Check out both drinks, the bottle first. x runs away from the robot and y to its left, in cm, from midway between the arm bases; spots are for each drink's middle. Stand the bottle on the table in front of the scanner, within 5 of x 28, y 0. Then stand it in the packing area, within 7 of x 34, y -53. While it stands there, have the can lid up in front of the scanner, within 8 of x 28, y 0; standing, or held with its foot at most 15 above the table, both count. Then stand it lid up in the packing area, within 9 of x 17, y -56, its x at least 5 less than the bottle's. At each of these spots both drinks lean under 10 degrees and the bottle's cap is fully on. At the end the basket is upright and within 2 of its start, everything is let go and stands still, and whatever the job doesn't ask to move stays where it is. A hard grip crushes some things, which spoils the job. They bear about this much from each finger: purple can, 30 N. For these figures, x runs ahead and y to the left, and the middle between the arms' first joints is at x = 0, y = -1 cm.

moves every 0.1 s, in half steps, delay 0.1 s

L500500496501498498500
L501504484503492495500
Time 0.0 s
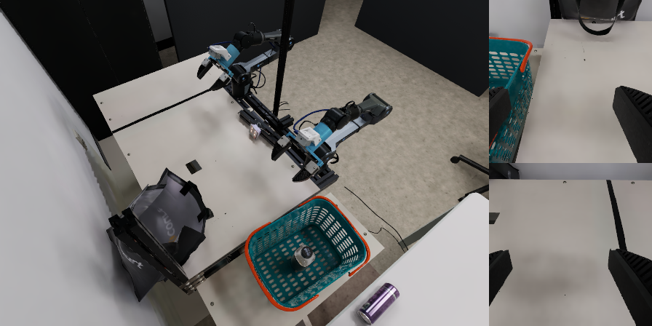C556 R456692489433548444437503578096 L534692373429547447440499580095

L503506466506484490500
L507508445510474485500
L510508425512466484500
L516512408517460485500
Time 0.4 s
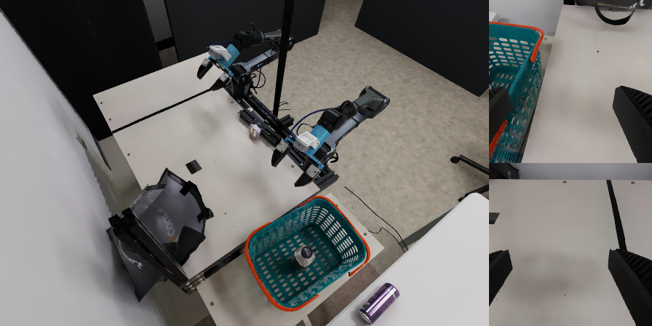C556 R456692489433548444437503578096 L535695368440556443432501573095

L525520395520456484500
L535530387521454485500
L545540386525454487500
L557548389525454490500
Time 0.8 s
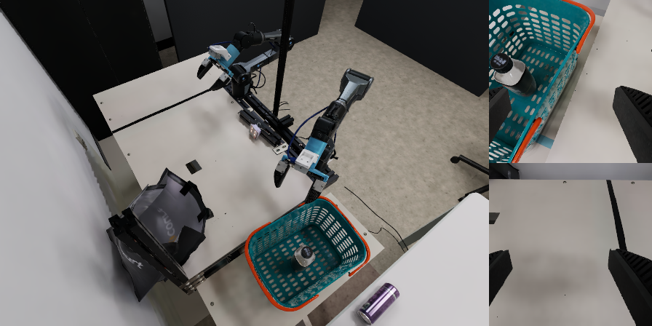C556 R456692489433548444437503578096 L542701351464570439415502552095

L565552395524456492500
L569554407520460494500
L566550423517464496500
L554542442514472497500
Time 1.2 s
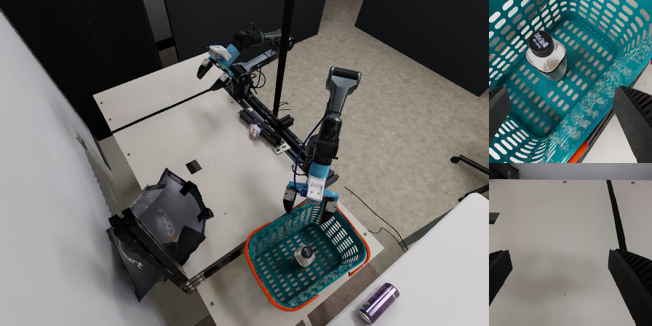C556 R456692489433548444437503578096 L554712336485582446404501529095

L536522459507482500500
L517508473502490501500
L505498482
L497494486
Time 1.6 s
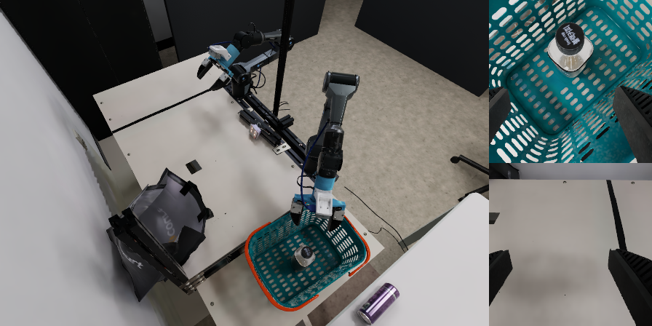C556 R456692489433548444437503578096 L560717331491586450402501519095

L496494488
L498494489
L498494489
L497494491
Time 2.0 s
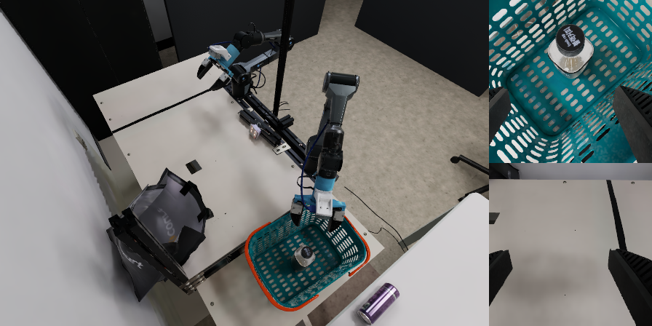C556 R456692489433548444437503578096 L560717331491586449402501519095

L497496493
hold
hold
hold
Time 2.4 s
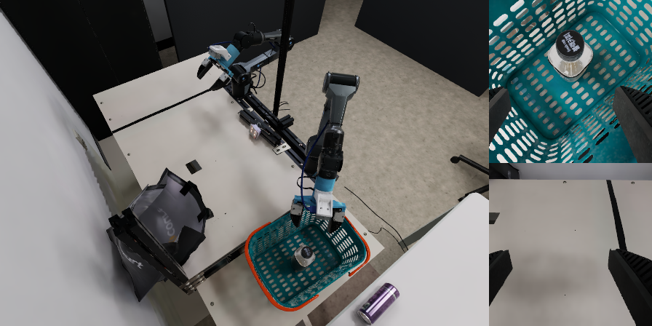C556 R456692489433548444437503578096 L559717330491585448402501518095

hold
L491508477500502500475
L481516455500504500475
L474524436500504500487
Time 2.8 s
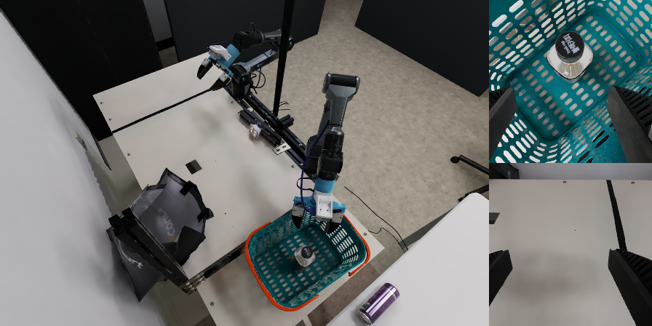C556 R456692489433548444437503578096 L559718328491585449402500518078

L472530429499506502500
L471540434
L475550439
L483534463
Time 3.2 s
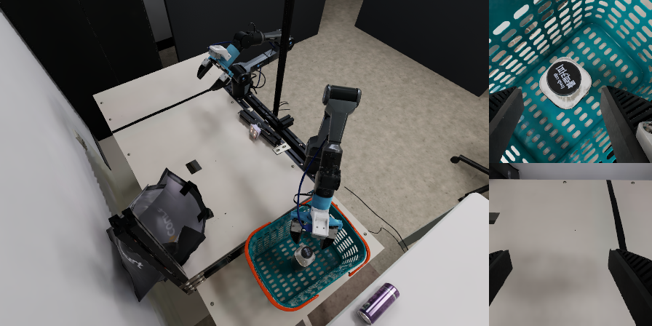C556 R456692489433548444437503578096 L555724316489586449402500520071

L487528472
L488528478
L489520484
L493510493
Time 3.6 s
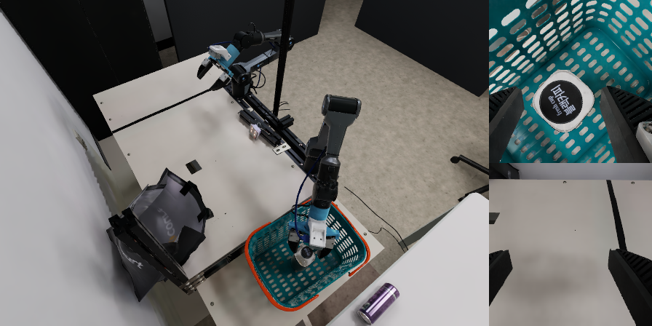C556 R456692489433548444437503578096 L554730311489586449402499520071

L494500498498504499460
L493498500498504499460
L494498501498502499460
L494500501500502500464
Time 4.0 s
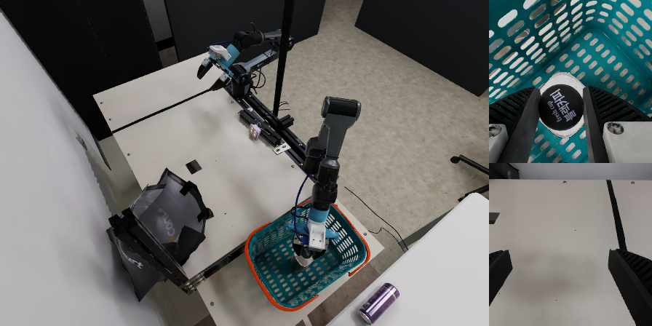C556 R456692489433548444437503578096 L554731311489585449402499521037

L496500502500502500464
L499500502499502497464
L499486502
L499472502
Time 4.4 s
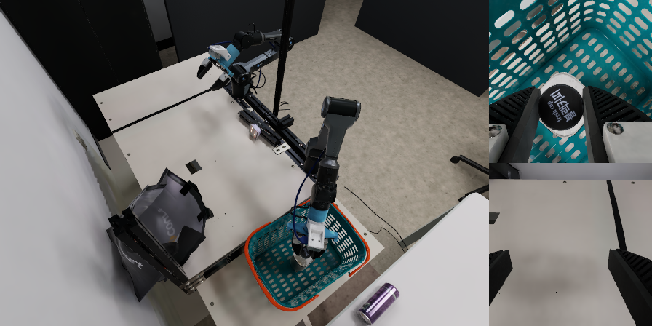C556 R456692489433548444437503578096 L553731311489585449402500521037

L500448500
L502428501
L501444503
L501470506
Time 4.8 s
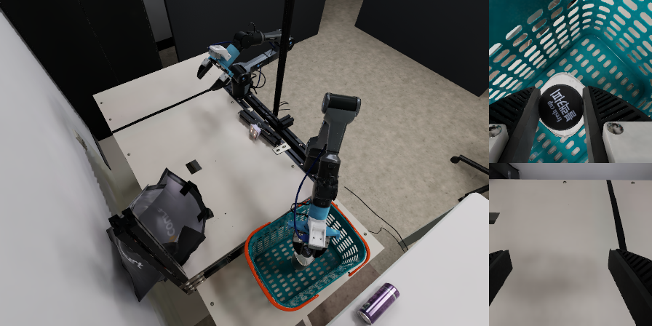C556 R456692489433548444437503578096 L553723310489585449402500521037

L503490507
L503496507
L502494504
L502494504
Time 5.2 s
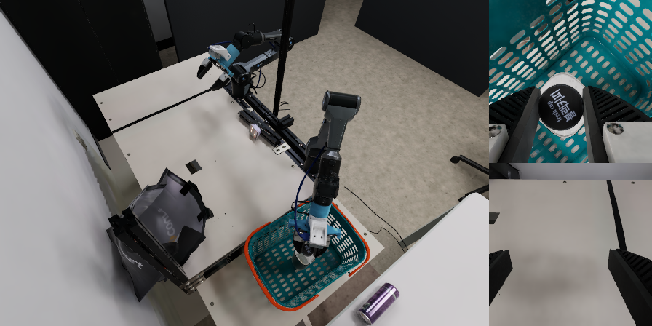C556 R456692489433548444437503578096 L553722310489585449402500521037

L501494503
L502494501
hold
hold
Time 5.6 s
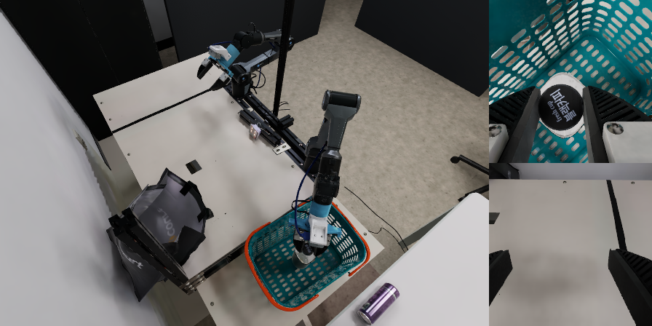C556 R456692489433548444437503578096 L553721311489585449402500521037

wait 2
L500470500499500502490
L501440498
L501448498
L501442498496500502490
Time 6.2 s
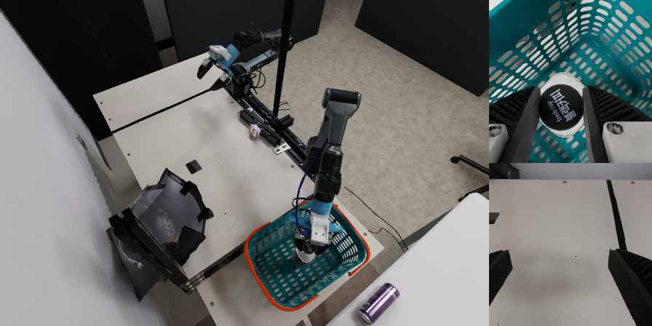C556 R456692489433548444437503578096 L553715310489585448402500521037

L502436504
L502422504497500501490
L502440501
L501440503497500501490
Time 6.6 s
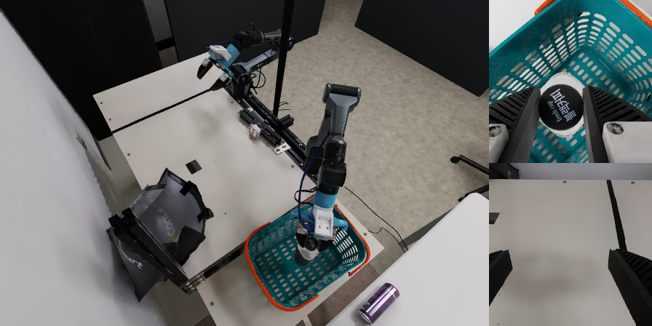C556 R456692489433548444437503578096 L552704310488584446402500522037

L500434504
L498422503497500501490
L499438502
L486442507497504501490
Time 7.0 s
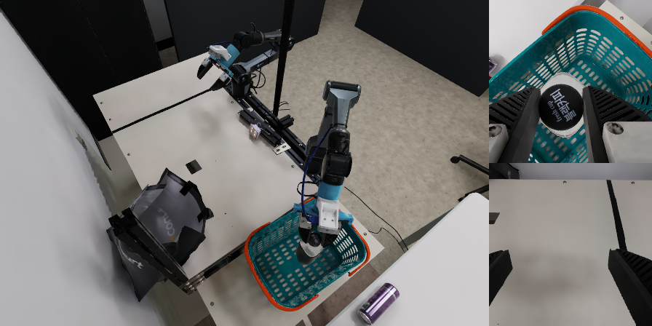C556 R456692489433548444437503578096 L552692310488582445402500522037

L475440513500508500490
L467428514497510501490
L476448511497508501490
L466456516499512502490
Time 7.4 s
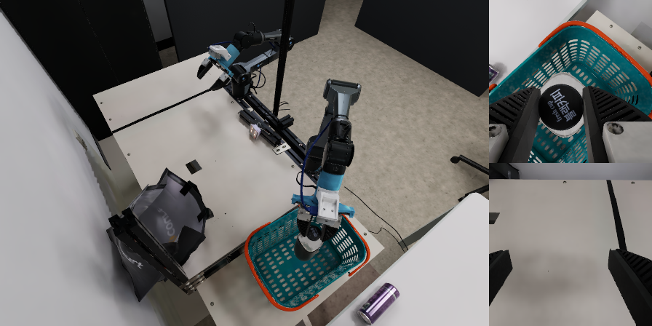C556 R456692489433548444437503578096 L549681311485581444403500526037

L453458525500516500490
L458468521500514500490
L451476525500516500490
L442480532500520500490
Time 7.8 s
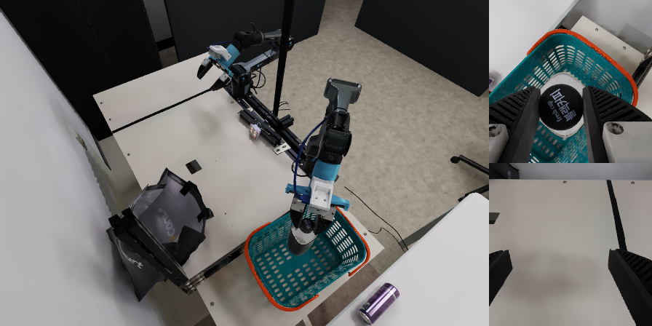C556 R456692489433548444437503578096 L542674314481581444406500533037

L431486541501524498490
L428490546501524498490
L429496547500524500490
L433500549502526501490
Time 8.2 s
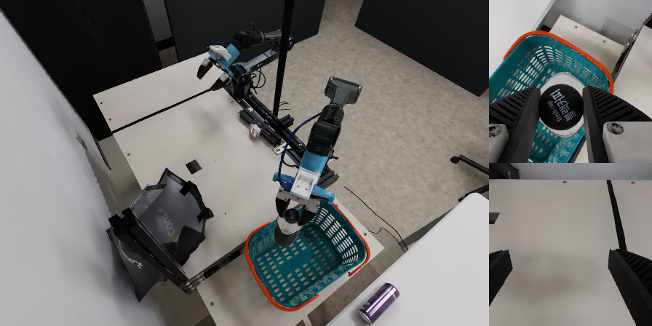C556 R456692489433548444437503578096 L531672320474581448411500545037

L435502553502526501490
L434508558501526498490
L434512562504528498490
L437512562504528498490
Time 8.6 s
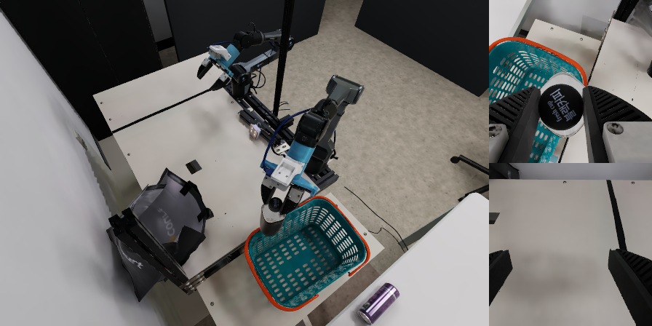C556 R456692489433548444437503578096 L520671329466580452419500558037

L441514562504526498490
L442514565502526497490
L443514566502528497490
L445514567502528497490
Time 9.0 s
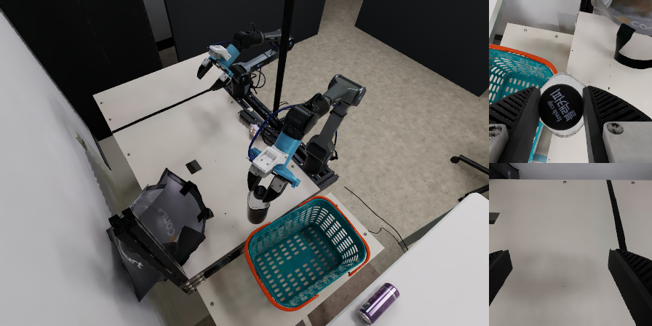C556 R456692489433548444437503578096 L509671339459581458429500570037

L447516568502526497490
L448518569502526497490
L450518570502526497490
L451518573502528497490
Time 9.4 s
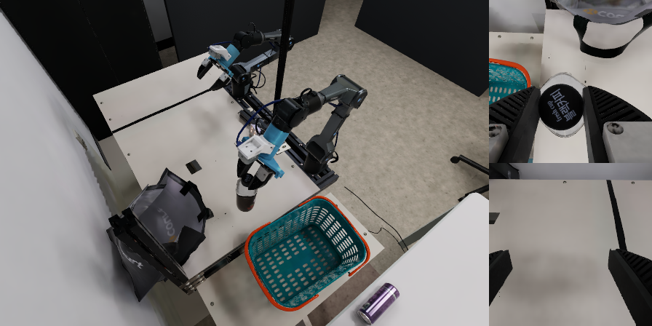C556 R456692489433548444437503578096 L500672351454582466441500581037

L453520570501526498490
L453522570502526497490
L452522571502526497490
L450520570501526498490
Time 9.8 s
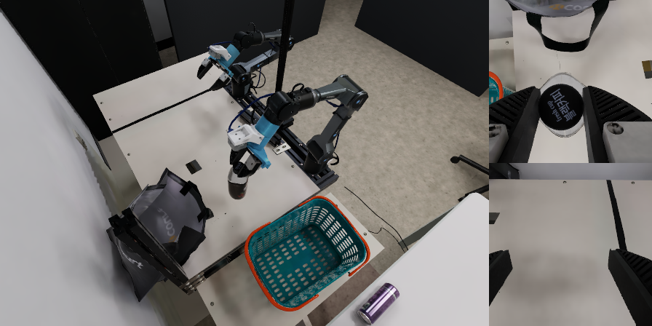C556 R456692489433548444437503578096 L493674363450583474454500589037

L452524571501526498490
L452524574501526498490
L455526573501526498490
L459528576502526497490
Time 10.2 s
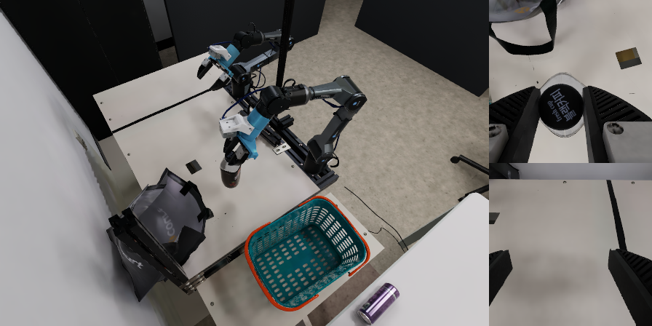C556 R456692489433548444437503578096 L486675375447583482468500595037

L459528578502526497490
L462528578500526496490
L464528582499526497490
L468526584501526498490
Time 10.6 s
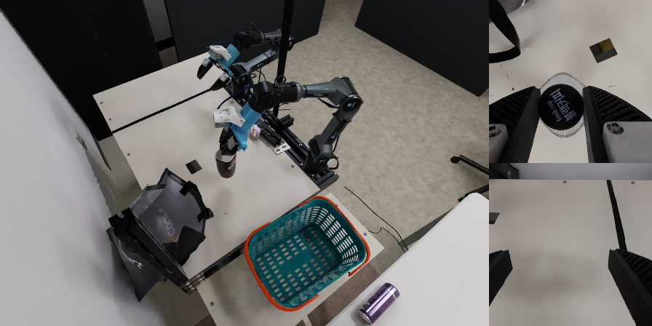C556 R456692489433548444437503578096 L481678388447584490483500599037

L471524581501524498490
L476528582501524498490
L478532586499526497490
L480530580501522498490
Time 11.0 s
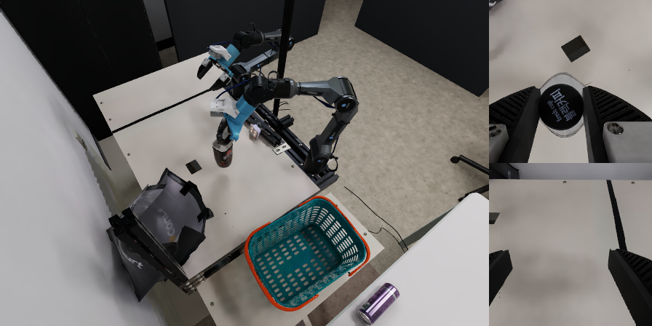C556 R456692489433548444437503578096 L478681402446584498497501600037

L485532569501520498490
L487532561501518498490
L491534558499516497490
L491536558499516497490
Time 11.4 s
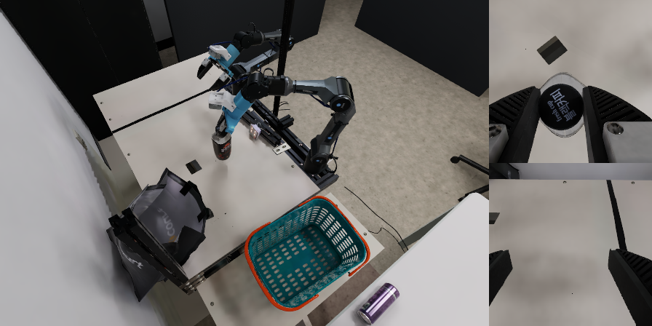C556 R456692489433548444437503578096 L476684413447585504509501600037

L493544552499514497490
L495550544501512498490
L496556528501508498490
L495556516
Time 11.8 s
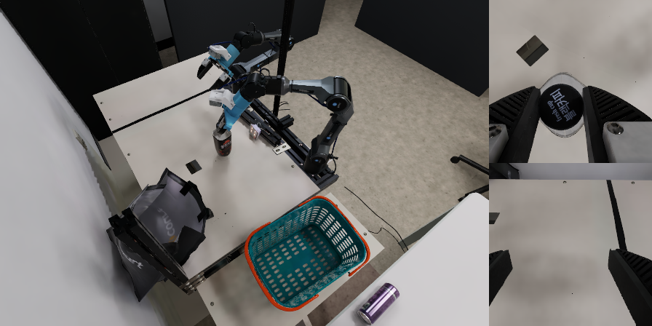C556 R456692489433548444437503578096 L476689420448585508516501599037

L495546508
L493534507
L494522506
L496516507
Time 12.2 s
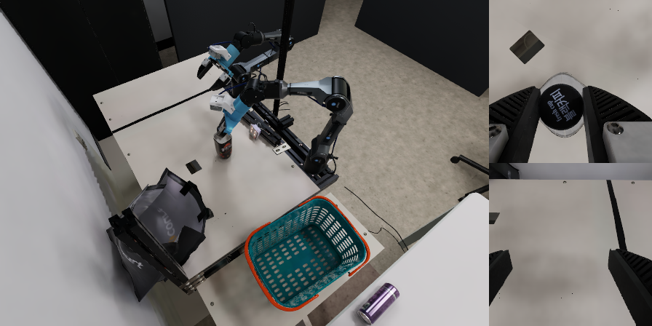C556 R456692489433548444437503578096 L476694421448585508517501599037

L496512507501500498522
L498510506501500498522
L507488504501502498540
L515464503500502500525
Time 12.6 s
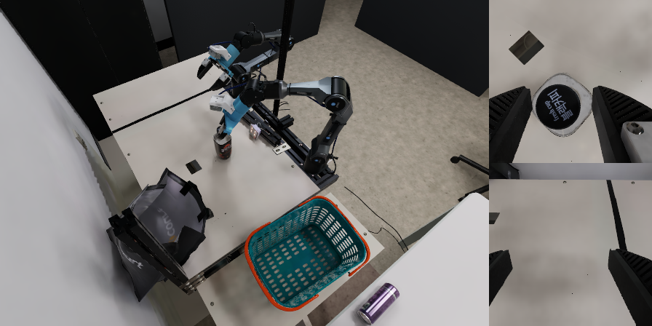C556 R456692489433548444437503578096 L476694421448585508517501599062

R504486486502492497480 L523442491500498500512
R507474474505484492480 L528428478
R507470471507484493489 L525438476498496499500
R507462459509480489500 L518456454498492499500
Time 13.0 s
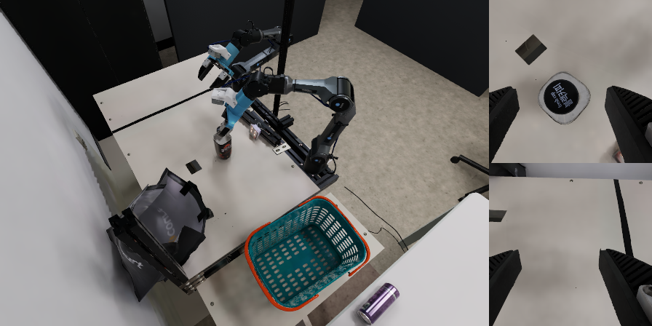C556 R457690486437550441433504574076 L478685420447585508517501599080

R506458449513474487500 L512470434496486500500
R512454434516468486500 L508480417494484501500
R514454426518466487500 L507484412494482501500
R514460423518470487500 L508488410494482501500
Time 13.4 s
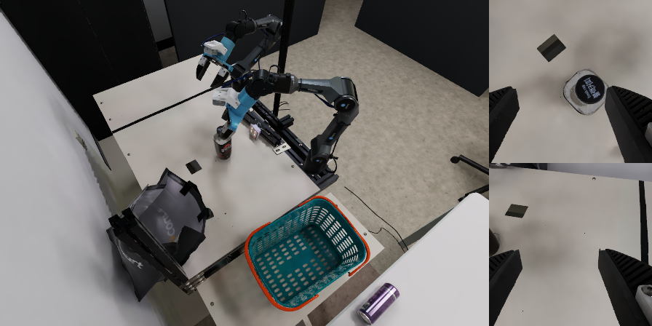C556 R458682477451559436423504563076 L480680410446584503509502600080

R511466424518474490500 L510492411494482501500
R514476423518474490500 L512492410494482501500
R516482423519474493500 L517494411494482501500
R519486422519474493500 L519496415494482501500
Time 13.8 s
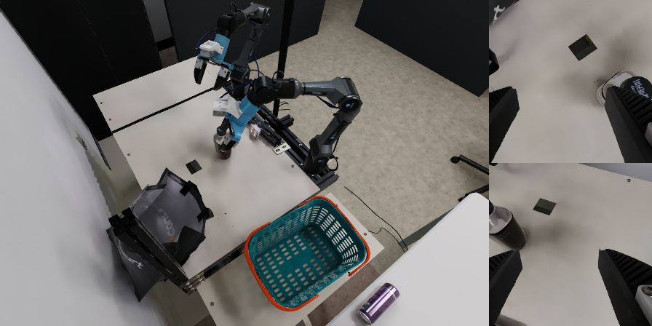C556 R461677464466568435413505550076 L480678395445583494498506600080

R524490422518476495500 L523498415494482501500
R526494422517476496500 L525500416494482501500
R528496423518478497500 L527500417494482501500
R531500425518478497500 L529498419494482501500
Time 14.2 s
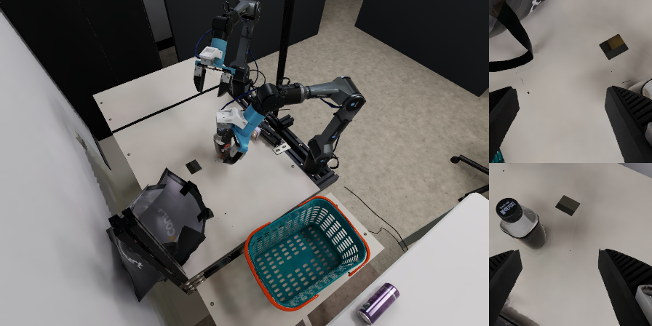C556 R466675450479575437407504536076 L484677380446583485487509599080

R533506431517480499500 L528496423494482501500
R523504453512486500500 L520498446497488501500
R520506461509490501500 L519500455497490501500
R518506464509490501500 L519498460497490501500
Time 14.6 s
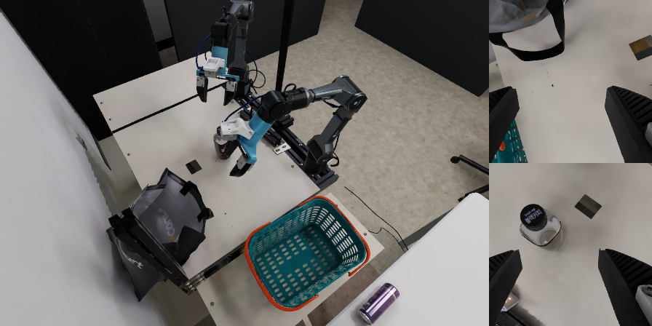C556 R472677440487581442403503526076 L489676368448582478478512597080

R518506464509490501500 L519498462496490502500
R518506469507492500500 L517498466496492502500
R510504480506496502500 L512500477
R507504485504496500500 L510502480499496502500
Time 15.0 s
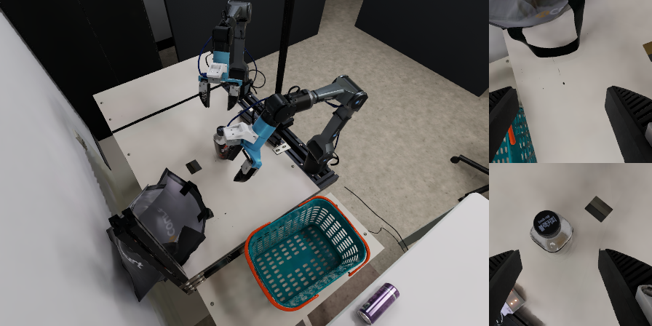C556 R475678434491583445402503521076 L491676363449582474473514595080

R504502486 L509502482500496500500
R505502484503496502500 L509502482500496500500
R510504485503496502500 L509502482500496500500
R510504485505496503500 L509500482499496502500
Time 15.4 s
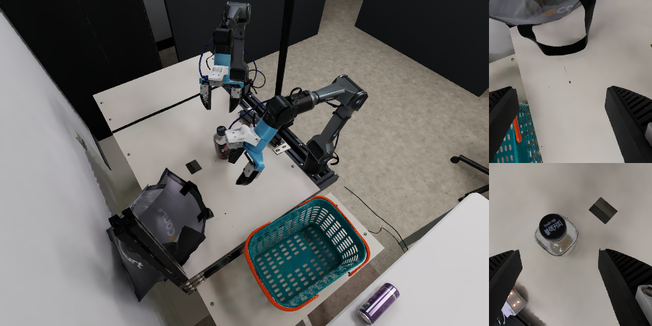C556 R477679432492584446402503519076 L493676360449581472471514595080

R507504485506496502500 L510500485499496502500
R502502489 L506500490
R499500494 L503502495
L502502497
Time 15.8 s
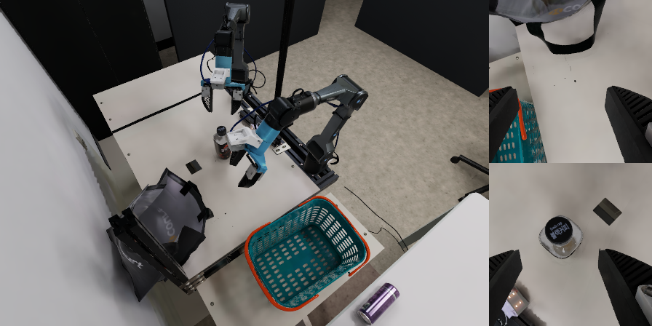C556 R478679430493585447402502517076 L494676358450581471469515594080

hold
hold
hold
hold
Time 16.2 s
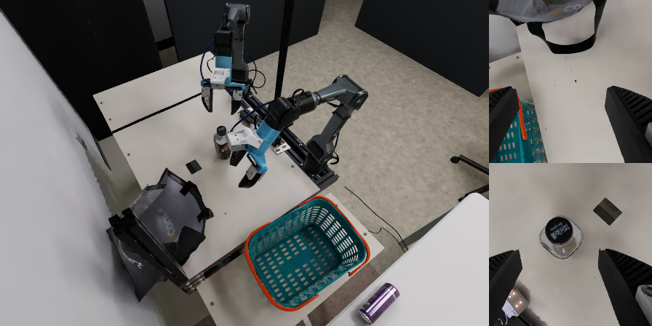C556 R478679430493585447402502517076 L494676358450581471469515594080

hold
hold
hold
R499518487499500502495
R499536476499500502495
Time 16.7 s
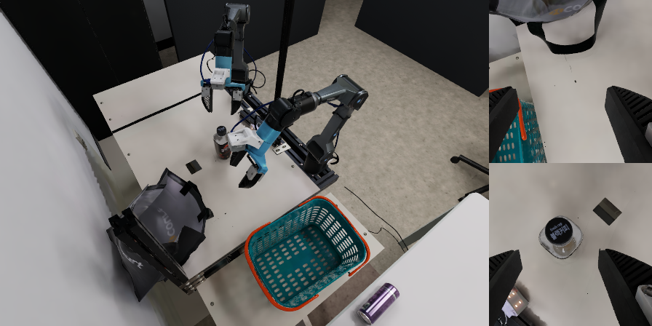C556 R478679430492585448401502517075 L494676357449581471469515594080

R498550463
R498558456
R498558456
R499558457
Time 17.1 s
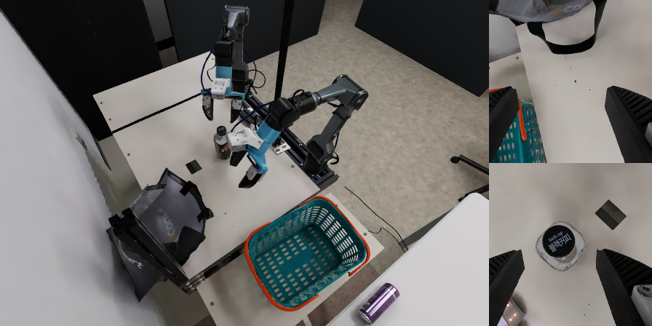C556 R478687424492585448401501517071 L494676357449581471469515594080

R499548464
R500538471
R499522483
R498512492
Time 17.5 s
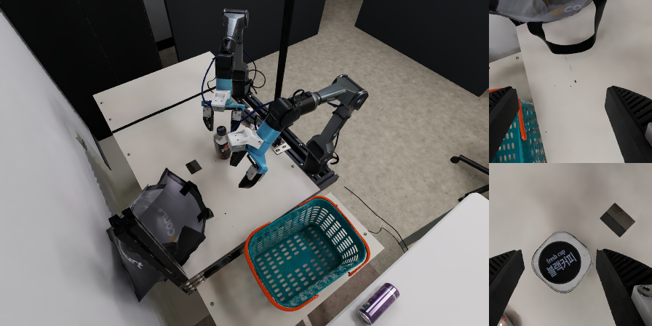C556 R478694419492585448401501517071 L494676357449581471469515594080

R499506497498500499460
R498504499498500499460
R498504499498500499460
R501504498498500499463
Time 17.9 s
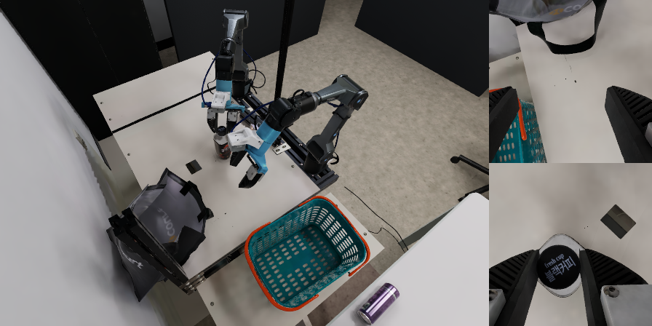C556 R478695418492585448401501517038 L494676357449581471469515594080

R503504499498500499464
R502504501500500500464
R501490503
R501476503
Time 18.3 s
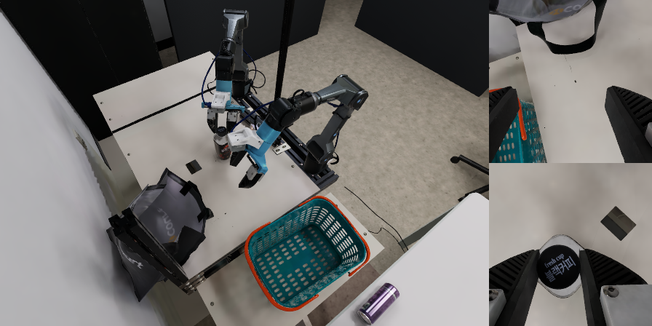C556 R478695418492585447401501517037 L494676357449581471469515594080

R501452503
R499428502
R500438500
R502462501
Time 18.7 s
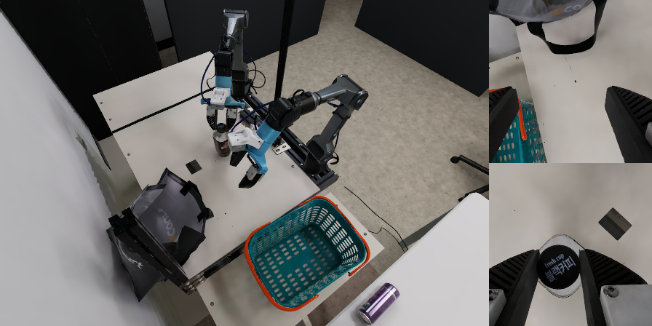C556 R478689418492585448401501517037 L494676357449581471469515594080

R501482503
R501486503
R500484500
R500484500
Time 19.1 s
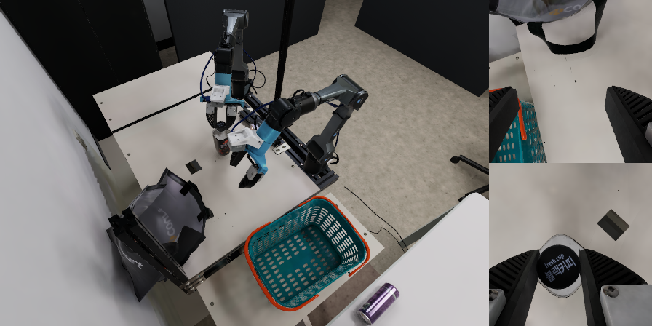C556 R478688418492585449401501517037 L494676357449581471469515594080

R500486500
R500490500
R500494500
R500494500
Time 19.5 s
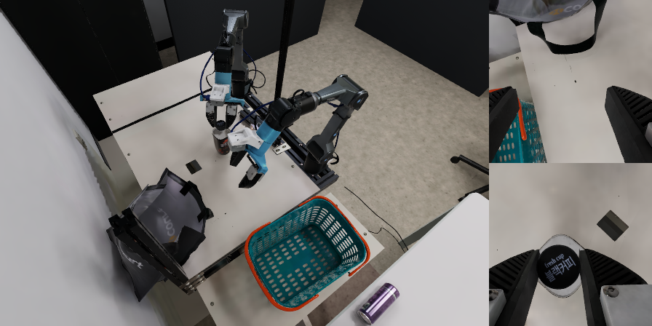C556 R478686418492585448401501517037 L494676357449581471469515594080

R500496500
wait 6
R483500520500508500490 L503508473501492498509
R464500541500516500490 L507514448499486497509
R451502559501524498490 L511520427499480497505
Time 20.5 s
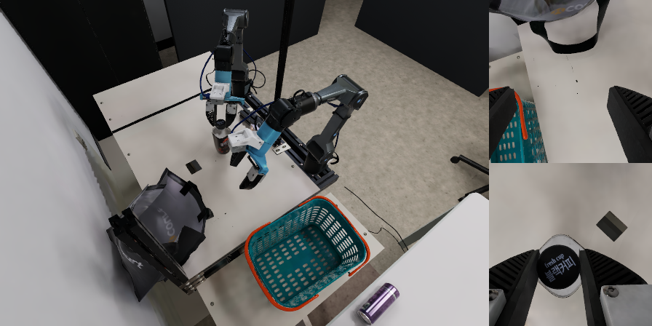C556 R477685419491585448402501518037 L495676356450581470467515593086

R441508566501528498490 L512522418499480497500
R437510569503530499490 L515520414499480497500
R436510570503530499490 L517518414498480496500
R436510570503530499490 L521518416499480497500
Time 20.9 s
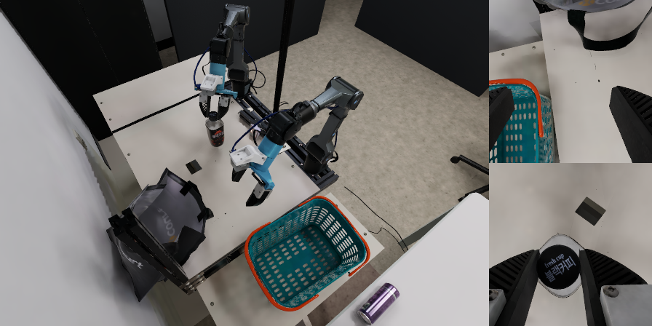C556 R468684429485584449405502531037 L499680343456582464456515589089

R437510572503528499490 L523520415499480497500
R437510572504528500490 L528520416499480497500
R439510573504528500490 L530520420499480497500
R439512573503528499490 L534518422499482497500
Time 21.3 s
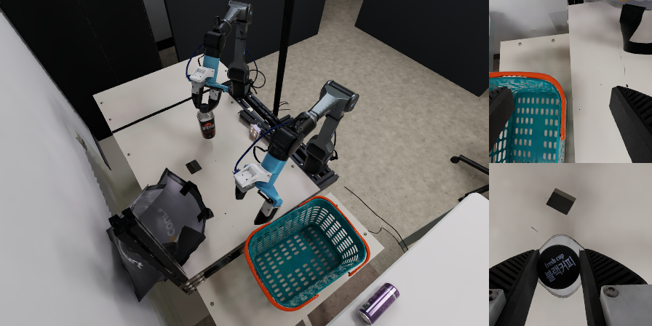C556 R458684440477584451411502545037 L504684330462583459446516583089

R438512574503530499490 L536518421499482497500
R441512574503528499490 L539518421499482497500
R442512572503528499490 L541518424499482497500
R445512571504526498490 L543518425499482497500
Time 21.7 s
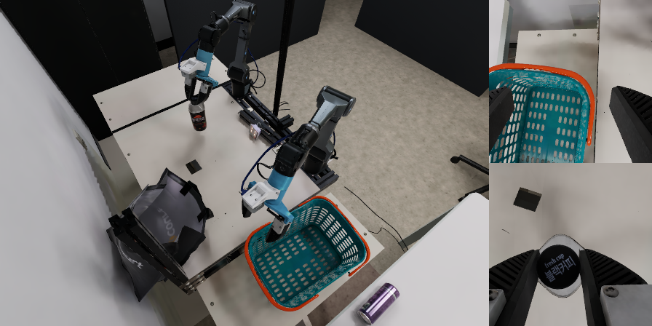C556 R448684452468584456420501560037 L511687317468584456438517576089

R445512571504526498490 L546518428501482498500
R447512571504526498490 L550518430501482498500
R448512569502526497490 L552518431501482498500
R448512569502526497490 L552518434499482497500
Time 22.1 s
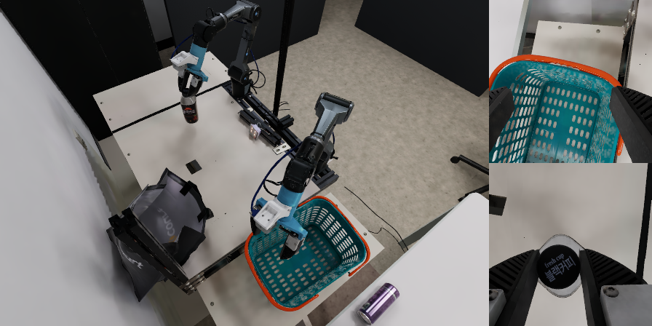C556 R438684463461584462430500571037 L520691306474585453430517569089

R448512569502526497490 L554518435499482497500
R448512569502526497490 L557518437501482498500
R448512569500526496490 L562518437500482496500
R447512568500526496490 L565518440500484496500
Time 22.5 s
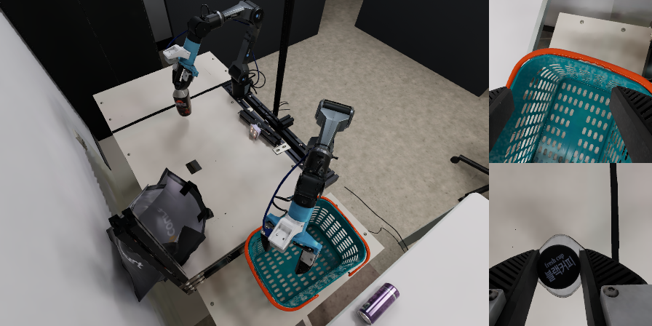C556 R428684475456584468442500581037 L529694296480585451423517561089

R446512565500526496490 L567518443500484496500
R445512564500526496490 L569518444500484496500
R441510562499526497490 L571518446500484496500
R440508564499526497490 L573518449502484497500
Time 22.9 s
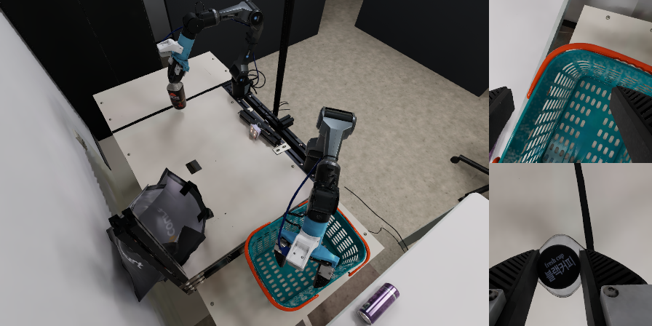C556 R420684486452584475455501589037 L540697287486586450417517553089

R438508563501526498490 L575520450502484497500
R436506563500526500490 L577520454502484497500
R436508563500526500490 L576520459502484497500
R435508565500526500490 L576520463502484497500
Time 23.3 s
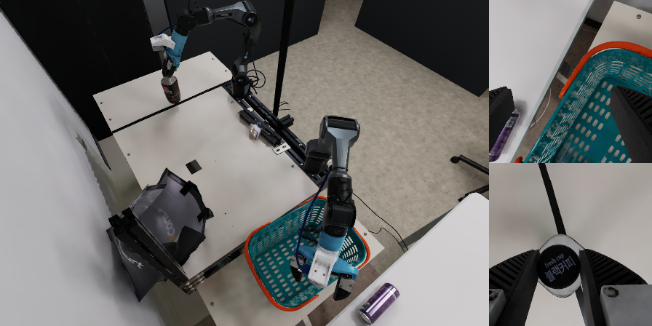C556 R411685497450585483469501595037 L553700279492586450412518545089

R435508565498526499490 L578520464504484498500
R439508561498524499490 L578522467505486496500
R445510555500522500490 L580524471505486496500
R450514549499520502490 L582526476506486494500
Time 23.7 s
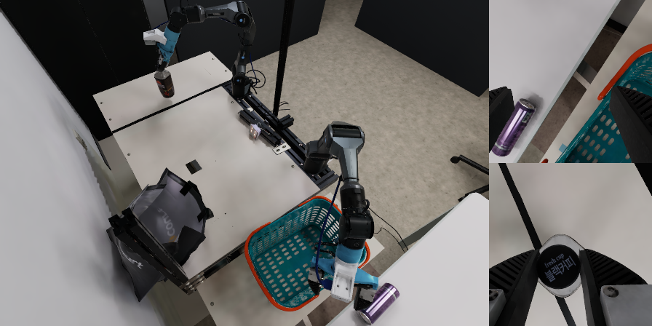C556 R401685507448585490482501598037 L566702273498586449409519536089

R453518548499520502490 L582526479506488494500
R456528546498520499490 L583528482508490495500
R460536541498518499490 L584528485508490495500
R473544528500512500490 L584532487509490494500
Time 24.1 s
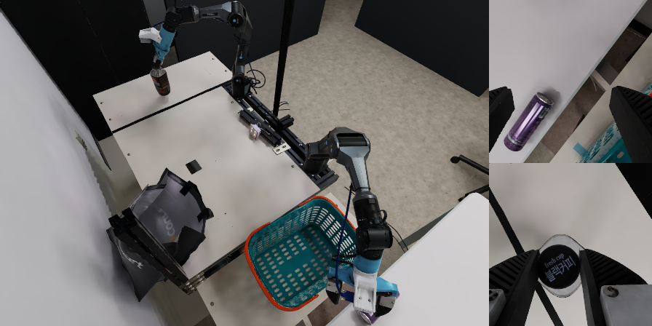C556 R395687514448585494491502600037 L579706269503587451407520530089

R482550517502508501490 L580532490509492494500
R491546511 L581536492510494492500
R495538508 L581538495512494493500
R497526505 L581540500513496491500
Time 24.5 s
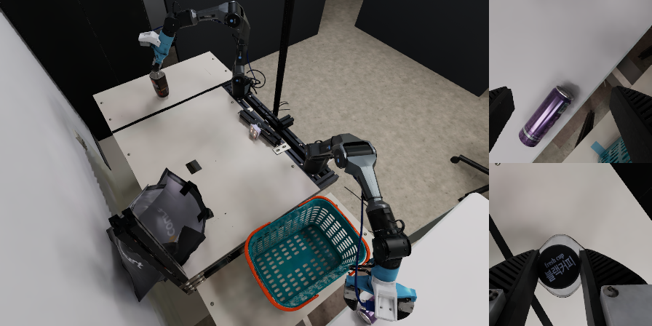C556 R393692516446584496495502600037 L593711266507588454406521525089

R497520505 L583542504513498491500
R497516505499502497522 L581546507515502491500
R497514505499502497522 L578548508515504491500
R507498504499502497540 L573554511518508490500
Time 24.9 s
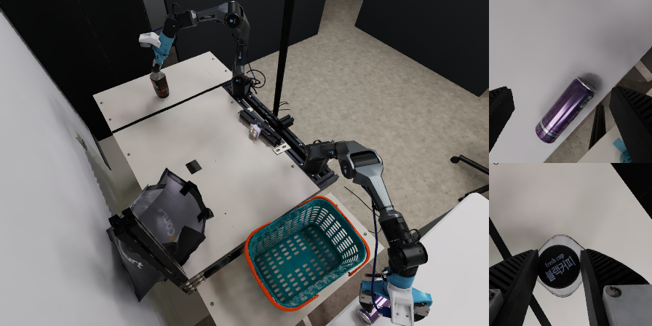C556 R393693516446584496495502600048 L606717266511590458406523525089

R517480506499502497524 L569560515519512489500
R531458508500502496511 L559564519522518488500
R538442508 L549562520521520490500
R534448506 L536552518520518491500
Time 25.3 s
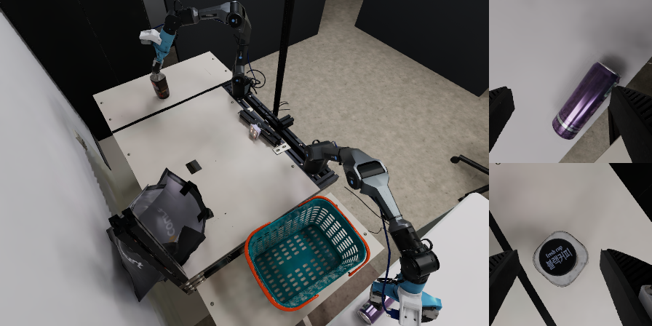C556 R395688516447585496495502600079 L617727268513593465409525534089

R530460505 L525548516519520493500
R525470506 L518544516519520493500
R522476507 L512542515516520494500
R517482506 L511540516515518495500
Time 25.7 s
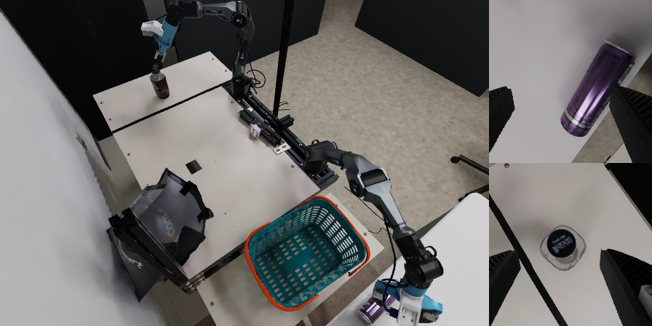C556 R399680516447585496495502600079 L622734270513595472414525545089

R513488506 L509530513512512496500
R508496505 L505524510512510496500
R504502505 L504522512511510498500
R501504506 L503522514511512498500
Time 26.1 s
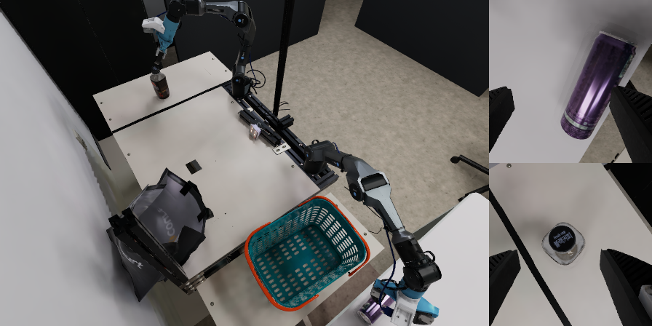C556 R401678516447585496494502600079 L622738270512596475419524553089

R501504506 L501522513511512498500
R501504506 L501524513511510498500
R501504506 L501520513509508497500
R501504506 L502514511508506498500
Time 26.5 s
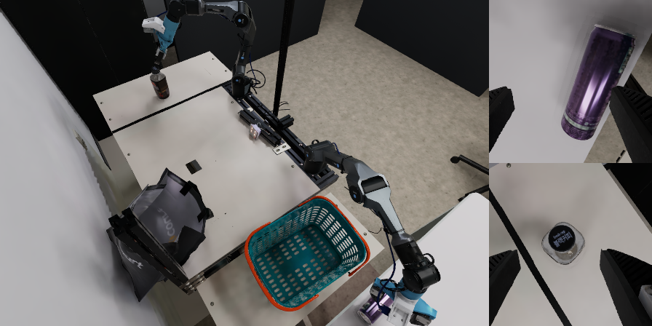C556 R401678517447585496495502600079 L622741271511597477422523559089

R501504503 L501510510506504499500
R501504503 L501510510
L502508508
L502506508
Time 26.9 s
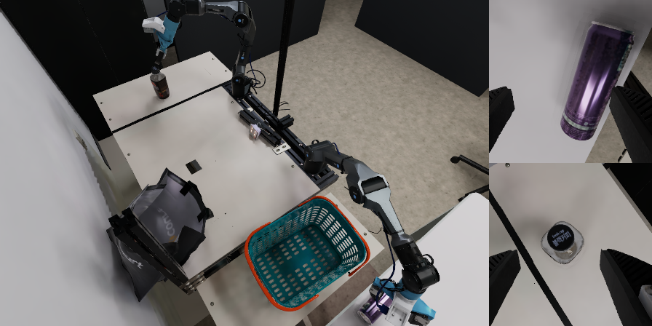C556 R401678517447585496495502600079 L622742272511597478424523561089

L503504507
L501506506
L500504504
L500504504
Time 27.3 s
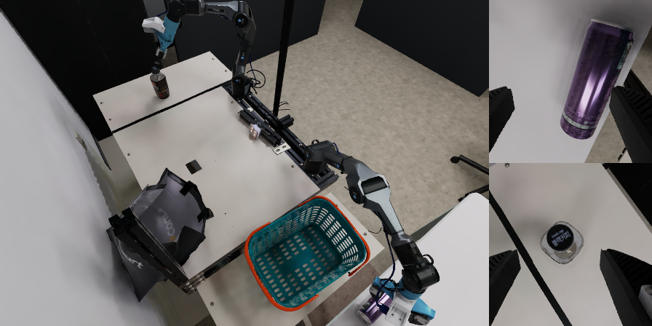C556 R401678517447585496495502600079 L622742272512597479424522561089

hold
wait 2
L498516511507512500500
L498534522514524497500
L496552533519534496500
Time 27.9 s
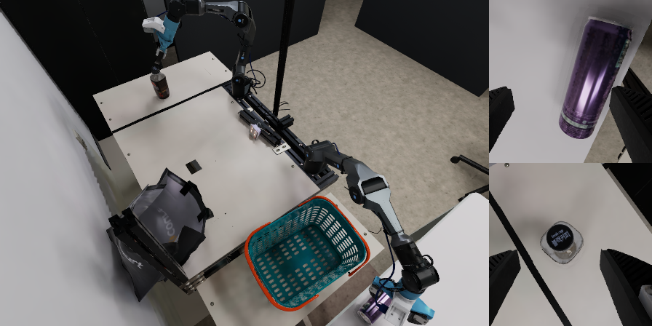C556 R401678517447585496495502600079 L622743273511597480426521564089

L495564537521538497500
L496570528517530499500
L499570516510520499500
L501562506503510499494
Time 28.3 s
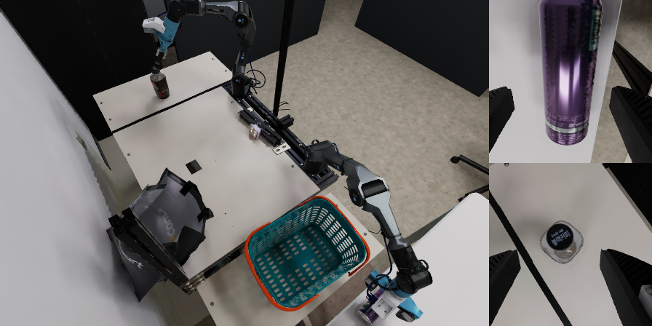C556 R402678517448585496495502600079 L621753279509599490440513579089

L501554498499504497494
L503534495
L503516492
L502504494497500501494
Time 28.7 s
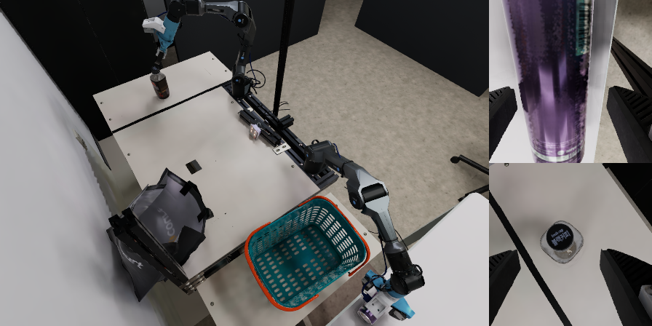C556 R402678517448585496495502600079 L621761280509599491442512581084

L502500494497498501494
L502500494497500501488
L502500494496500500488
L502500494496500500488
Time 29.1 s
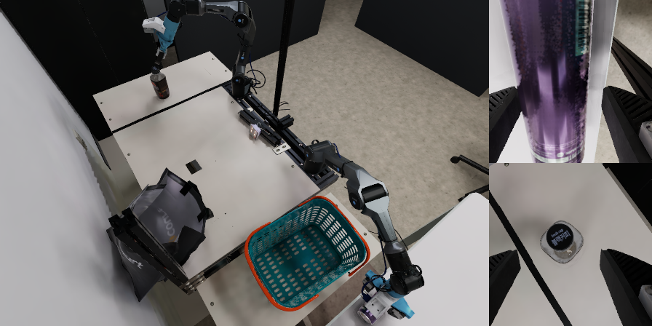C556 R402678517448585496495502600079 L621761280509599491442512581071

L500500496498500499488
L498498499500500500488
L498498499500500500488
L500498500500500500488
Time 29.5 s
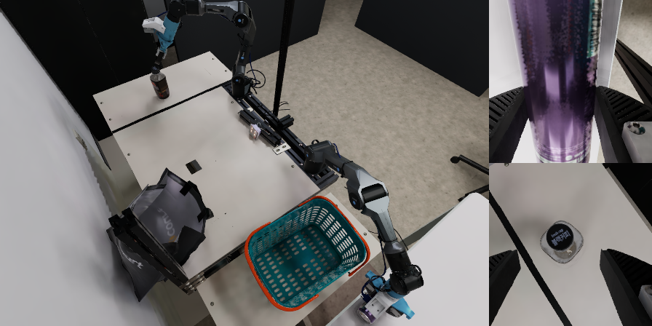C556 R402678517448585496495502600079 L621761280509599490442514581057

L500498500500500500494
L500498500500500500494
L503480492496500500494
L506462483492500497504
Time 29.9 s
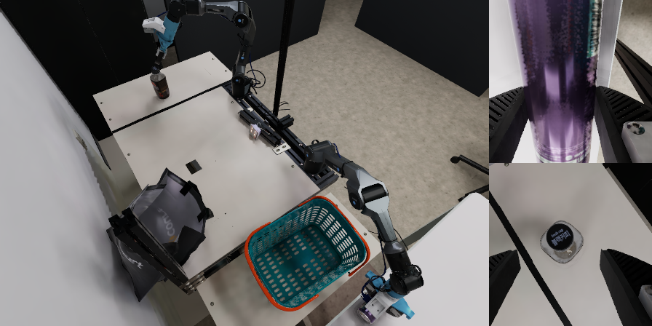C556 R402678517448585496495502600079 L621761280509599490442514581056

L508438472489500495500
L511418464483500494500
L510434473486500496500
L506460487494500498500
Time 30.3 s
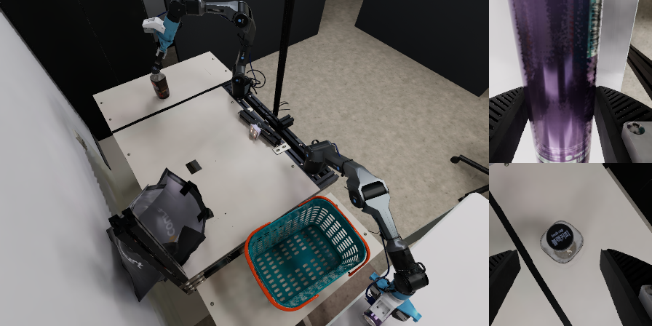C556 R402678517448585496495502600079 L623754275511598483443520579056

L501484498
L499492502
L498496503
hold
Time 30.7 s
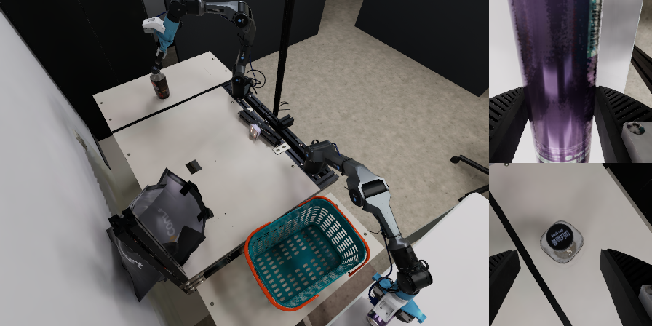C556 R402678517448585496495502600079 L623751274512598482443522579056

hold
hold
L500468496493490500500
L503438492487482501500
L503444492487484501500
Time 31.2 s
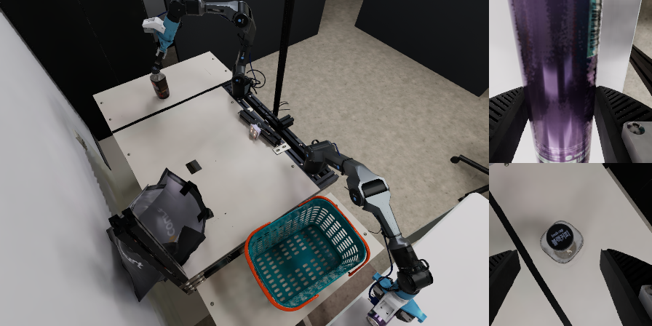C556 R402678517448585496495502600079 L623749274512598482441522578056

L503434492487482501500
L502428494486478503500
L502420494485474505500
L500434496488480504500
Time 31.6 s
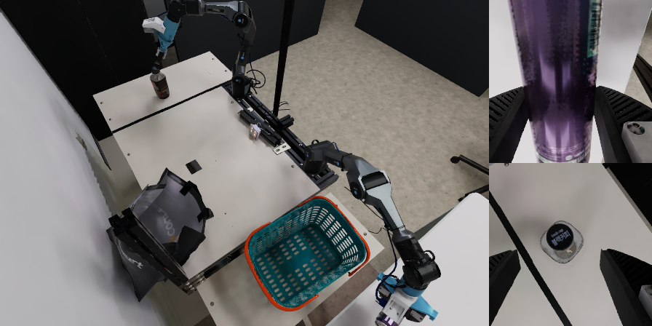C556 R402678517448585496495502600079 L624738272514596476434528570056

L500430493485480505500
L498424492483478504500
L498412489481476504500
L498428489483482504500
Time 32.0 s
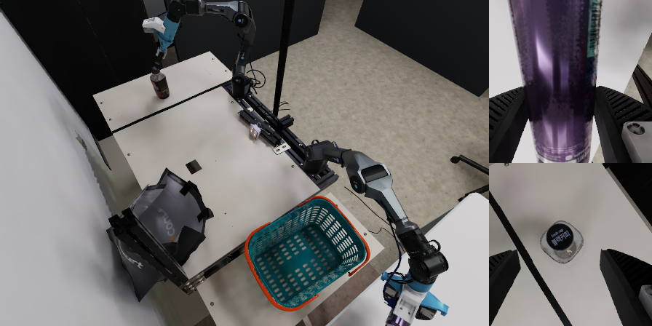C556 R402678517448585496495502600079 L624727271516594470426531560056

L488428490482484505500
L475426491481484507500
L465418492478482508500
L468438491484486506500
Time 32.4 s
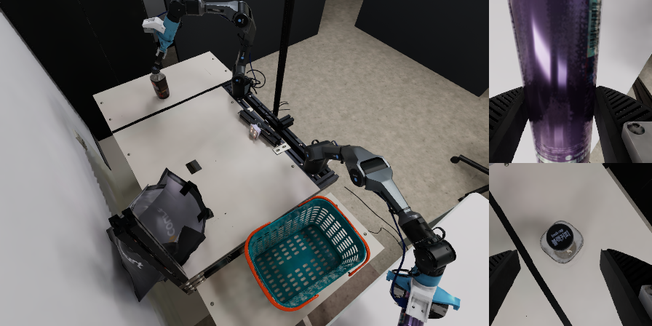C556 R402678517448585496495502600079 L624714270517591463420535549056

L452448490484492506500
L440450490482494505500
L444458490485496505500
L435458489481498504500
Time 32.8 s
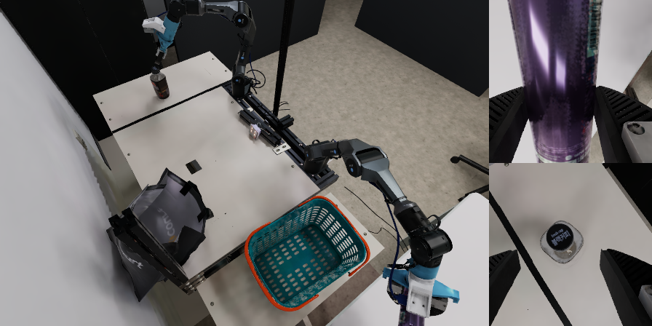C556 R402678517448585496495502600079 L617706270517589458416536542056

L429460492481500504500
L419466496480502506500
L414468497480506506500
L411474502481508504500
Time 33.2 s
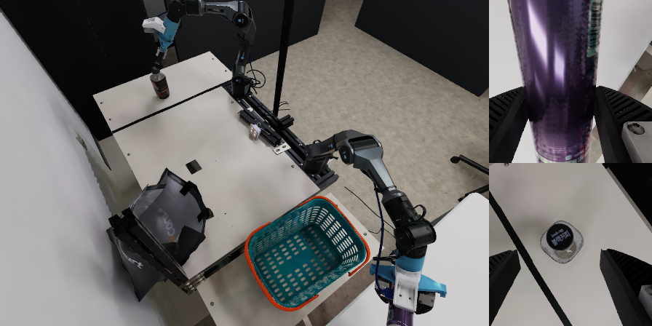C556 R402678517448585496495502600079 L606700270515586451416537539056

L410478504482508505500
L410484507482510505500
L411484509482510505500
L411486512482510505500
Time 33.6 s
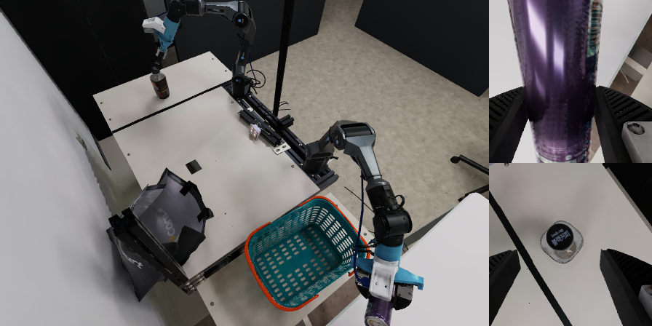C556 R402678517448585496495502600079 L592698272510583444417538541056

L409484515484510506500
L412484519483510508500
L413484520483512508500
L417484523483512508500
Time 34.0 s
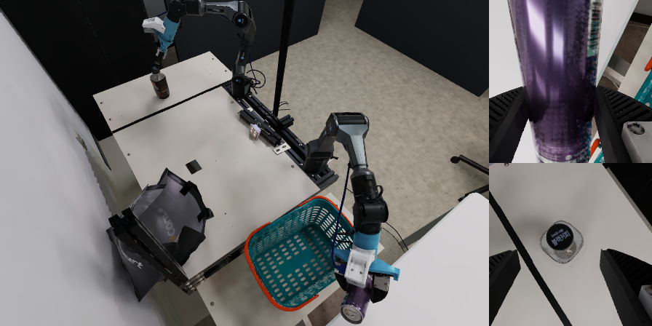C556 R402678517448585496495502600079 L578697277504579439419538544056

L414484526483512508500
L415484529483512508500
L416484531484512511500
L419484534484512511500
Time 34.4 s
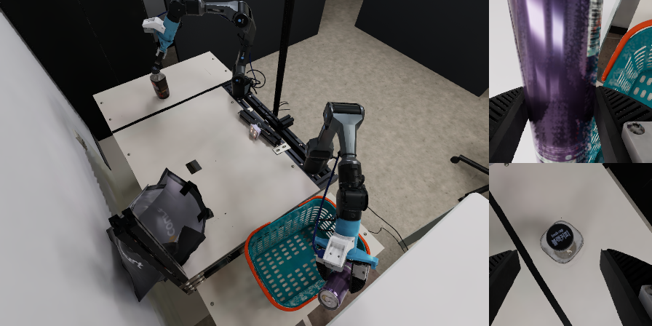C556 R402678517448585496495502600079 L564695282496575434421538548056

L421484537484512511500
L420484539485512512500
L421484542485514512500
L423484543485514512500
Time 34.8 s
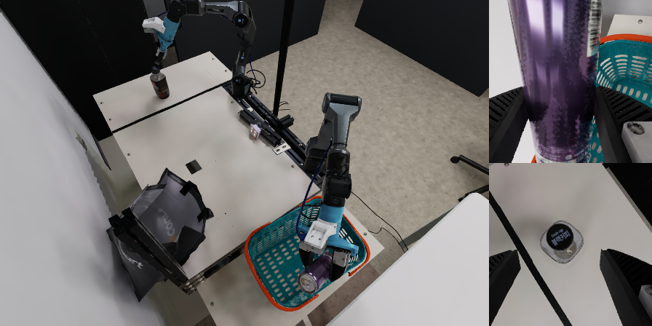C556 R402678517448585496495502600079 L552694290488571431423537552056

L423484546484514514500
L422486547486514515500
L424484548486516515500
L425484547486516515500
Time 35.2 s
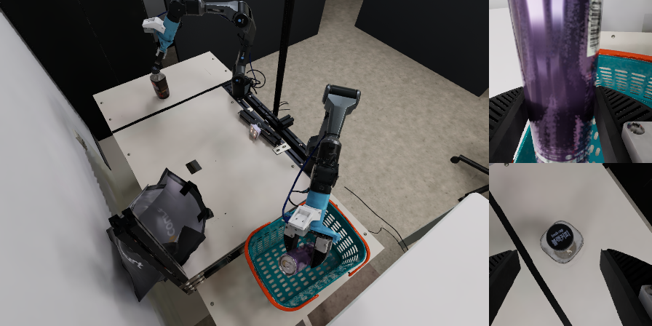C556 R402678517448585496495502600079 L540693298478566428425536556056

L425484550488516516500
L424486551486516517500
L429486552486516517500
L429486552488516519500
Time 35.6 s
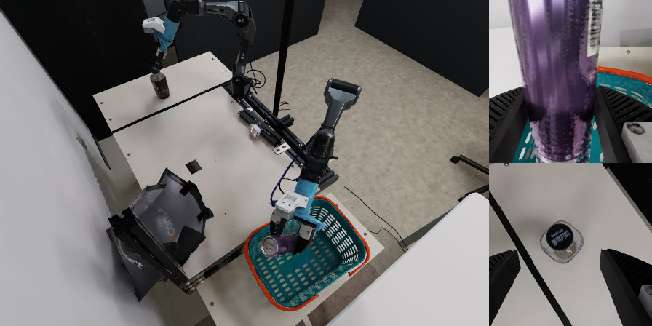C556 R402678517448585496495502600079 L529692307467561428429534561056

L429484554489518517500
R501496472499488502506 L430484557491518518500
R502494444498478503506 L432486558491518518500
R508490422497468505500 L433488559493518519500
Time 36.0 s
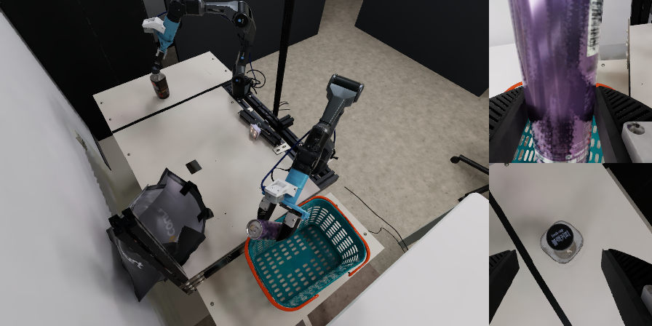C556 R402678516447585496494501600083 L518691317455555430433532567056

R513488406497462505500 L432488561493520519500
R518486402496460507500 L434486562491520521500
R522482403496462507500 L436486563491520521500
R527482403495462508500 L437486564494520520500
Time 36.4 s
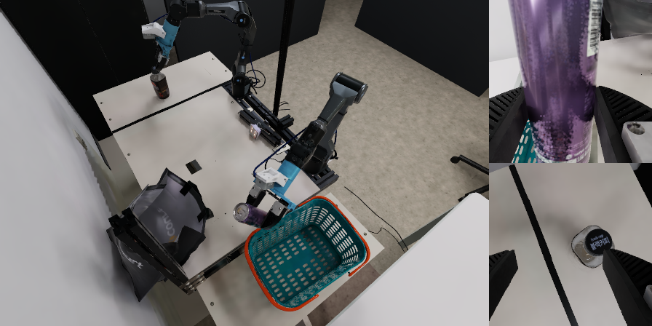C556 R403677503448584485475502597085 L507691327444549434439529574056

R530482405494462506500 L436486566494522520500
R533482407494460506500 L438486567494522520500
R538480408494460506500 L440486571494522520500
R544480409493460507500 L442488572495524518500
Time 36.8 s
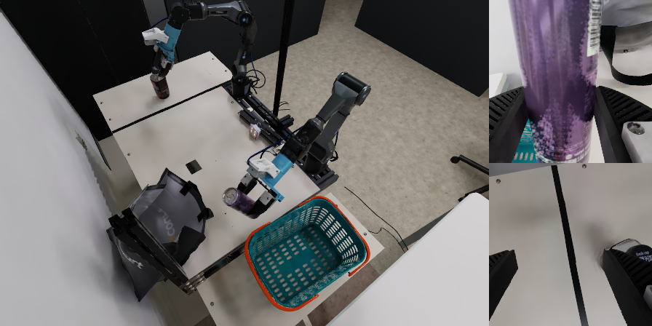C556 R407676489450582473456503590085 L498690338432543441445525580056

R547480412493460507500 L444486573495524518500
R551480414493460507500 L445488574499522521500
R552480415492460505500 L444488576497524519500
R556480417492460505500 L449490576499522521500
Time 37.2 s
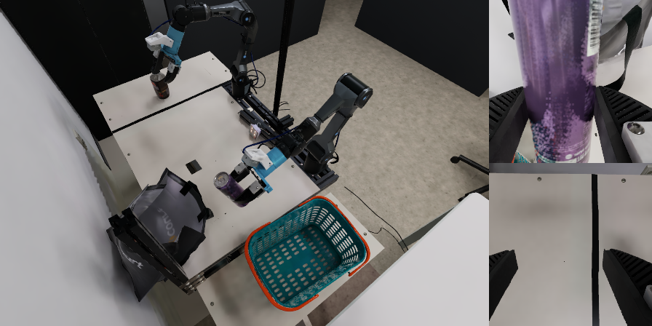C556 R414674475455580460437503578085 L489689350422537450455522586056

R559480419492460505500 L449494576501522520500
R564480422492460505500 L452498579503524518500
R567480424492460505500 L454498580504524517500
R573482428492460505500 L457498582504524517500
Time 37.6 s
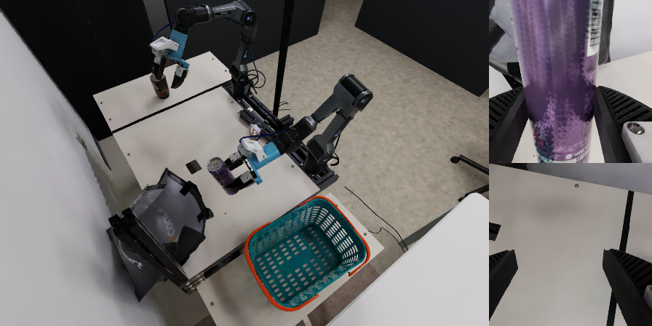C556 R422672463463578449422504563085 L481689362413530460464517592056

R576482430492460505500 L459498586502524516500
R578482434492460502500 L463498588502524516500
R580482435492460502500 L467498588504524517500
R584482440492460502500 L472498589506524516500
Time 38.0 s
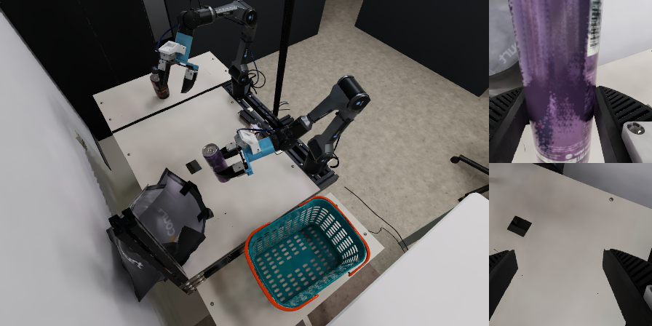C556 R432670452473575440411504546085 L475688376407524473476514596056

R589482443492458502500 L474498588506524516500
R590482449492458502500 L478498590506524516500
R593482451492458502500 L479498591506524516500
R597484456493458500500 L486498593507524514500
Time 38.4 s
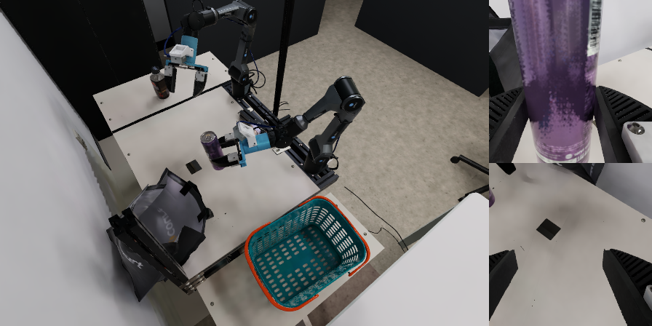C556 R443668443484572433403503526085 L471689390403518486488510599056

R600484459493458500500 L488498592509524515500
R601482465493458500500 L493498593510524514500
R596482469493460500500 L496498588510524514500
R572486480494470498500 L498498563508516510500
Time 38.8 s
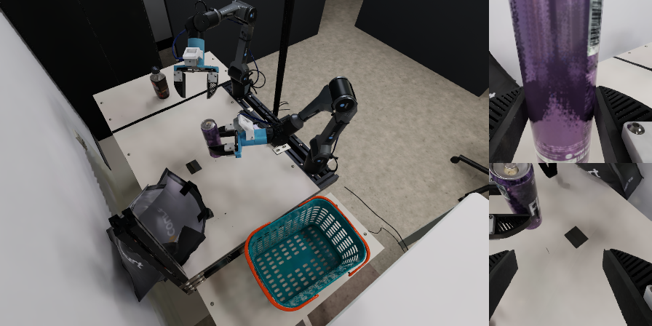C556 R457667436498570429400503505085 L468689404401512500500506600056

R561486487494478498500 L500498555506514509500
R551488490496480500500 L503498554506514509500
R549488491496482500500 L503498552506514509500
R545490493496484500500 L504500545506512509500
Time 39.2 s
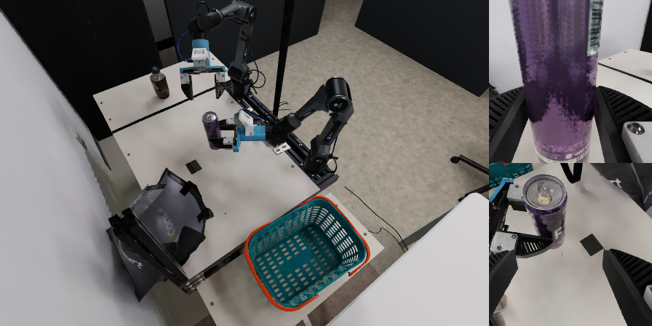C556 R464666433506569427400502494085 L468688413401509508508503600056

R535490497497488498500 L504500531506508506500
R526490500497490498500 L504500527504508505500
R521492501497494498500 L504500524504508505500
R521492501498494499500 L505500525504508505500
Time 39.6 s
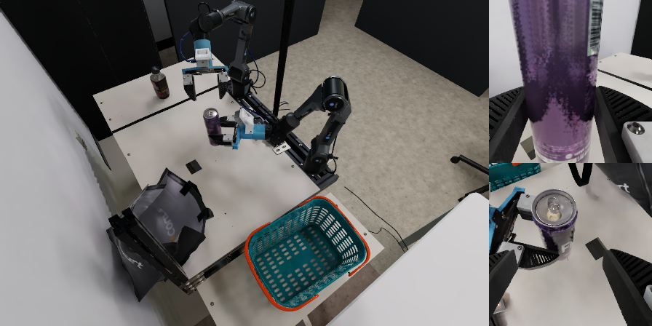C556 R467665433509568427401502490085 L468688417401506512512502599056

R518492502499494497500 L506500528504508505500
R518492502499494497500 L507500530502508504500
R513492501 L507500530502508504500
R510492499 L505500525502508504500
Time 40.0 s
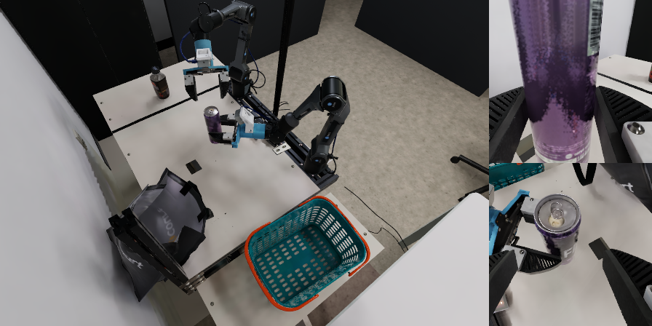C556 R468666433510568428401503488085 L468688420401505515515501599056

R506492499 L505500515502504504500
R503494499 L505500510
R500496500 L505500510
L505500508
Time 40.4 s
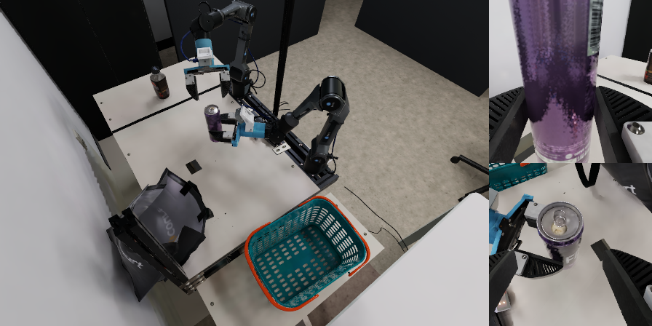C556 R469665433511568427401503487085 L468688422401504516516501599056

L503500507
L503500507
L502500504
hold
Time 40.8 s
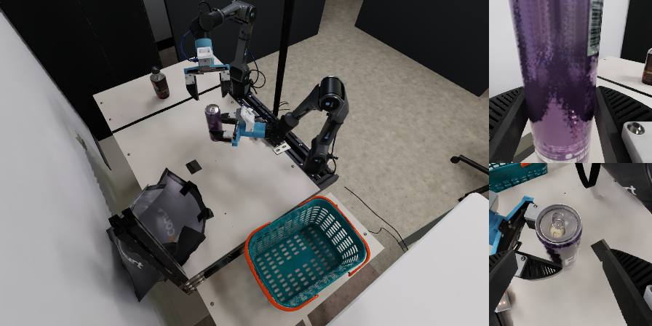C556 R469664433511568427401503487085 L469688423401503517517500599056

hold
hold
R505518482500500500496
R508538462
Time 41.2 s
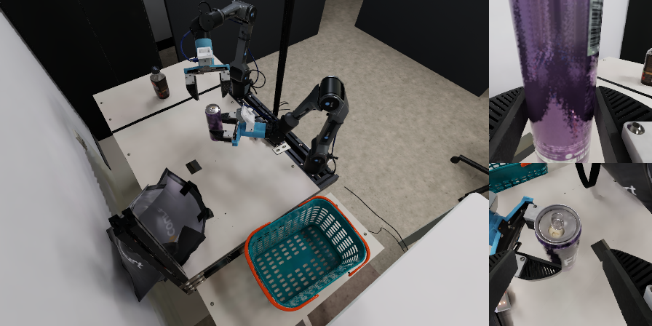C556 R470664433512568427401503487084 L469688423401503517517500599056

R508556446
R506572439
R502568444
R499560454
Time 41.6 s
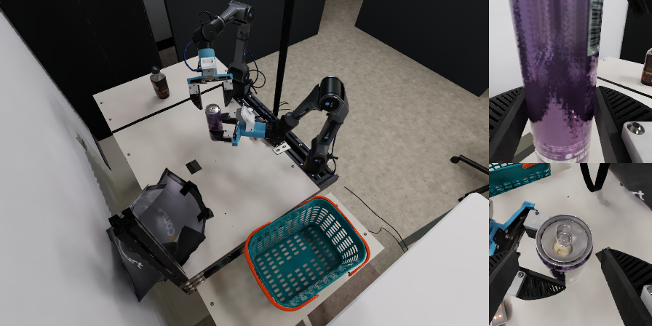C556 R473671425513567427401502485081 L469688423401503517517500599056

R496540473
R494526487
R494518494503504499494
R493518496503504499494
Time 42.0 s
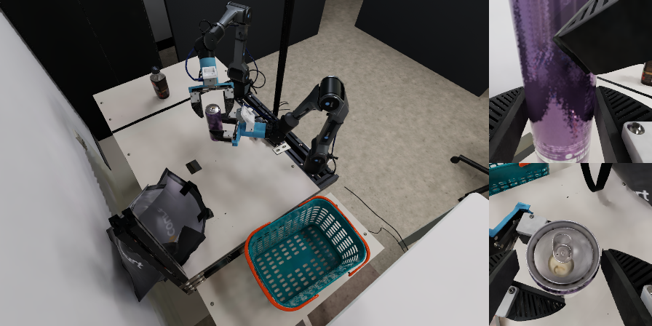C556 R473675421512567426401502485080 L469688423401503517517500599056

R492518497503504499488
R494518498503504499488
R496516500503502499488
R496510500503502499488
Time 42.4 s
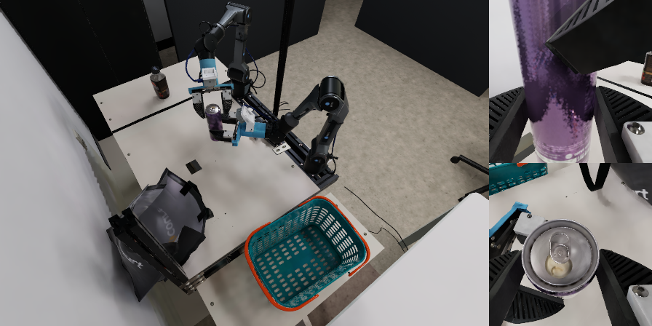C556 R473676421512567426401502486065 L469688423401503517517500599056

R497506501502500501488
R502504501500500500488
R502502501500500500488
R502502501500500500494
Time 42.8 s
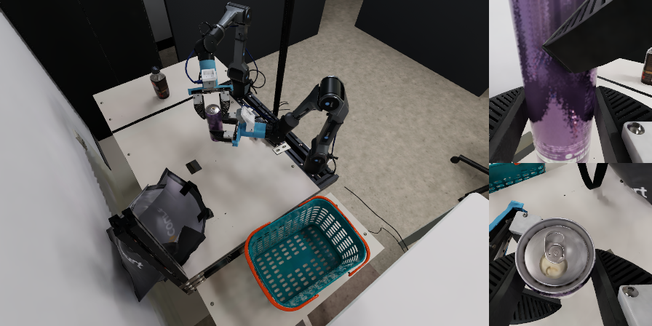C556 R472677420511567427401502487056 L469689423401504517517500599056

R502500501500500500494
R502500501500500500494
R502500501500500500504
L498498499500500500529
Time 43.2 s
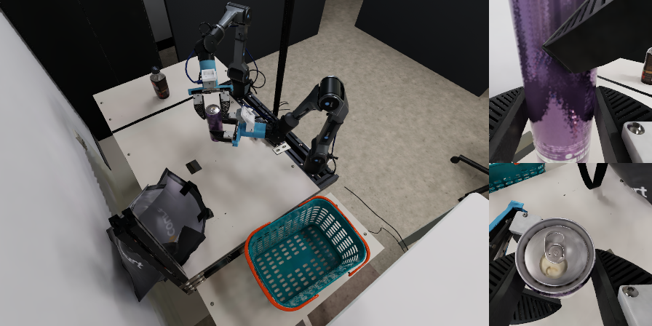C556 R472677420511567427401502487056 L469689423401504517517500599056

L498498499500500500529
L500498500500500500518
R498494499
R498494499
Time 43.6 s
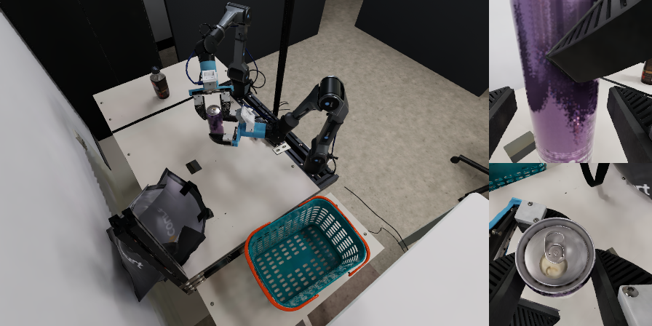C556 R473678421511568427401503487056 L469689423401504517517500599084

R498494499
R498494499
R498494499 L524482496498500492506
R498494499 L549466491498500484506
R498494499 L542476494498502484500
R479498510500508500500 L549486494497502479500
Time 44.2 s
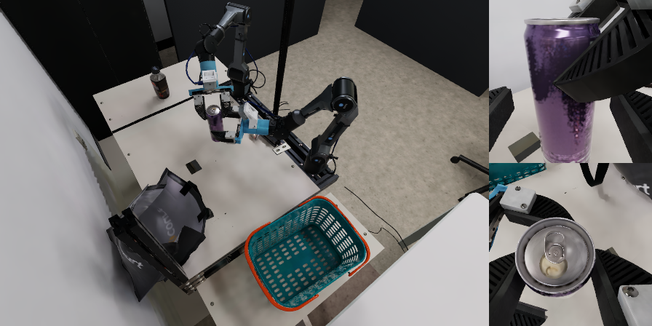C556 R473678421511568427401503487056 L473683422402506517517499599090

R460500522500514500500 L558484492495502475500
R458502525500516500500 L556482491495500475500
R447508535500522500500 L550482492495500478500
R439514544500528500500 L545484493494502480500
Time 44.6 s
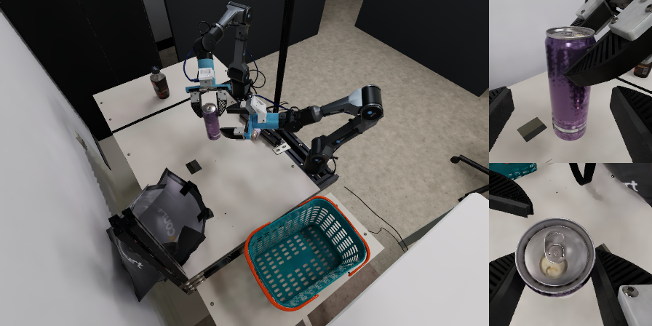C556 R468677423507567426400502493056 L481678420403516517517499599090

R430516553500532500500 L530494498495502485500
R427514558500534500500 L514502500497500491500
R431514560500534500500 L504506500
R431514563500534500500 L502506501
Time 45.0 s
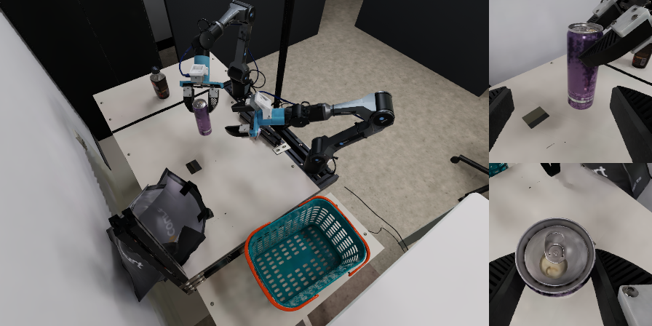C556 R457679431494567426401502510056 L486676420404523516517499599090

R435516565501534498500
R438516567503534499500 L502502504
R441516569502534501500
R444516573500536500500
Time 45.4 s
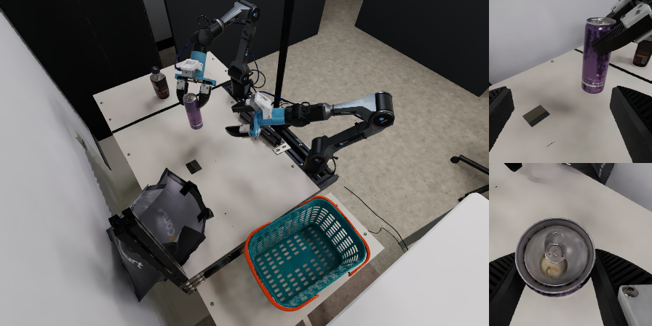C556 R447681441480568429404502529056 L486676420404524516517500599090

R447516575500536500500
R449516576500536500500
R452516579500536500500
R455516581500536500500
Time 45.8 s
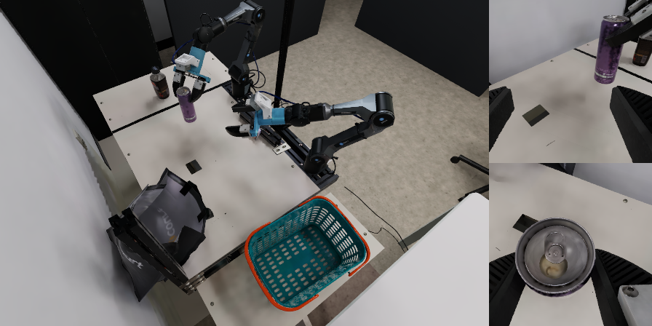C556 R438683453466568434412502547056 L486676420404524516517500599090

R459516583500538500500
R462516585500538500500
R464518586500538500500
R468518587500538500500
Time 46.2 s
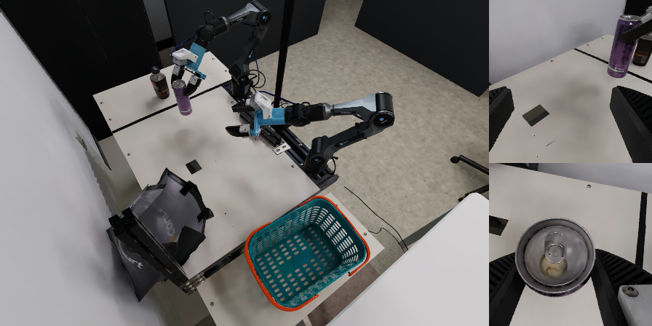C556 R431684467453567443424502565056 L486676420404524516517500599090

R471516586500540500500
R474516588500540500500
R476516589500540500500
R479518591500540500500
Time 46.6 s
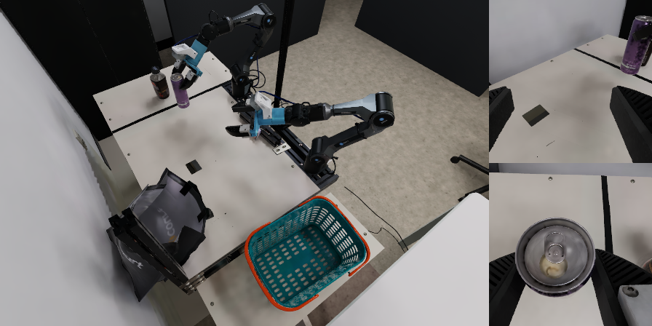C556 R427686480442567454440502580056 L486676420404524516517500599090

R482518591500540500500
R484518592500542500500
R487516591502542501500
R488516592502542501500
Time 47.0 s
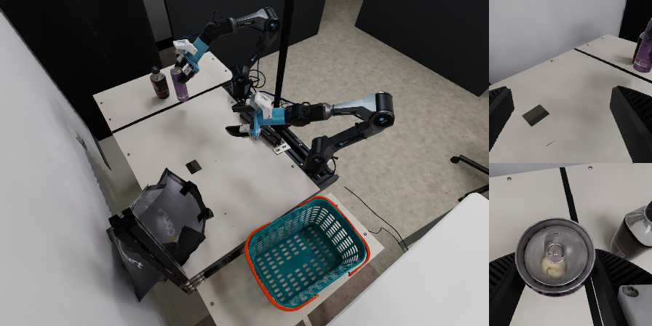C556 R424688495433567469460502591056 L486676420404524516517500599090

R490516593502542501500
R493516593500542500500
R493516593500540500500
R493516593500540500500
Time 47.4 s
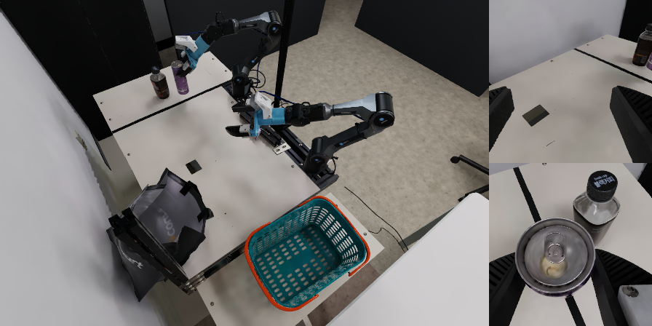C556 R422691510427567486483502598056 L486676420404524516517500599090

R493516593502538501500
R491514592502538501500
R491516592500536500500
R494518591500534500500
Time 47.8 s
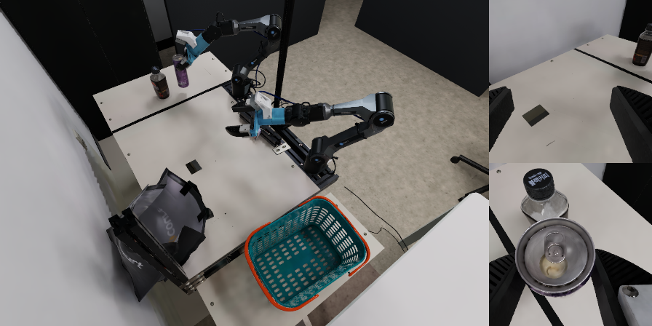C556 R420691525425566502504502600056 L486676420404524516517500599090

R497522590501532498500
R500526585499532497500
R504528576499528497500
R506530568499526497500
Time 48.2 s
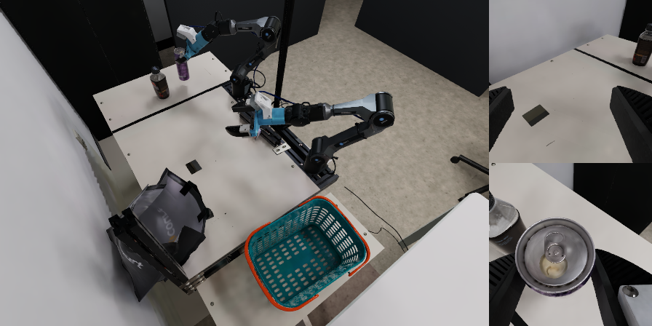C556 R420692539426565517523501597056 L486676420404524516517500599090

R505540555499520497500
R506548547498516499500
R505554529498510499500
R503556514
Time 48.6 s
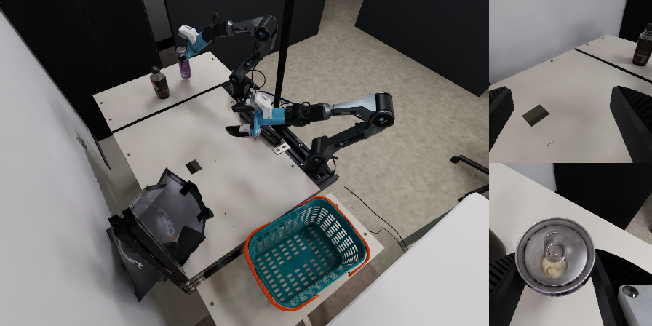C556 R421698548429566525534501594056 L486676420404524516517500599090

R501544506
R501532503
R501520503
R501514503
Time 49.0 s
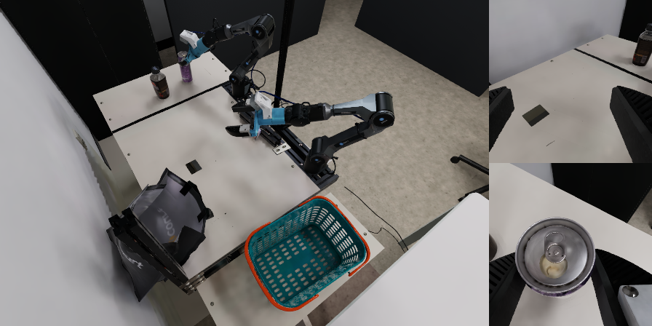C556 R421703549429566525535502594056 L486676420404524516517500599090

R503512502498502496520
R504510500498500496520
R511494498498500496526
R519476496498500496516
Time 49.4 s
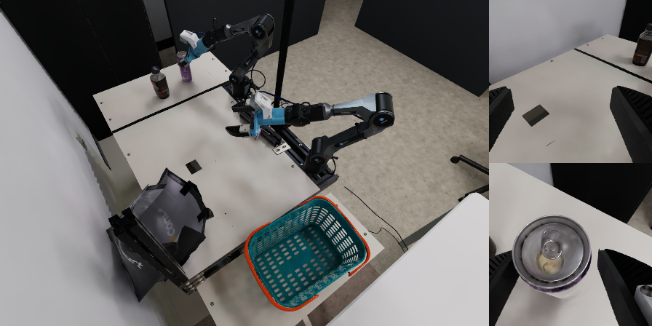C556 R421703549429566526535502594078 L486676420404524516517500599090

R527454491499502497508
R531446492
R531450492
R526464493
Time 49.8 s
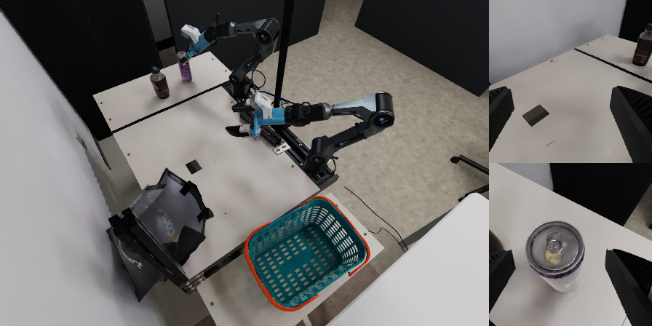C556 R424695548429565526536502593090 L486676420404524516517500599090

R523472493
R519478496
R517482496
R516484498
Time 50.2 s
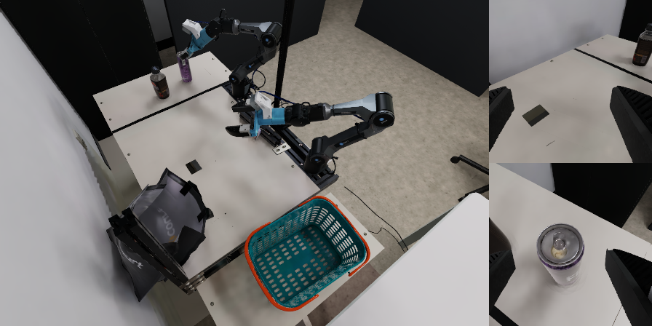C556 R427690546429566525535502594090 L486676420404524516517500599090

R514486500
R513488499
R512488500
R512488500
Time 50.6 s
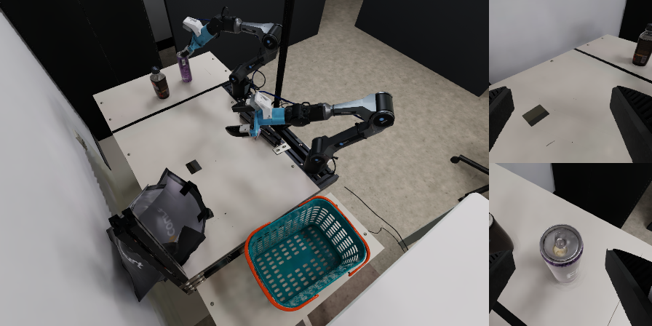C556 R428687546429566525535502594090 L486676420404524516517500599090

R509492501
R506498502
R506502502
R506502502
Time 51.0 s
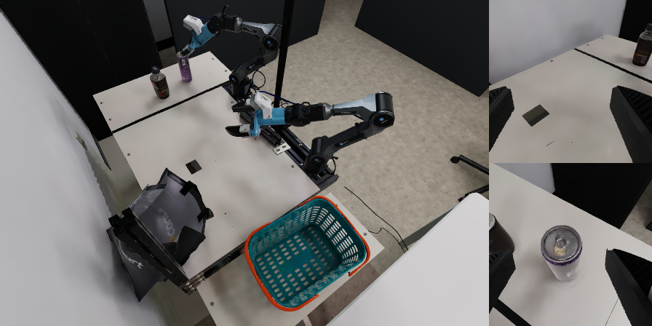C556 R429685545429566525535502593090 L486676420404524516517500599090

R504502500
R503502502
hold
hold
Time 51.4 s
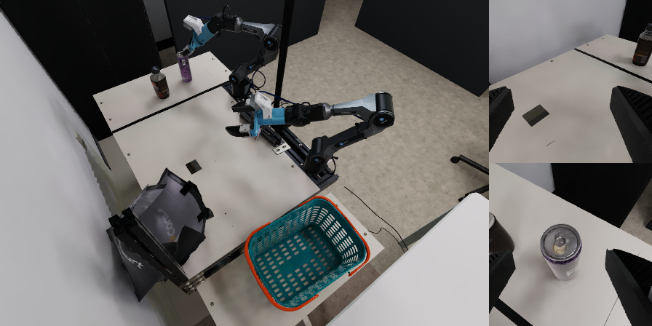C556 R429685546430566526536502593090 L486676420404524516517500599090

hold
hold
hold
hold
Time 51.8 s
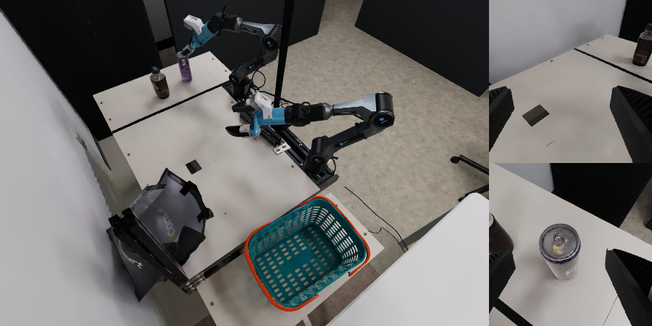C556 R429685546430566526536502593090 L486676420404524516517500599090

hold
hold
hold
hold
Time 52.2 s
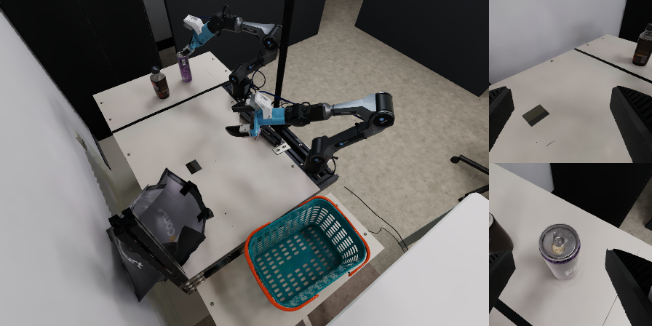C556 R429685546430566526536502593090 L486676420404524516517500599090

hold
hold
hold
hold
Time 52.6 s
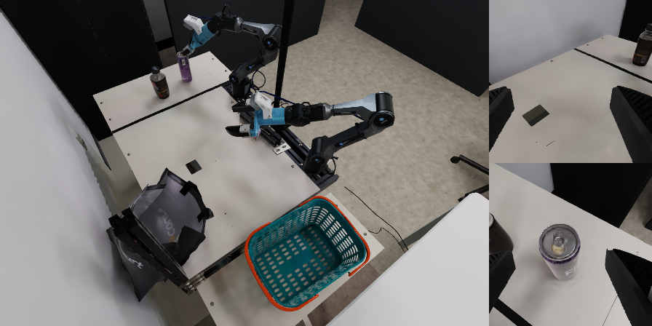C556 R429685546430566526536502593090 L486676420404524516517500599090

done
